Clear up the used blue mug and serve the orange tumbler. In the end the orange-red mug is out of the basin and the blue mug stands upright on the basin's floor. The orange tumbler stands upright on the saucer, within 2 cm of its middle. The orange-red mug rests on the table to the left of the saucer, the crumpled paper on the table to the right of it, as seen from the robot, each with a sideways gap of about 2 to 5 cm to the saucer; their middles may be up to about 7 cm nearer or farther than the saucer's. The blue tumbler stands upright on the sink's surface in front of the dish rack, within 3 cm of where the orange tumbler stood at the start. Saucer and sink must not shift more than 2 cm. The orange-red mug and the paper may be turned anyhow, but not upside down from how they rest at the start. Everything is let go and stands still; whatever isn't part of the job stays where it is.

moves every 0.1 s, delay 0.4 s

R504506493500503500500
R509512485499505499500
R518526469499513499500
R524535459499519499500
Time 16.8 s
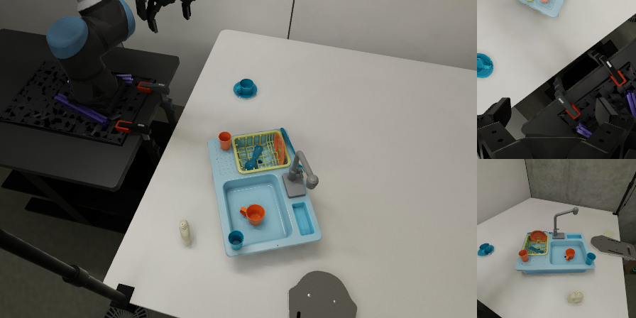C558 R457624428498600502420499440085

R529544449500527500500
R531546447500531500500
R531547446500536500500
R531548446500538500500
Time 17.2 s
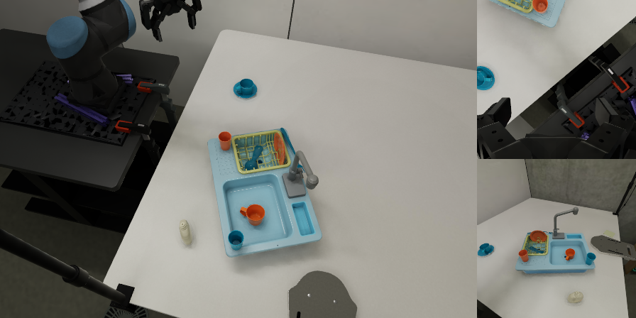C558 R461629421499600500415499448085

R530547446500541500500
R531547446500542500500
R531546446500543500500
R531546446501542500500
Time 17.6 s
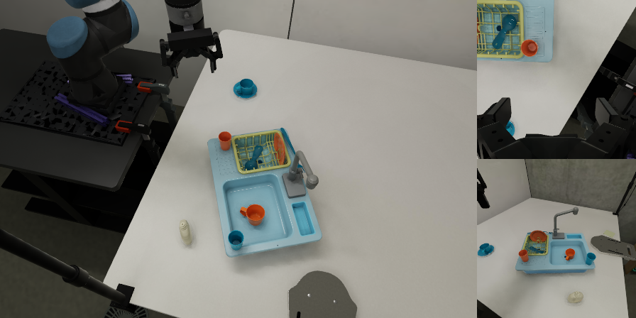C558 R473644402500600500401500485085

R531546445501542500500
R531546445501542500500
R532546445500541501500
R531546446500539501500
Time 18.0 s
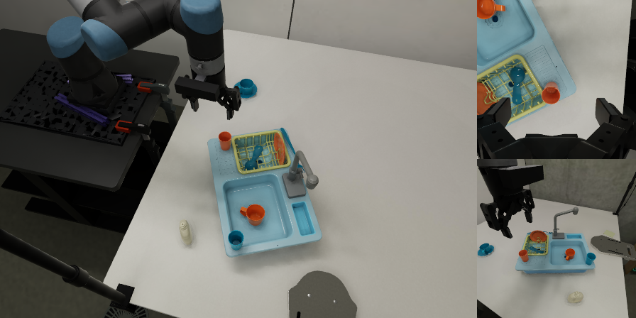C558 R484660382500600499407501536085

R531547446500535500500
R530547446501532500500
R527541452501525500500
R523536459501520501500
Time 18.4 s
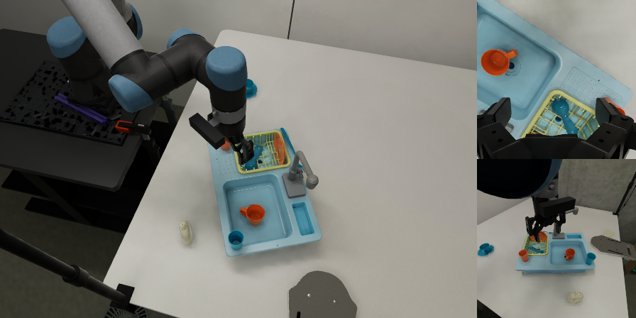C558 R496676363500600500437500578085

R515525473500512500500
R510519481500508500500
R503509492500503500500
R501506496
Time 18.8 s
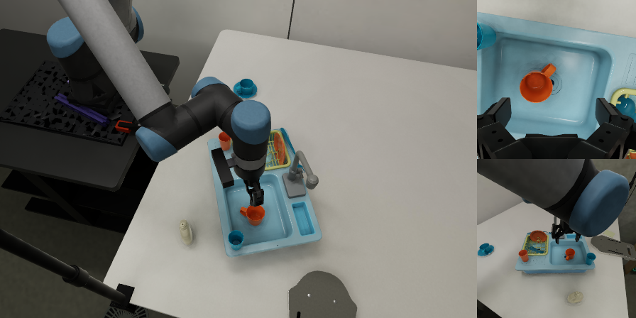C558 R507691344500600500470500595085

R498502500
R499502500
R498502501
R498502501
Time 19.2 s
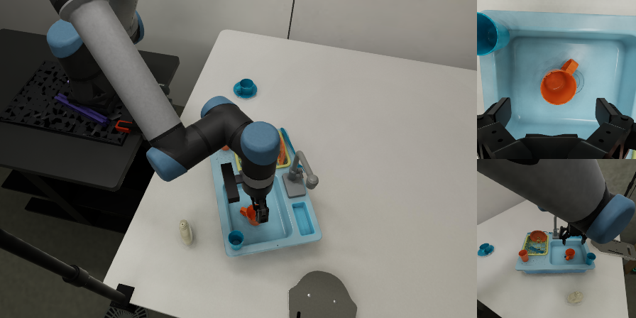C558 R511697338501600499478501598085

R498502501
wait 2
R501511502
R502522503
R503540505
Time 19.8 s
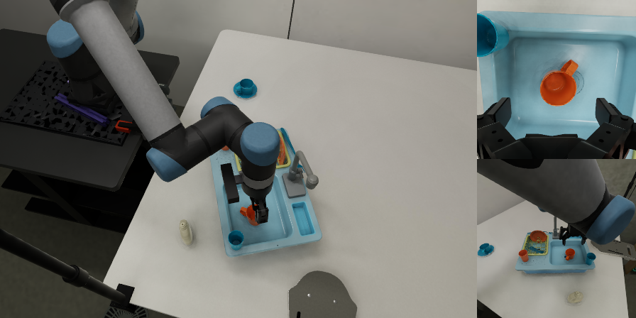C558 R510697338500600500478500598085

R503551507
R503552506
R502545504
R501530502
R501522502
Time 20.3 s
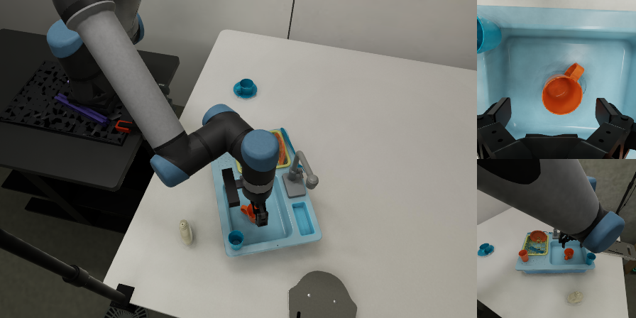C558 R511706338500600500479500598085

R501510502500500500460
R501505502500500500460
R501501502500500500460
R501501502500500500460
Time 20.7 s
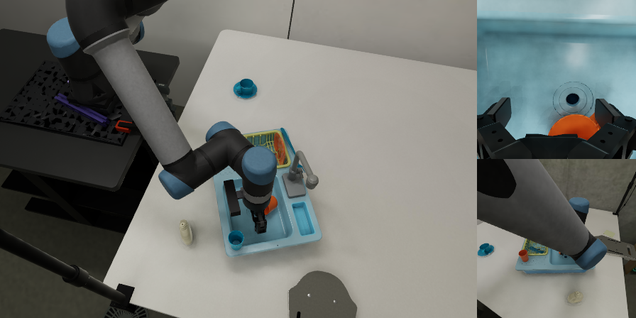C558 R511720339500600500479500598085

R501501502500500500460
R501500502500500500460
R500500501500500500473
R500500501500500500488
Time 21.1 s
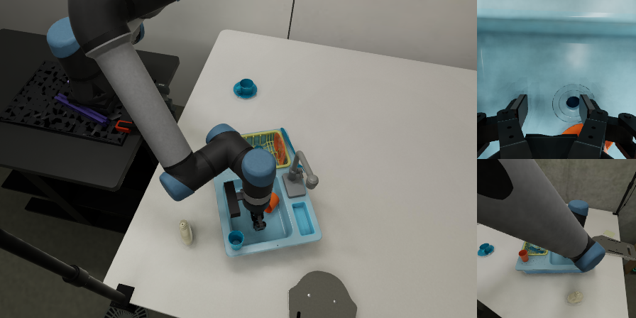C558 R511722339500600500479500598047

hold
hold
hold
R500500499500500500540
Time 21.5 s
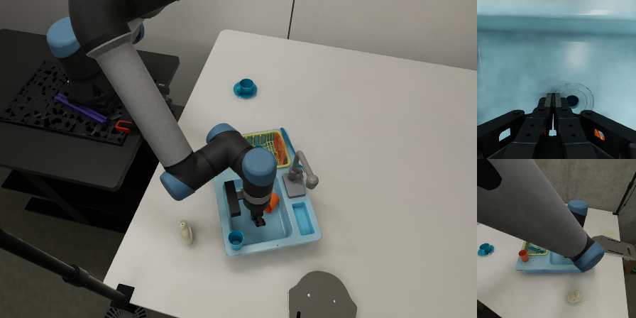C558 R512722340500600500479500598001

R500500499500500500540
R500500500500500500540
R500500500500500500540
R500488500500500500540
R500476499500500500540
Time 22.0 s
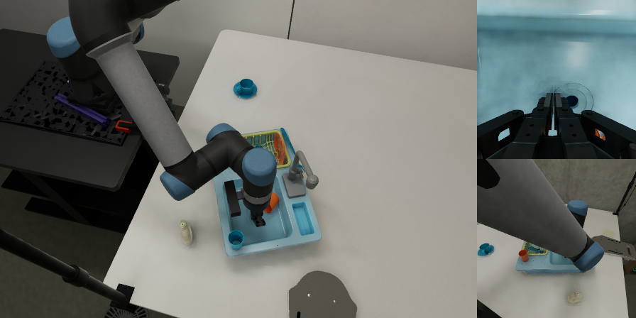C558 R512722340500600500479500598009

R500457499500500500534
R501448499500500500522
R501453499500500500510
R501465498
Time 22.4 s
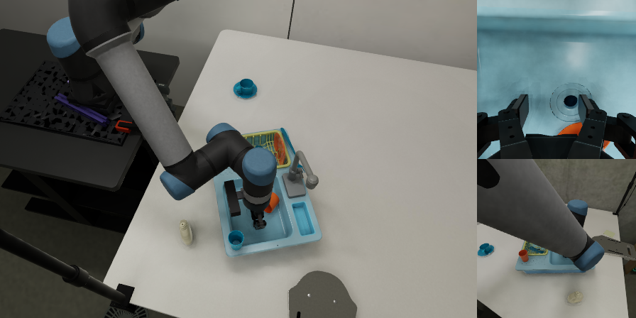C558 R511720340500600500479500598057

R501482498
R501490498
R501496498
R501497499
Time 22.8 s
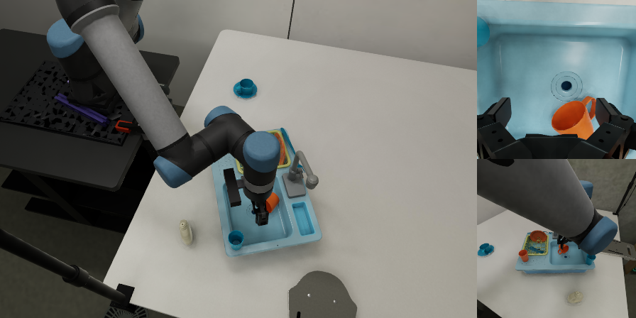C558 R511706340499600501479499598085

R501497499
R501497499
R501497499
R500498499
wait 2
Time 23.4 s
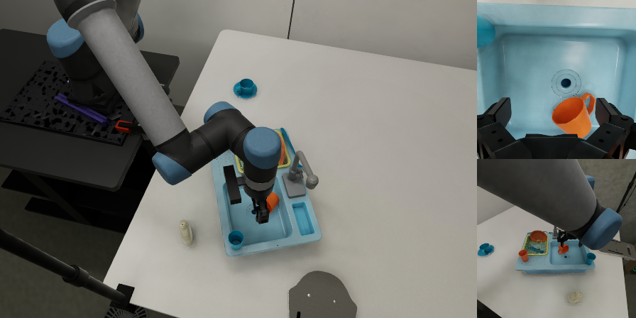C558 R511703340500600500479499598085

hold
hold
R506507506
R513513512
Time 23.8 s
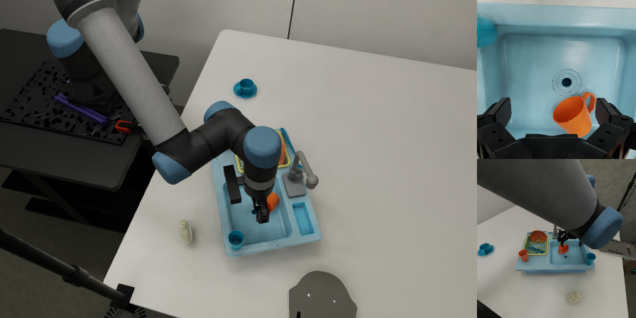C558 R512702340500600500479500598085

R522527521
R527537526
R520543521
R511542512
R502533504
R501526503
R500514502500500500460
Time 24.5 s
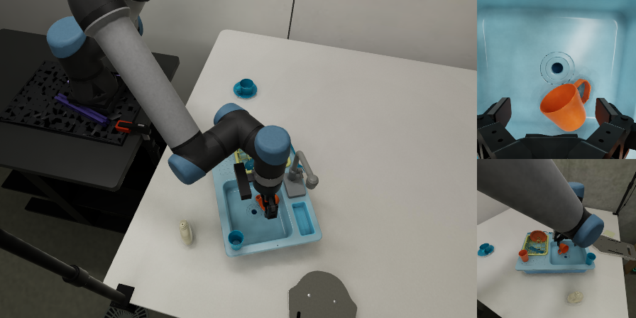C558 R519711346500600500479500598085

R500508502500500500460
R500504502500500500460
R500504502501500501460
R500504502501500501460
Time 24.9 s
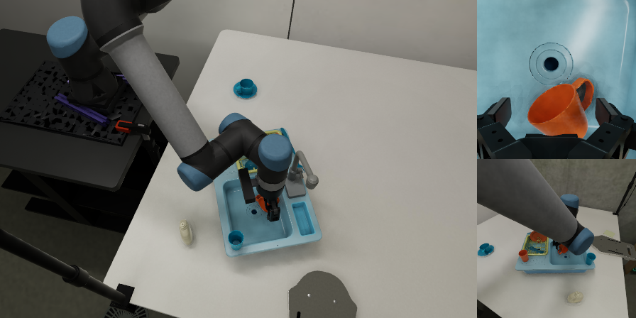C558 R521720348500600500479500598084

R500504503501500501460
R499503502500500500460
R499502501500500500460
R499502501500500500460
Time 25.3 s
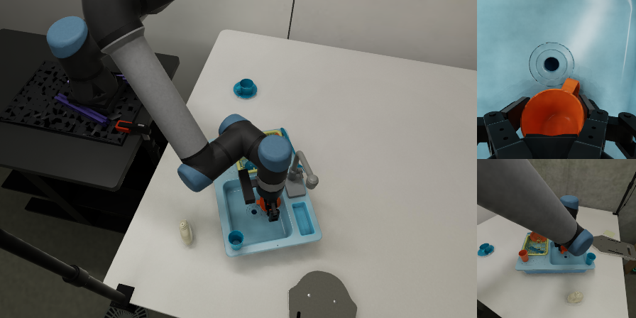C558 R521721348500600500479500598048

hold
hold
hold
R500490500
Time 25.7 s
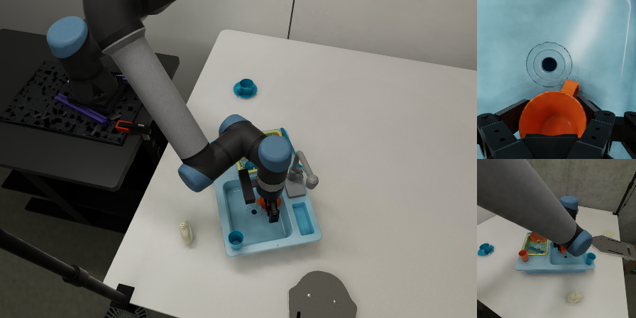C558 R521722348500600500479500598047

R500479500
R500455502
R499438505
R498425513
R496423521
R493432538
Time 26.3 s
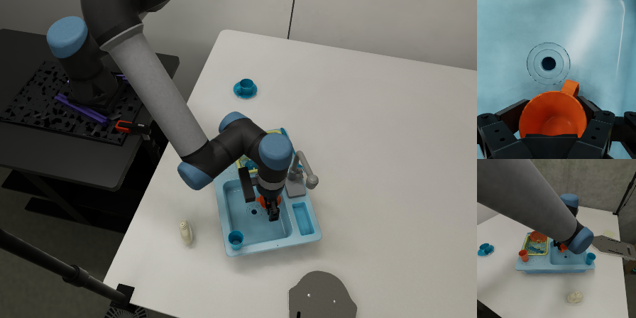C558 R521718349500600500479500598047

R490441550
R487464566
R486479572
R485500576
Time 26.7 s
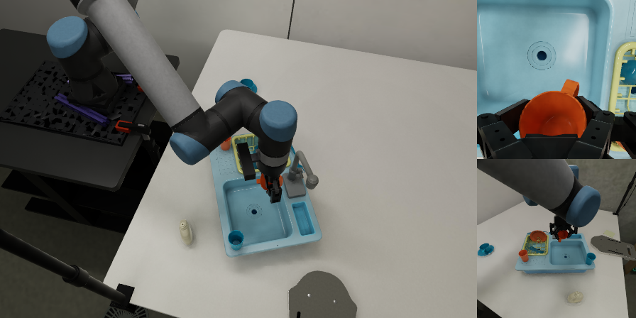C558 R519694354500600500479500598047

R485507575
R486513575
R488513576
R490514576
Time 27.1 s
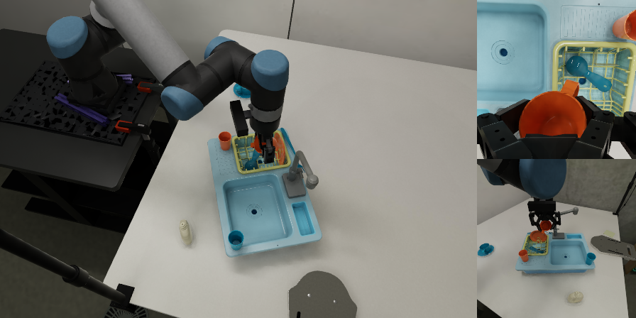C558 R515683377500600500479500598047

R492514576
R494514576
R496514576
R498514577
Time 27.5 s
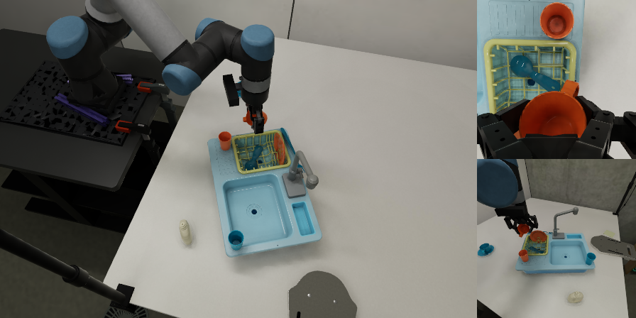C558 R510688404499600500479500598046

R499515577
R501516577
R503516577
R505516577
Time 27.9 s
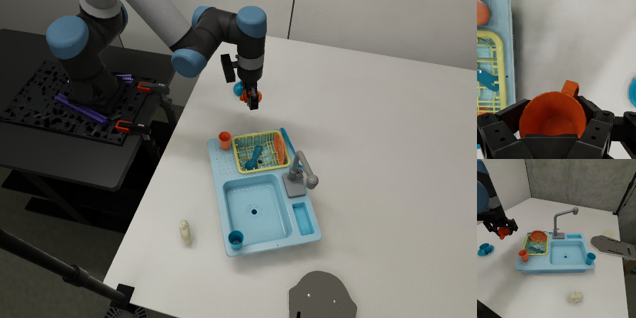C558 R508693431500600500479500598046

R507516577
R508519576
R509520574
R509524567
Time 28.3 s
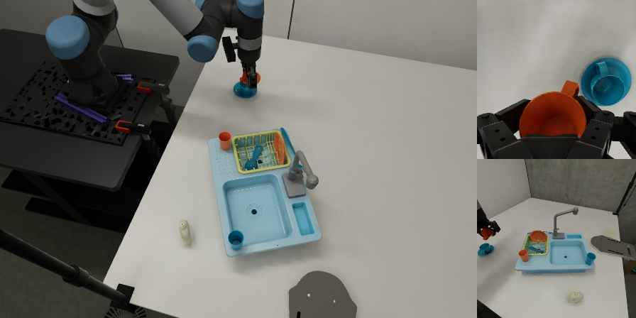C558 R508699459500600500479500598046

R508527562
R507532550
R505535542
R504536528
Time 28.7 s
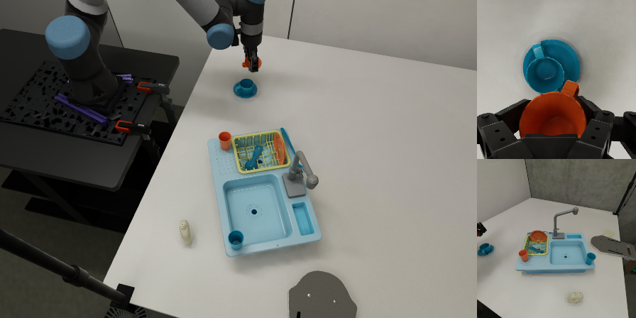C558 R511706485500600500479500598046

R503535521
R502530510
R502526506
R501518502
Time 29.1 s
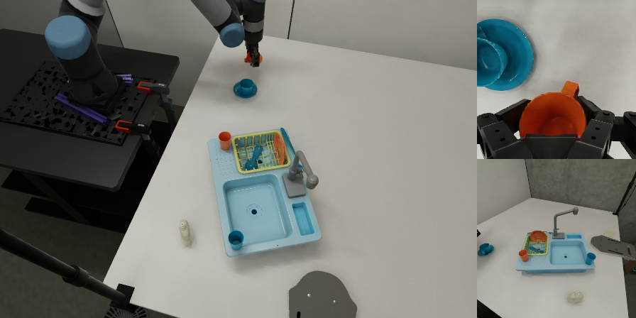C558 R513718503500600500479500598046

R501513501
R501506501
R501503501
hold
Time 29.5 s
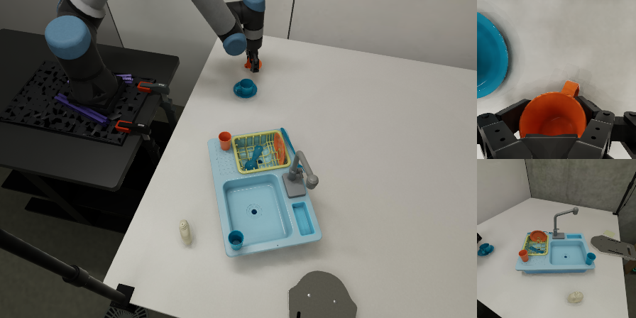C558 R513729507500600500479500598046

hold
hold
R501499500500500500539
R500499500500500500539
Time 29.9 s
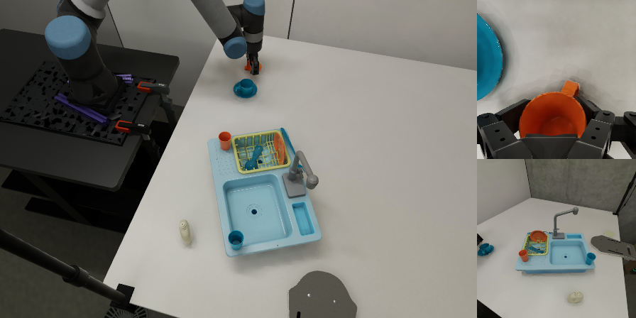C558 R513731507500600500479500598046

R500499500500500500539
R500499500500500500531
R500499500500500500519
R500499500500500500507
hold
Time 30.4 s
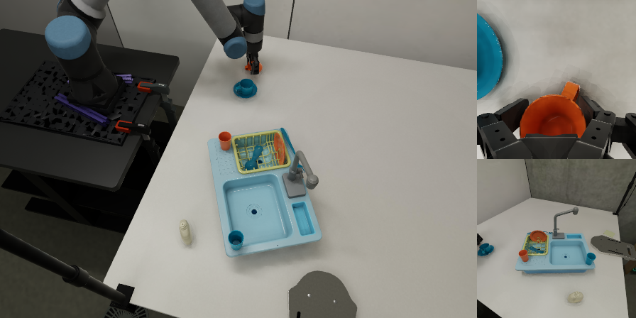C558 R514731507500600500479500598060

hold
hold
hold
hold
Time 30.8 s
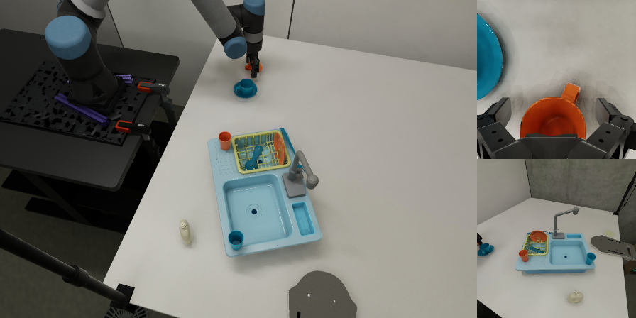C558 R514731507500600500479500598085

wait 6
R500489500
R500477500
R499452492
R497437485
R492441463
R488457447
R486485436
R488500440
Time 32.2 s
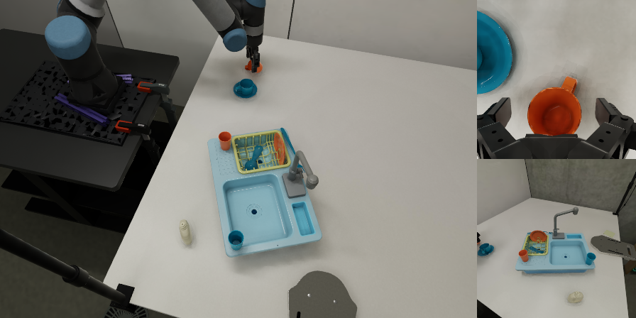C558 R513721506500600500479500598085

R491511455
R494509469
R498505486
R499503493
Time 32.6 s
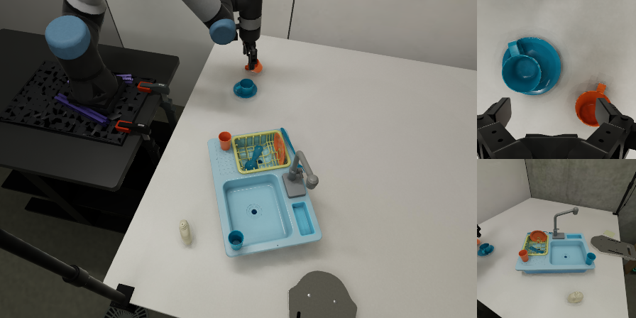C558 R509707488500600500479500598085

R500501498
hold
hold
hold
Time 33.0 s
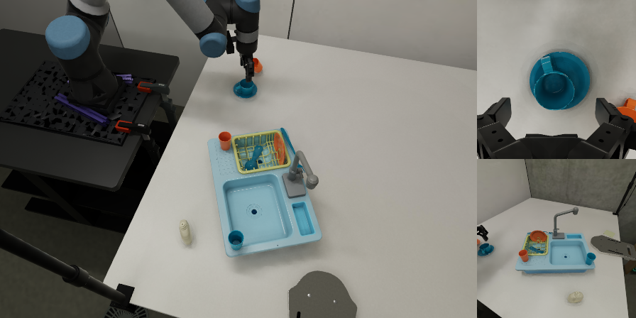C558 R507710478500600500479500598085

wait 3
R501509501
R502518501
R502533502
R502541503
R501541503
R501535502
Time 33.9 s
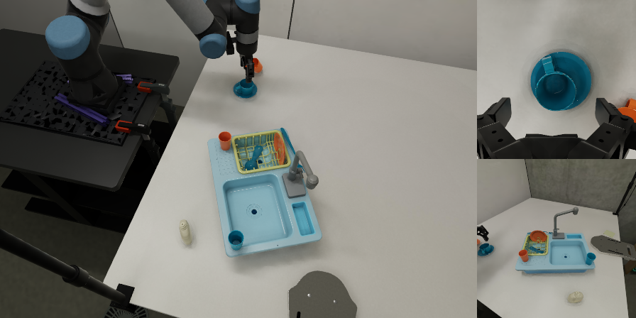C558 R507711478500600500479500598085

R500524501
R500517501
R500508501500499500460
R500504501500499500460
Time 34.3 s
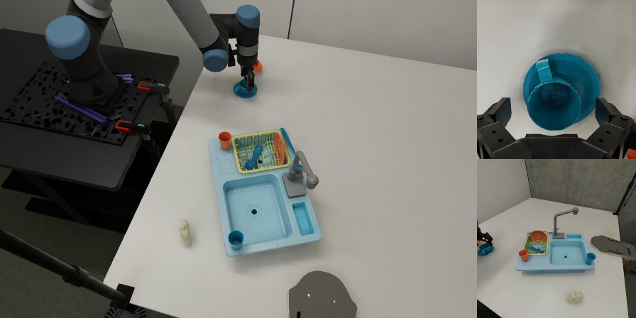C558 R508724478500600500479500598085

R500501501500500500460
R500501501500500500460
R500501501500500500460
R500500501500500500460
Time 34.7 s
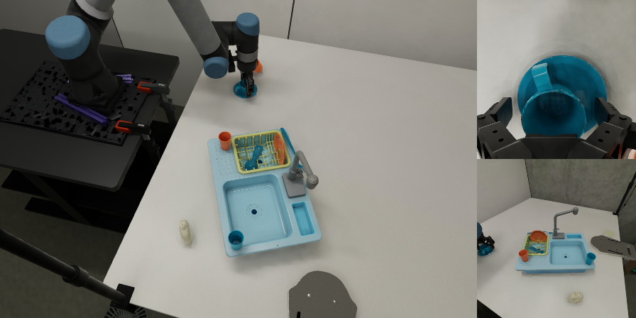C558 R508730478500600500479500598075

R500500501500500500460
R500500501500500500460
hold
hold
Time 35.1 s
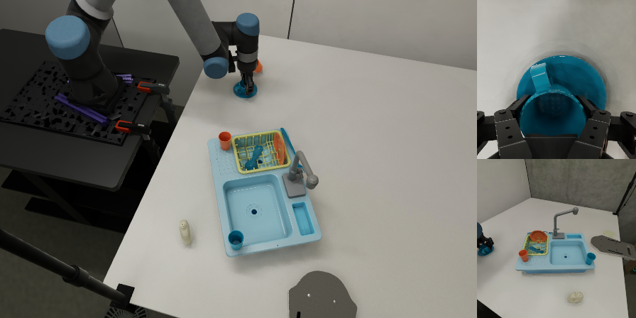C558 R508730478500600500479500598046

hold
hold
hold
hold
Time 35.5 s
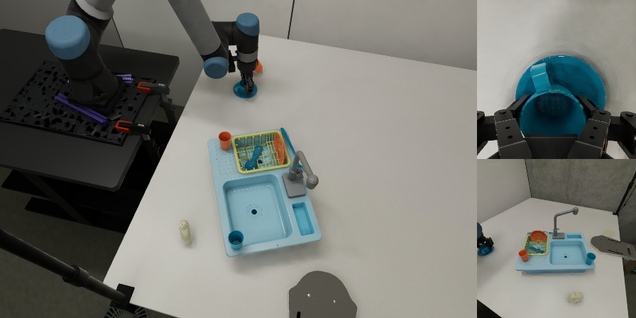C558 R508730478500600500479500598046

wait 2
R500490499
R500479499
R500457491
R500444483
R501440463
R501447449
R501462432
R501472427
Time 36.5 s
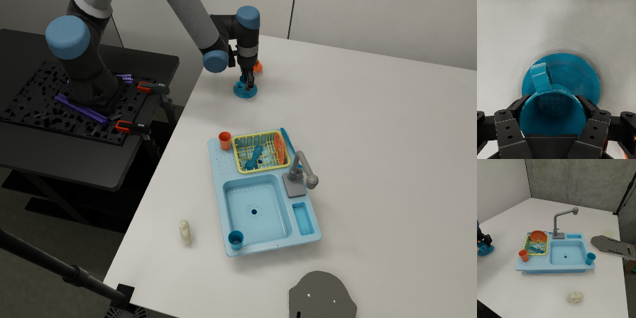C558 R508721477500600500479500598046

R501485422
R500490422
R500494422
R501494422
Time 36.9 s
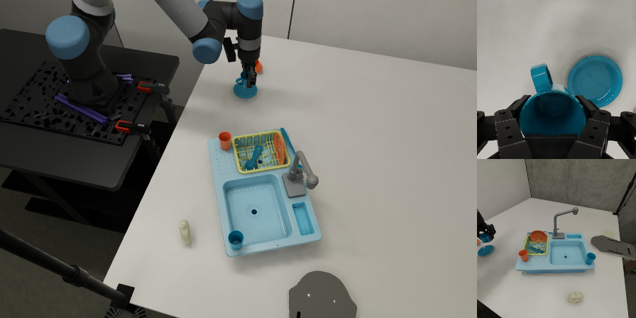C558 R508704459500600500479500598046

R502494421
R502495421
R501496422
R501497422
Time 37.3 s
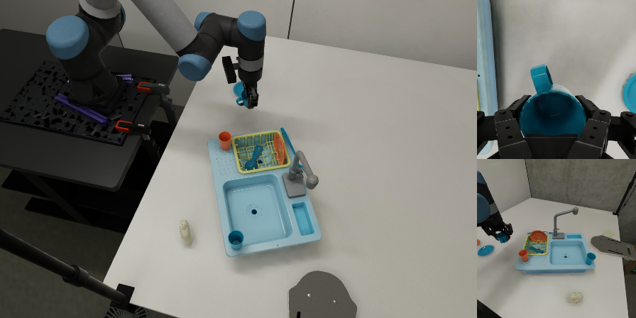C558 R509700431500600500479500598046

R501497421
R501497421
R500497422
R500497422
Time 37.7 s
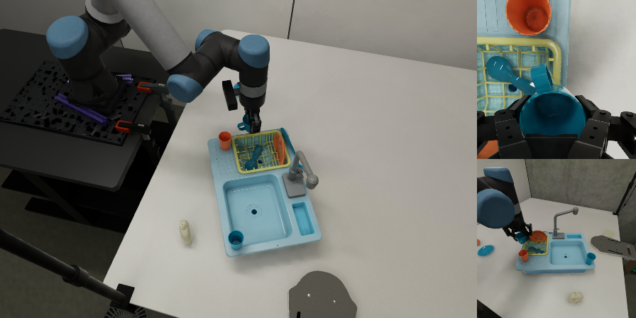C558 R510698403500600500479500598046

R500502423
R501506423
R500516431
R500523437
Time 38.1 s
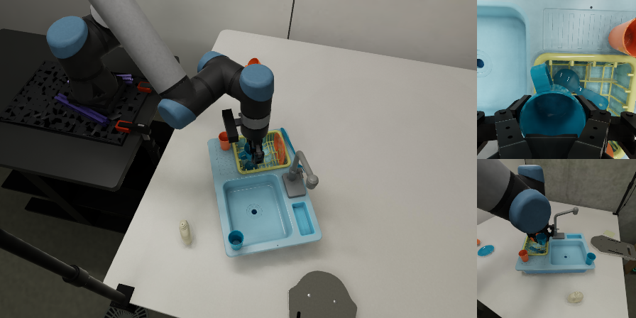C558 R510697375500600499479501598046

R499534453
R499538462
R499540477
R499538484
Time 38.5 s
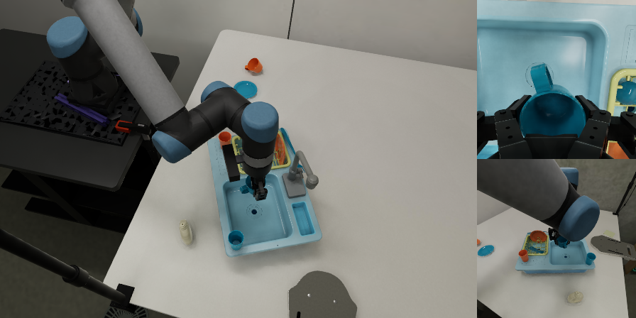C558 R511699349500600499479501598046

R498533494
R498529496
R498520498
R498516499
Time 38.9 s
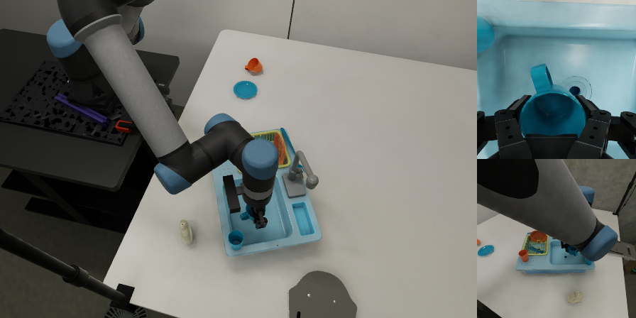C558 R511712337500600500479500598046

R498507499
R498504499
R498502499
R498502499
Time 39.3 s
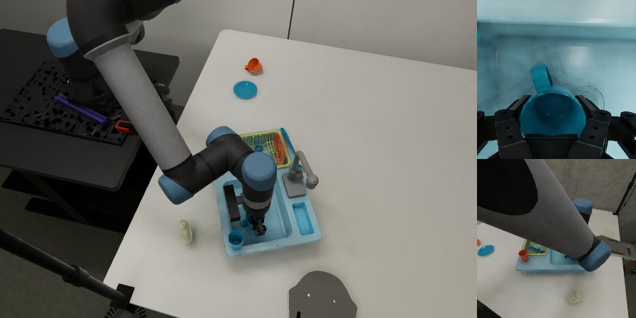C558 R511721336500600500479500598046

R498502499
hold
hold
hold
hold
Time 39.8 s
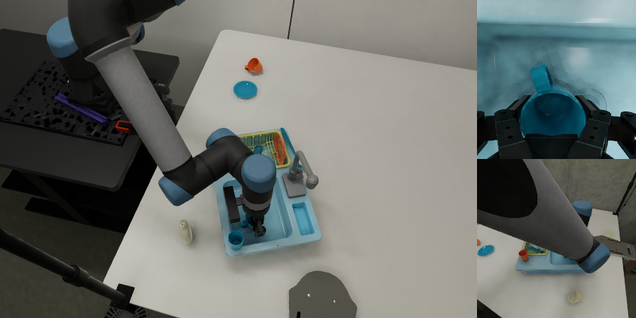C558 R511722336500600500479500598046

R500500501500500500526
R500500501500500500526
R500500500500500500526
R500500500500500500519
R500500500500500500507
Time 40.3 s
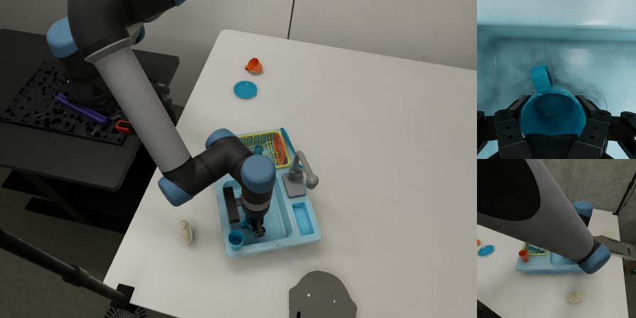C558 R511722335500600500479500598046

hold
hold
R501489500
R501478500
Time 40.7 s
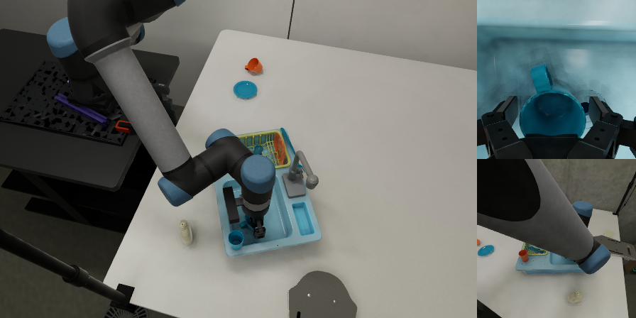C558 R511723336500600500479500598072

R499455505500500500513
R497439510500500500513
R491431526500500500512
R487434539
R481449556
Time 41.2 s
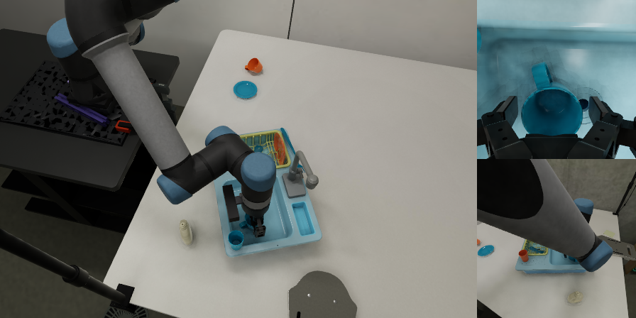C558 R510718336500600500479500598072

R479460564
R476477571
R476485573
R475493574
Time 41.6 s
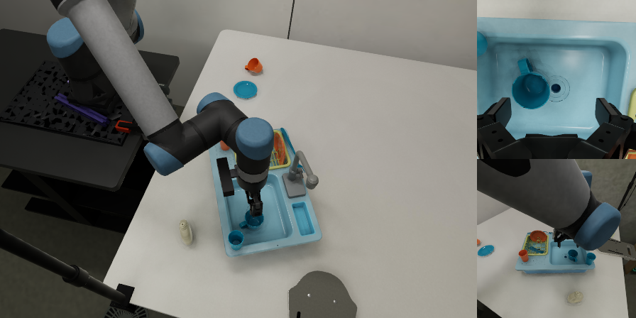C558 R507697346499600501479499598085

R475495574
R478496564
R481496556
R487497538
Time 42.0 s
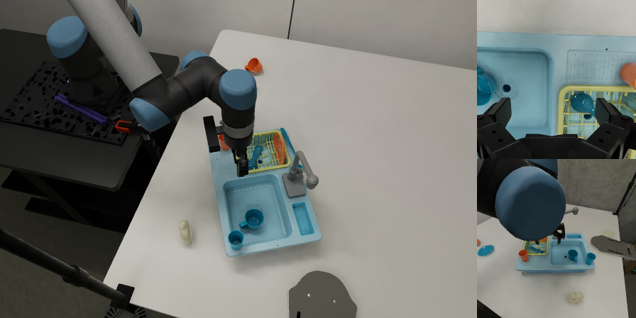C558 R498689371499600501479499598085

R491497528
R497498512
R499497506
R501498501
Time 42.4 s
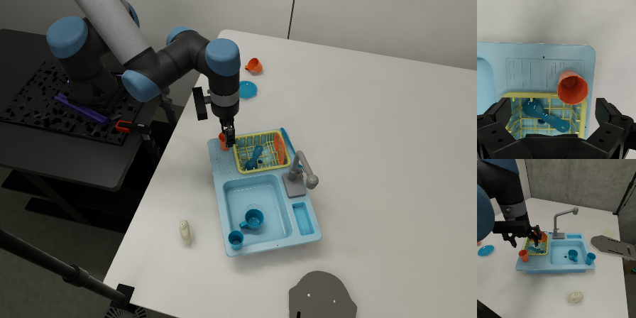C558 R490689393499600501479499598085

R500498501
hold
hold
hold
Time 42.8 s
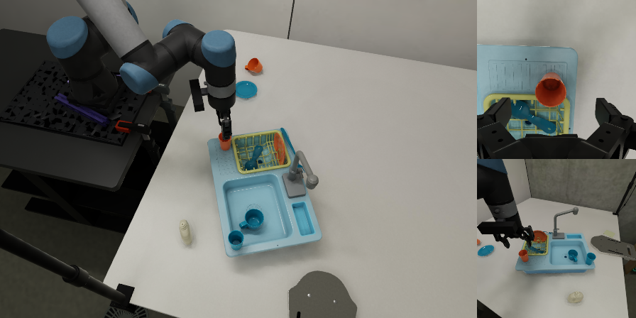C558 R488688398499600500479499598085

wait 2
R501508499
R501516498
R501530497
R500538497
R499540498
R499535499
R499524500
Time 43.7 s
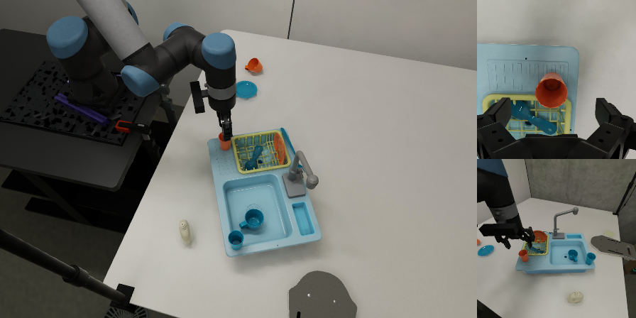C558 R489691397500600500479500598085

R499518500
R498509500500500500460
R498505500500500500460
R498502500500500500460
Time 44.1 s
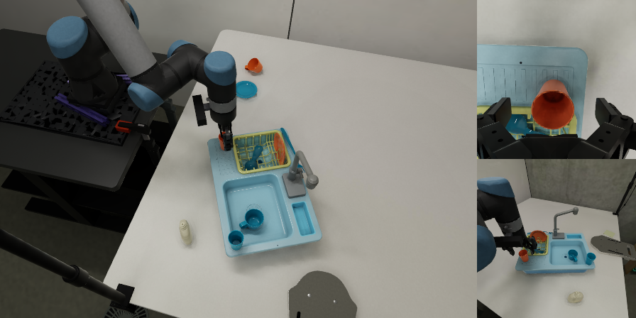C558 R489703397500600500479500598085

R499501499500500500460
R499501499500500500460
R499501499500500501460
R499501500500501501465
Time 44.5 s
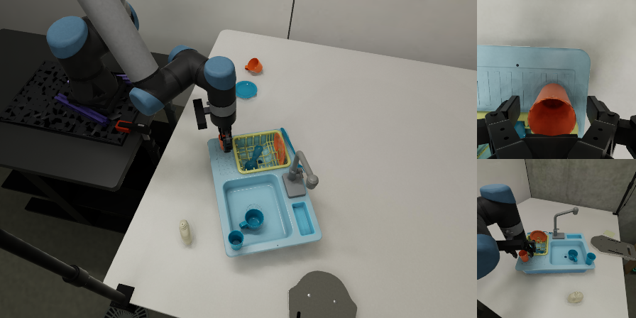C558 R489706397500600500478500598060

R500501500500500500465
R500501500500500500465
hold
hold
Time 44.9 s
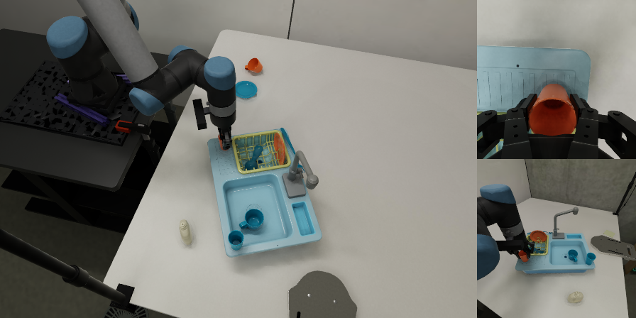C558 R489706397500600500478500598035

hold
hold
R500490501
R501479501
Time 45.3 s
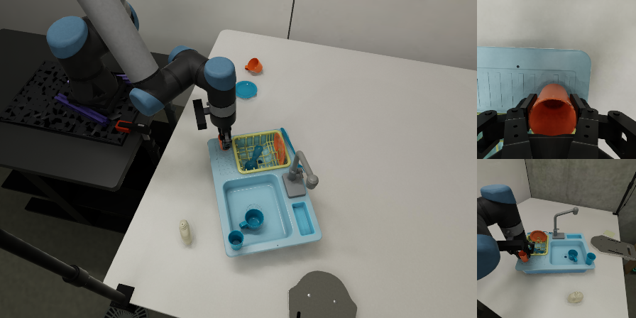C558 R489707397500600500479500598035

R503465513
R507459525
R512470549
R515485563
R517506574
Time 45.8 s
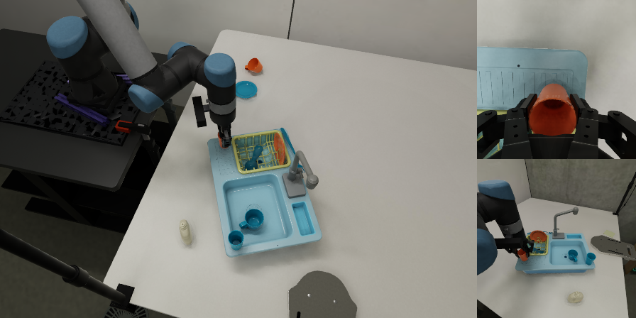C558 R488703397499600500479500598035

R516514573
R516522573
R515524573
R515526572
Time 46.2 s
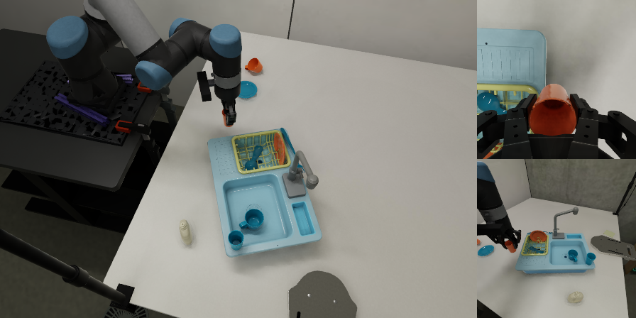C558 R492694415499600500479500598035

R516526571
R515525566
R514525562
R512524554
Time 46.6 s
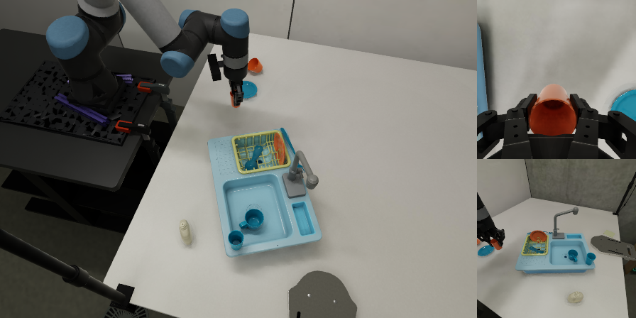C558 R498702441499600500479500598035

R512524549
R510523539
R508524533
R505523521
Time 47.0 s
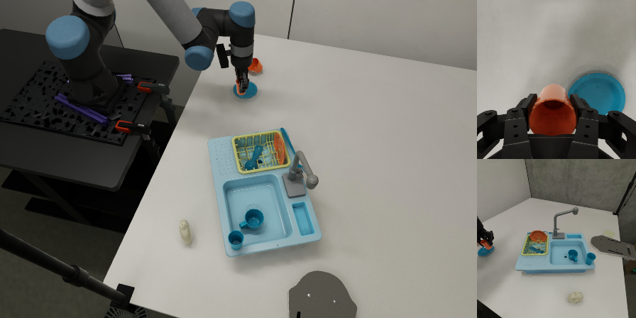C558 R503712464499600500479500598035

R504523514
R502517505
R502512502
R501505500
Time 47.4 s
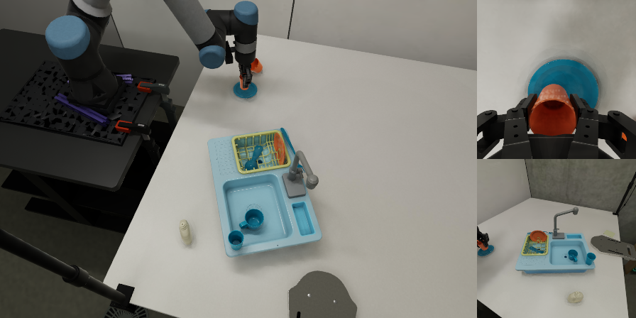C558 R506720478499600500479500598035

R501502500
hold
hold
R501500500500500499540
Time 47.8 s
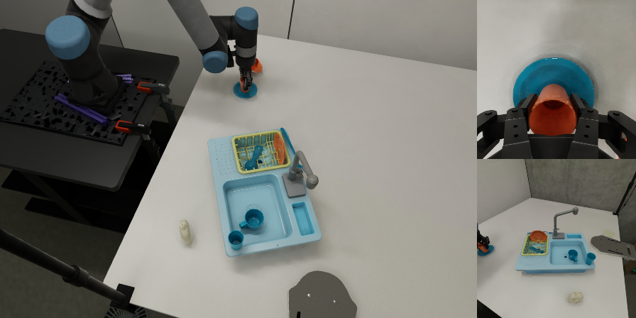C558 R506726480499600500479500598035

R501500500500500499540
R501500500500500500540
R500500500500500500540
R500500500500500500528
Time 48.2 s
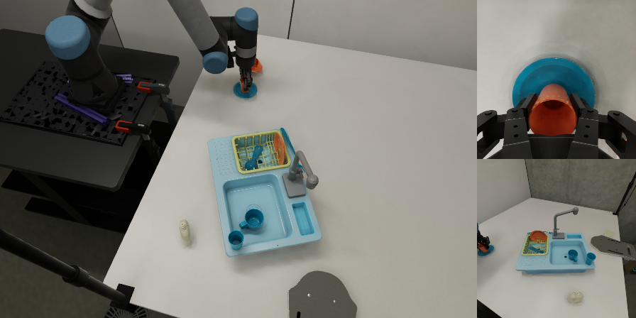C558 R506727480500600500479500598035

R500500500500500500516
hold
hold
hold
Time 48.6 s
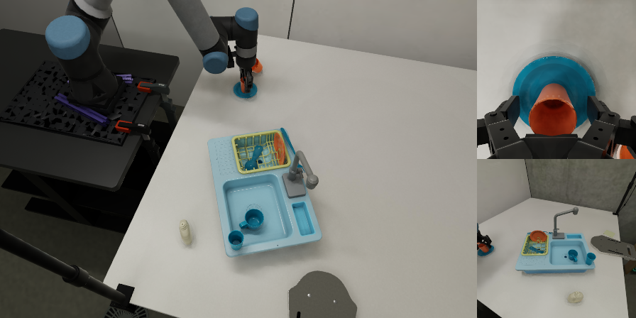C558 R506727480500600500479500598074

hold
hold
hold
hold
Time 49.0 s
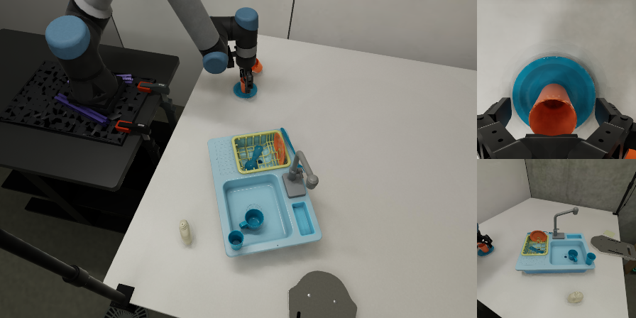C558 R506727480500600500479500598084

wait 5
R500489500
R500478500
R498453493500503500500
R496438487500506499500
R491432469500511499500
R486438456500514499500
R481457437500518500500
R478470430500519500500
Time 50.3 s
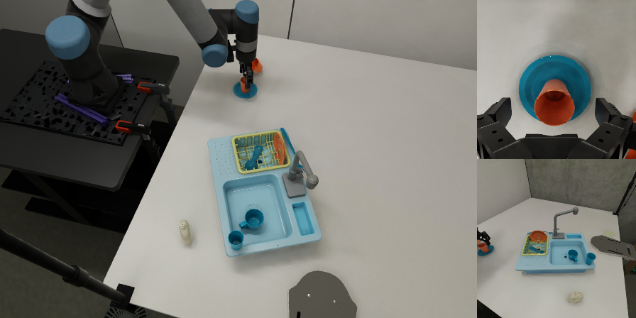C558 R506717479499600500480500598084

R476489423500521500500
R475496423500522499500
R475503422500524499500
R476503423500525500500
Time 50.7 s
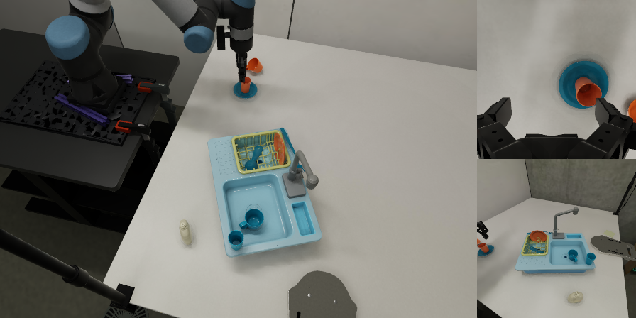C558 R501697462500600500498500600084

R476504423500526500500
R476504423500527500500
R475504422500527499500
R476504422500527499500
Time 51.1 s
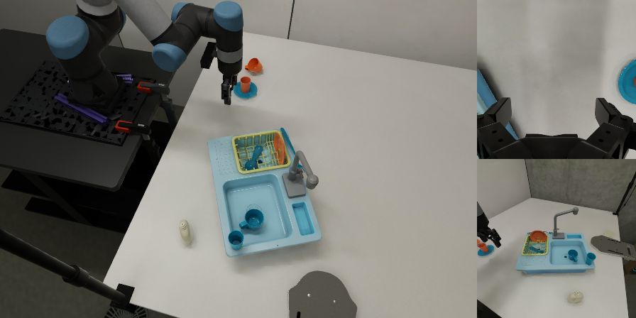C558 R492696435500600500526500597084

R475505423500526500500
R475506423500526500500
R475505423500525500500
R476506423500525500500
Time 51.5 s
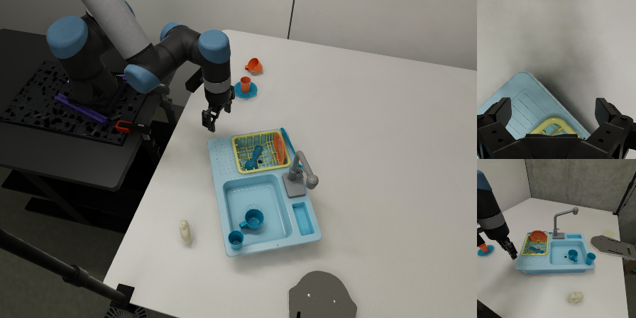C558 R484698407500600500556500583084

R476505422500524500500
R476506422500523500500
R475505422500520500500
R476506424500518500500
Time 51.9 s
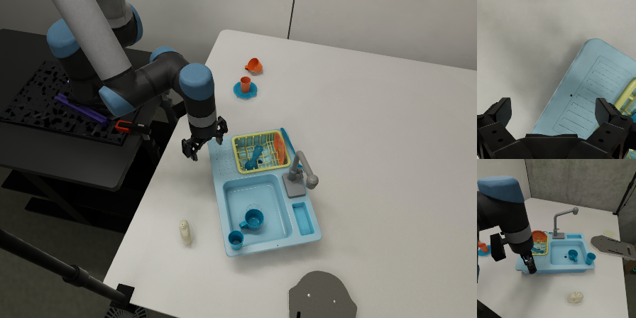C558 R475700379500600500579500561084

R478505432500514500500
R481505440500512500500
R487503459500508500500
R490502471500505500500
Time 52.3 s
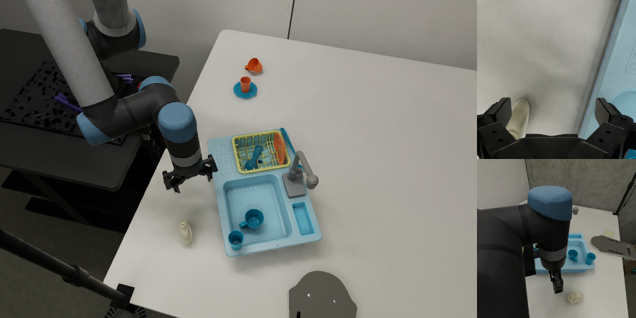C558 R466702352500600500593500538084

R495501488
R497501494
hold
hold
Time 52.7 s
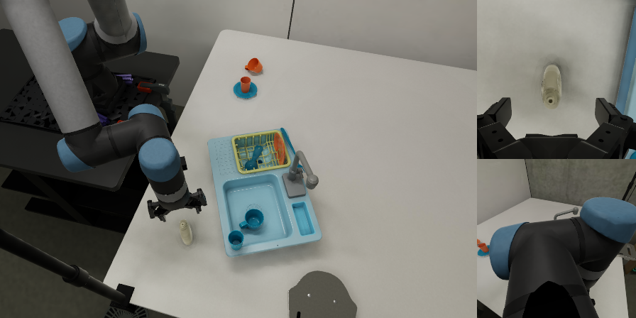C558 R460703332500600500597500525084

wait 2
R501510500500499500500
R502519500500497500500
R503536500500495500500
R502545501500495500500
R502546501500497500500
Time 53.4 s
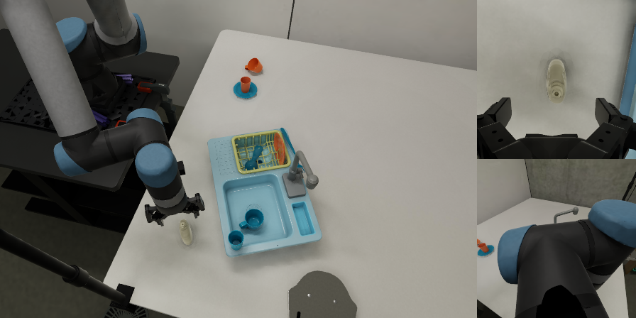C558 R459704330500600500597500524084

R501539502
R501527502
R501519502
R501509501500499500460
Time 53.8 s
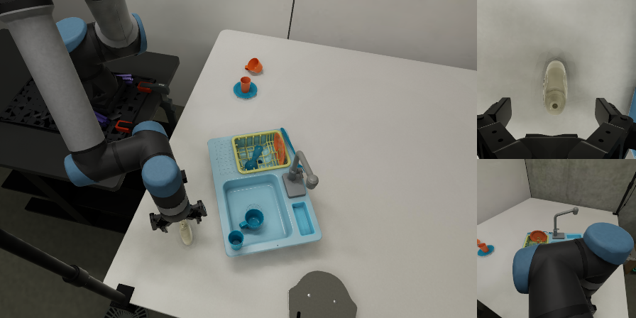C558 R460716329500600500596500529084

R501504501500499500460
R501500501500500500460
R501500501500500500460
R501500501500500500460
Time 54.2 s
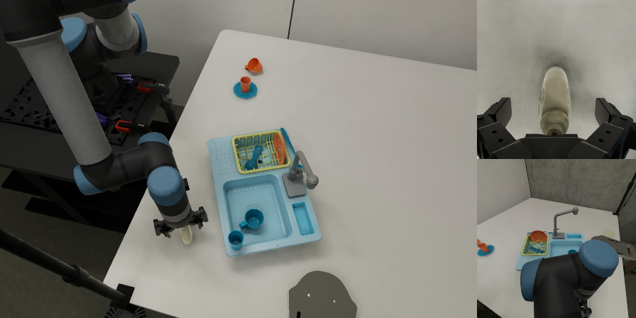C558 R460725330500600500596500529083

R501499500500499500460
R501499500500500500472
R500500500500500500472
R500500500500500500472
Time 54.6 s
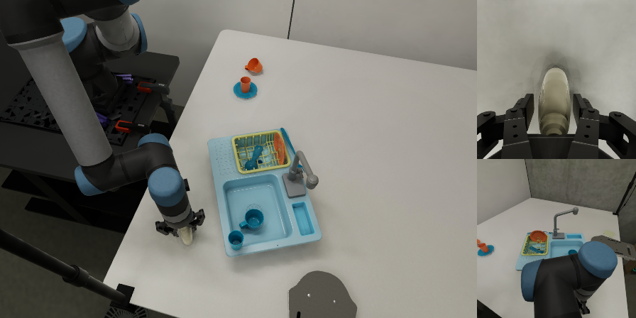C558 R460726330500600500596500529035

hold
hold
hold
hold
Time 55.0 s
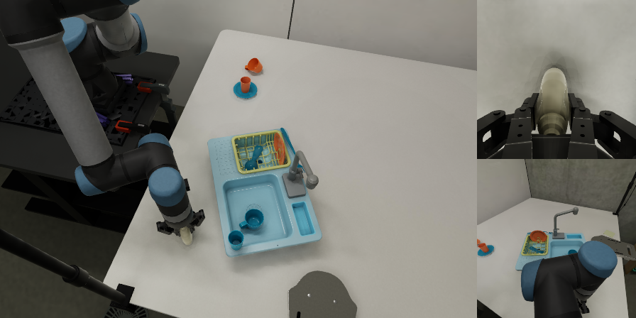C558 R460726330500600500596500529028

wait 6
R500489500
R500479501
R501457509
R502443517
R505439537
R507447551
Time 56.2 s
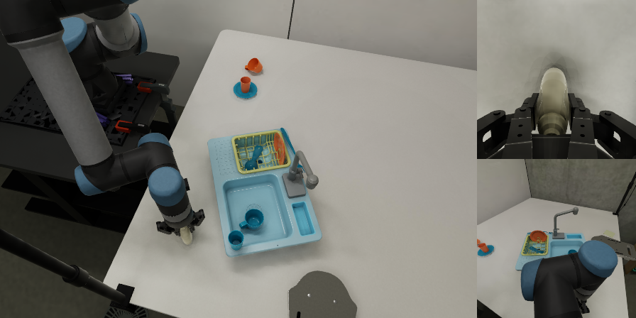C558 R460724330500600500595500530028

R509465568
R510477572
R511490577
R511494577
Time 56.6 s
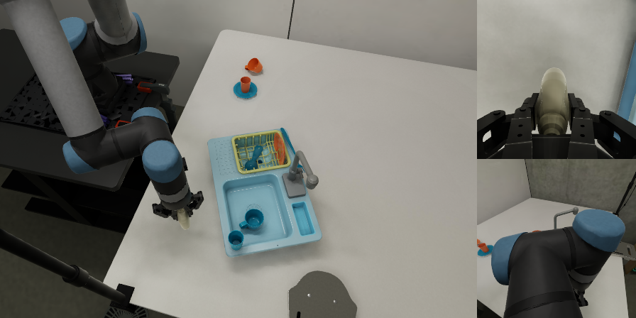C558 R461706338500600500596500530028

R514498578
R516499577
R520499575
R522498575
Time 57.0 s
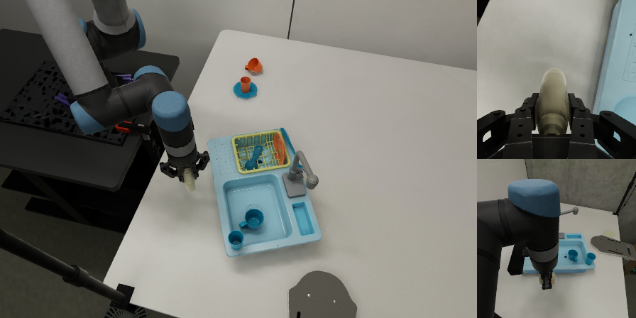C558 R464698364500600500596500530028

R526498573
R529499573
R532499572
R534499571
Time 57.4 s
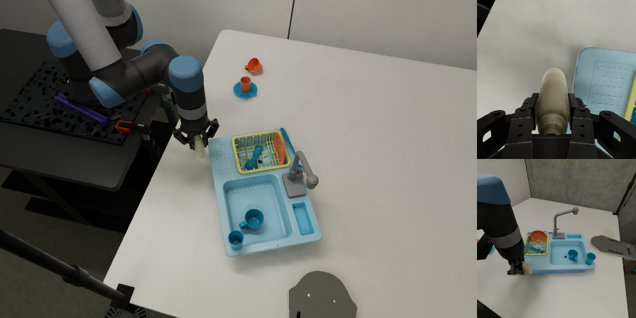C558 R470698391499600500596500530028

R536503569
R537507567
R534517561
R531524555
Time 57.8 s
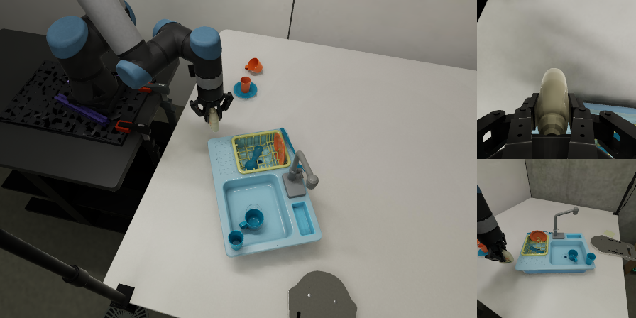C558 R481698417500600500595500530028

R523535542
R518539533
R510541519
R507538512
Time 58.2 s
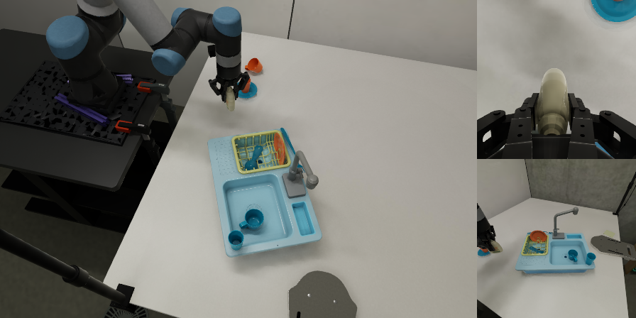C558 R493701441500600500595500530028

R503533505
R502528503
R501520501
R501514501
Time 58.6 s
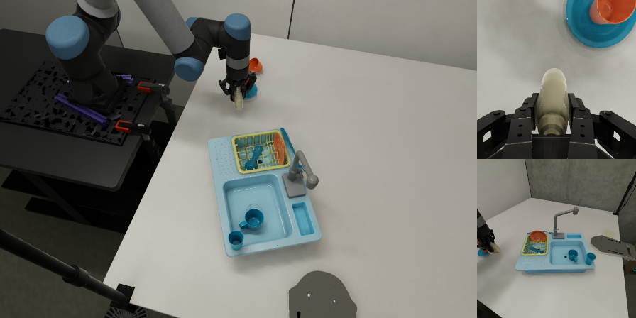C558 R499715451500600500595500530028

R501507501
R501503501
hold
hold
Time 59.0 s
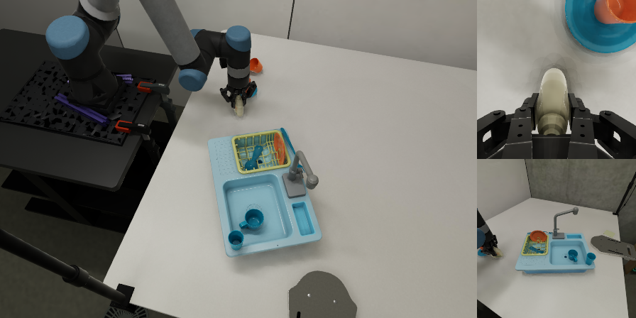C558 R500724452499600500596500530028

R501500501500500500540
R501500501500500500540
R500500500500500500540
R500500500500500500540
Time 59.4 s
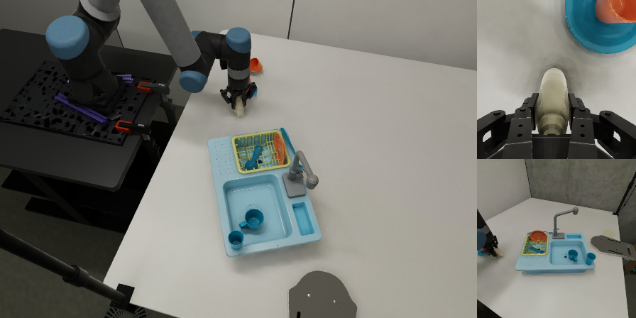C558 R500725452499600500596500530028

R500500500500500500536
R500500500500500500524
R499501500500500500512
hold
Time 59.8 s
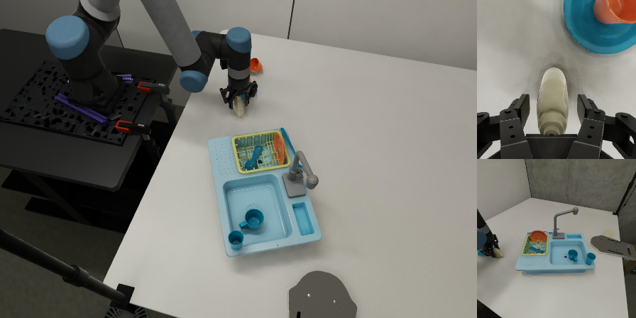C558 R500725452500600500595500530055

hold
hold
hold
R500489499
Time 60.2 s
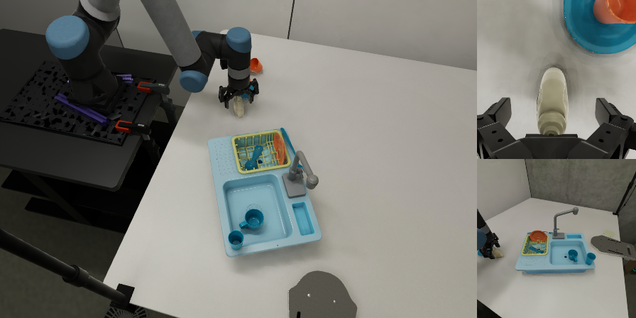C558 R500725452500600500595500530085

R500477498
R500457484
R500445470
R500447446
R500456434
R500471422
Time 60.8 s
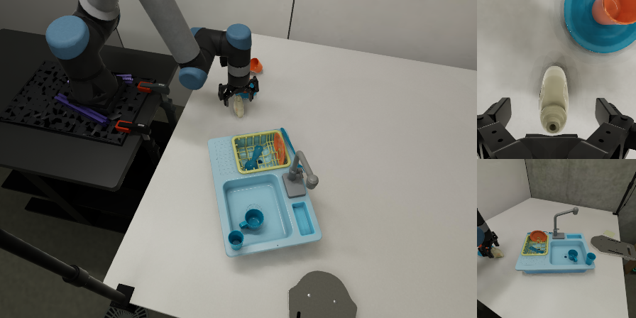C558 R500720452499600500595501530085

R500477420
R500485417
R500486417
R500488417
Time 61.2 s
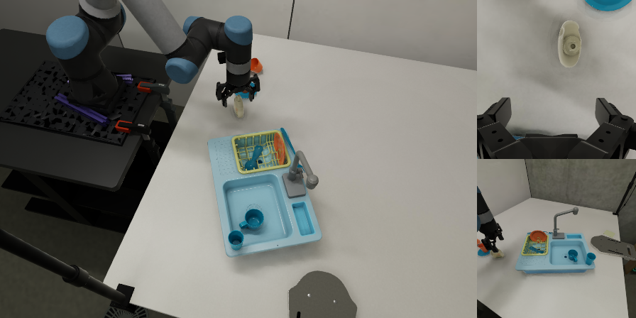C558 R499704434499600500595501530085

R500489417
R500490417
R499490417
R499490417
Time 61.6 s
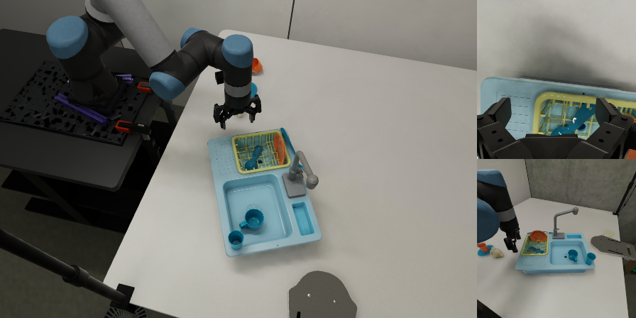C558 R499699405499600500595501530085

R499490417
R499490417
R498490417
R498490418
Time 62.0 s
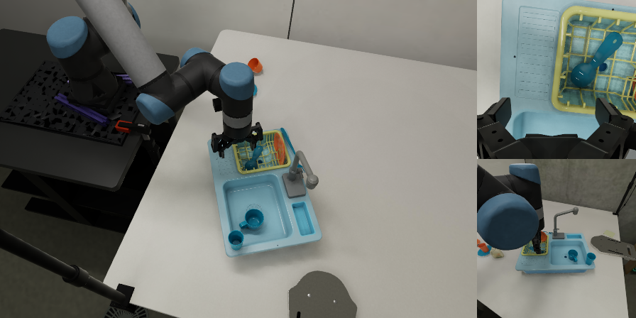C558 R499695375500600500595500530085

R498491418
R498492427
R498493435
R499495455
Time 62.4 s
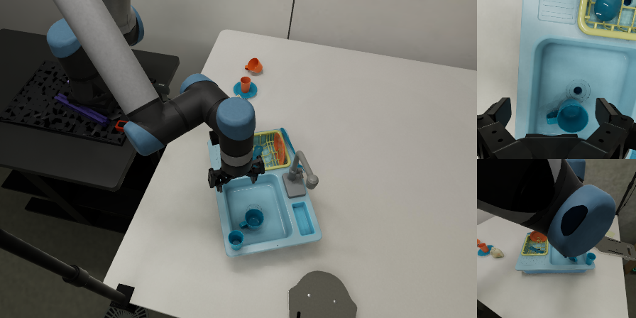C558 R498692346500600500595500530085

R499496468
R499498486
R499499493
hold
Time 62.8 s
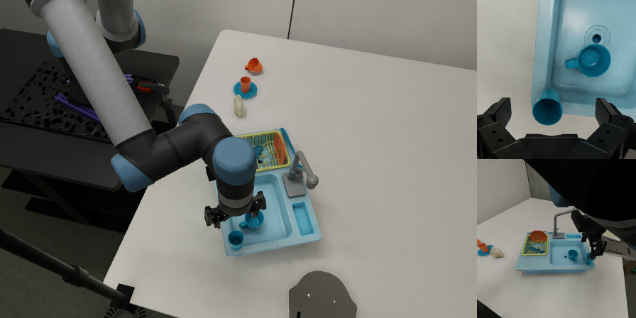C558 R498689321500600500595500530085

hold
hold
hold
hold
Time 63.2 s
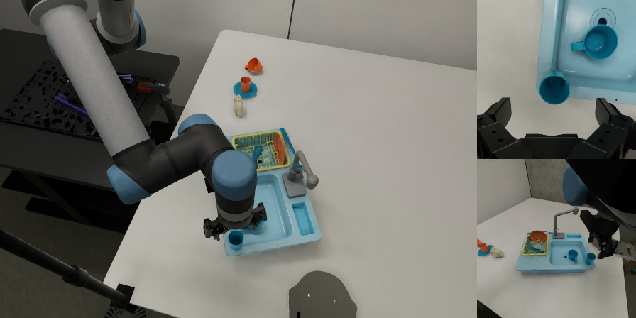C558 R498688316500600500595500530085

R500508500
R500516501
R500530502
R500538503
R500539503
R501533502
R501523502
R501517502
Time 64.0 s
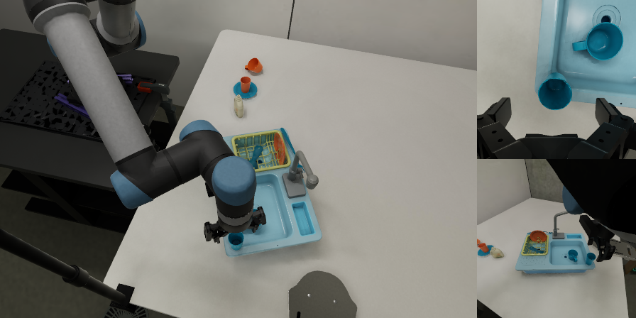C558 R498695315500600500596500530085

R500508502500500500460
R500504502500500500460
R500501502500500500460
R501501502500500500460
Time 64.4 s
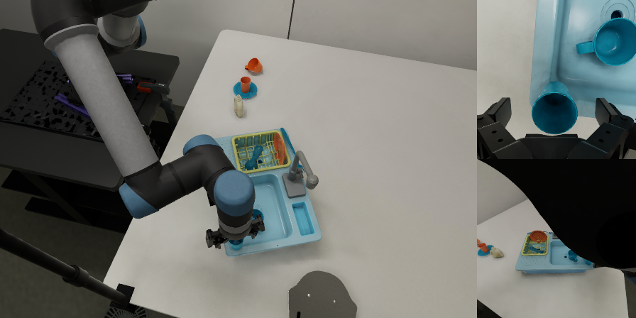C558 R498705315500600500596500530085

R501501502500500500460
R501500502500500500460
R500500501500500500465
R500500501500500500465
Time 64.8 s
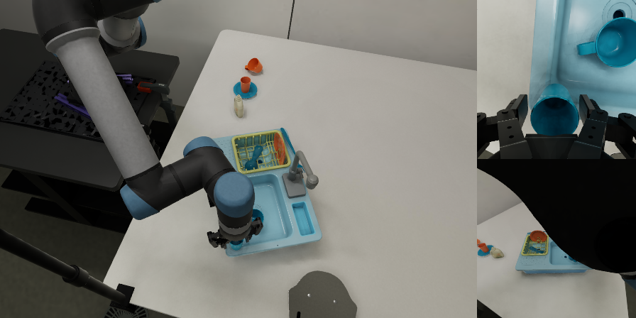C558 R498707316500600500596500530047

R500500501500500500465
R500491503
R500481504
R497475525
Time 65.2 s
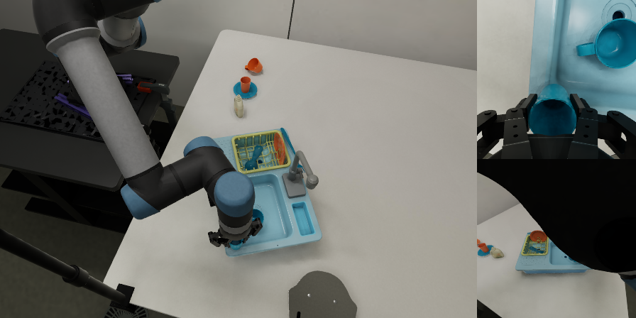C558 R498707316500600500596500529035

R494474544
R492480566
R492484570
R491491575
R490493575
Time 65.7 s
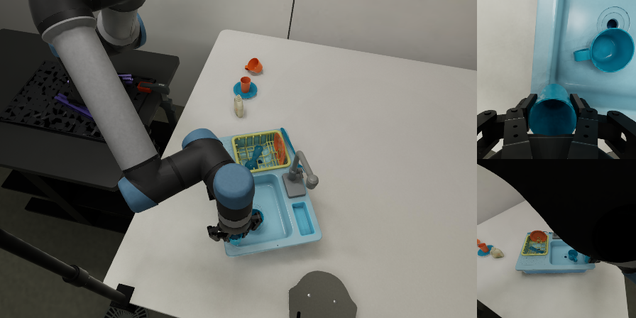C558 R497702321499600500596500529035

R491496575
R491497574
R492498569
R492499565
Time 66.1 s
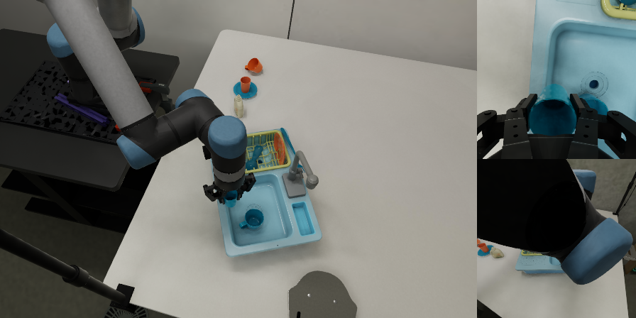C558 R493698346499600501596501529035

R493501557
R494503552
R495507543
R496510537
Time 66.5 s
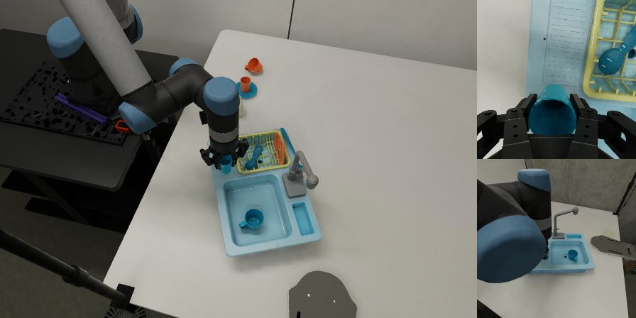C558 R490698373499600500596501529035

R498514524
R499517514
R500516505
R500513502
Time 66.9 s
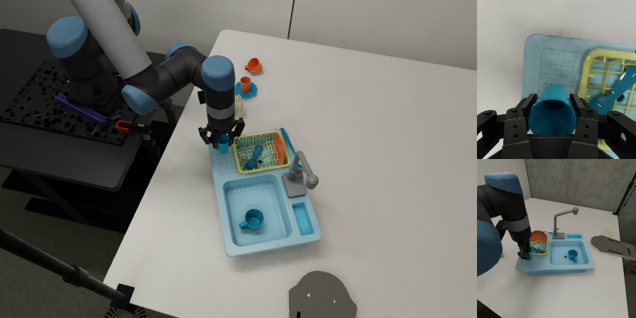C558 R487700391499600500596501529035

R500506500
R500503500
hold
hold
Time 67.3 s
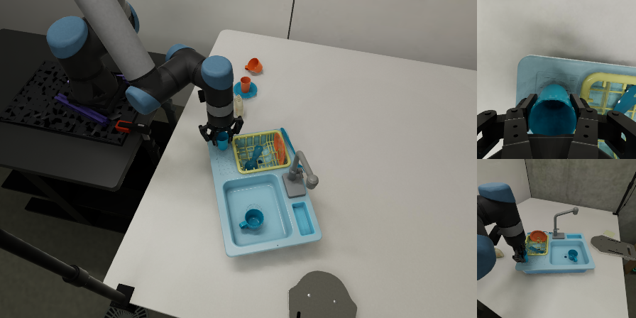C558 R487705396500600500596500529035

hold
R500499500500500500540
R500499500500500500540
R500499500500500500540
R501499499500500500540
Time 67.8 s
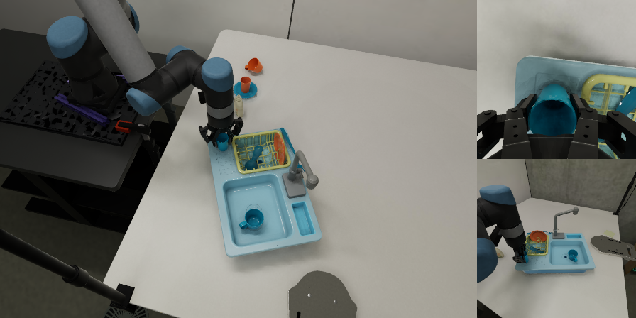C558 R487707396500600500596500529035

R501491499500500500529
R501482499500500500517
R500464500500500500505
R500451500
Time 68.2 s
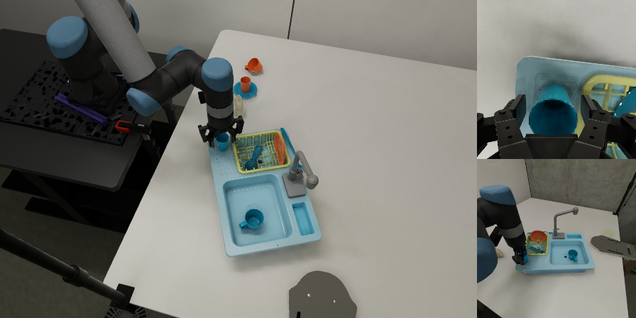C558 R487707396500600500596500529062

R501447499
R501451499
R501465499
R501475499
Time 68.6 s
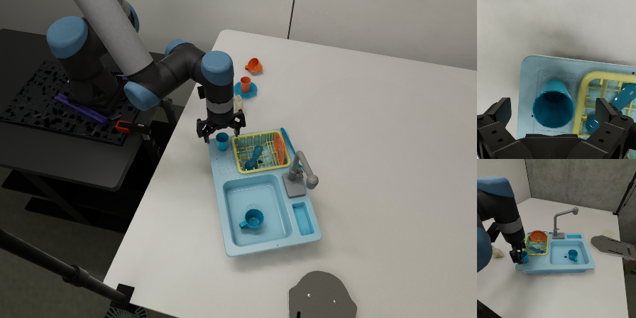C558 R487699396499600500596501529085

R501489499
R501494499
R501498499
R501498499
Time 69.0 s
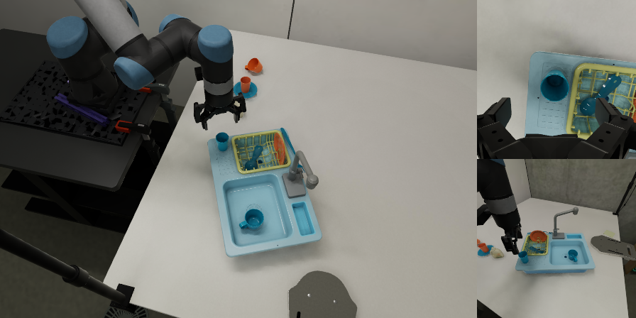C558 R487684396499600500596501529085

hold
hold
hold
hold
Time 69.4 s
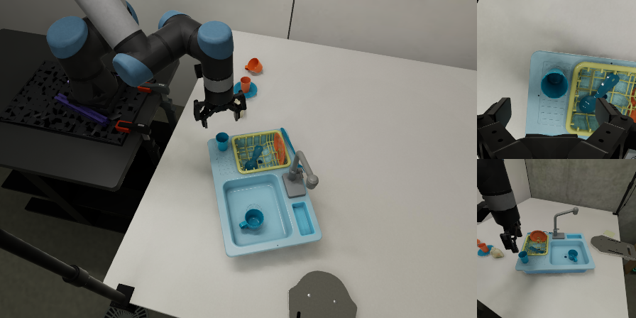C558 R487682396499600500596501529085

hold
hold
hold
hold
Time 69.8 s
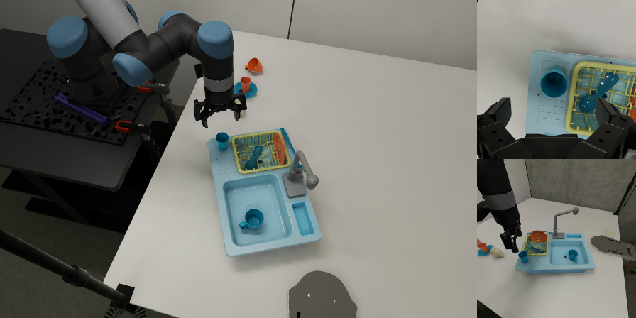C558 R487682396499600500596501529085

hold
hold
hold
hold
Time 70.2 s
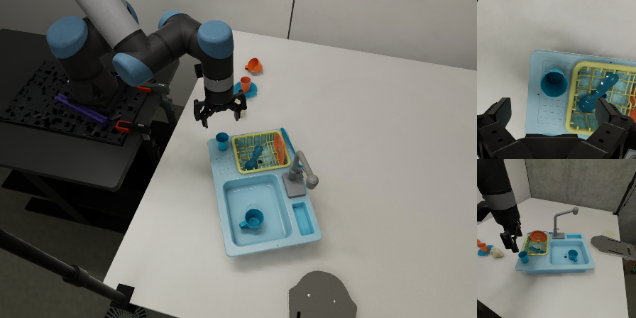C558 R487682396499600500596500529085

hold
hold
hold
hold
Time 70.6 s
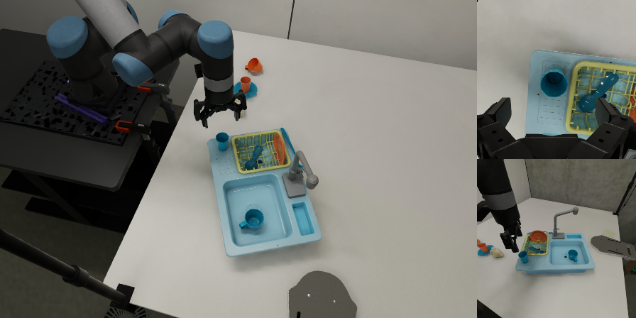C558 R487682396499600500596500529085

done
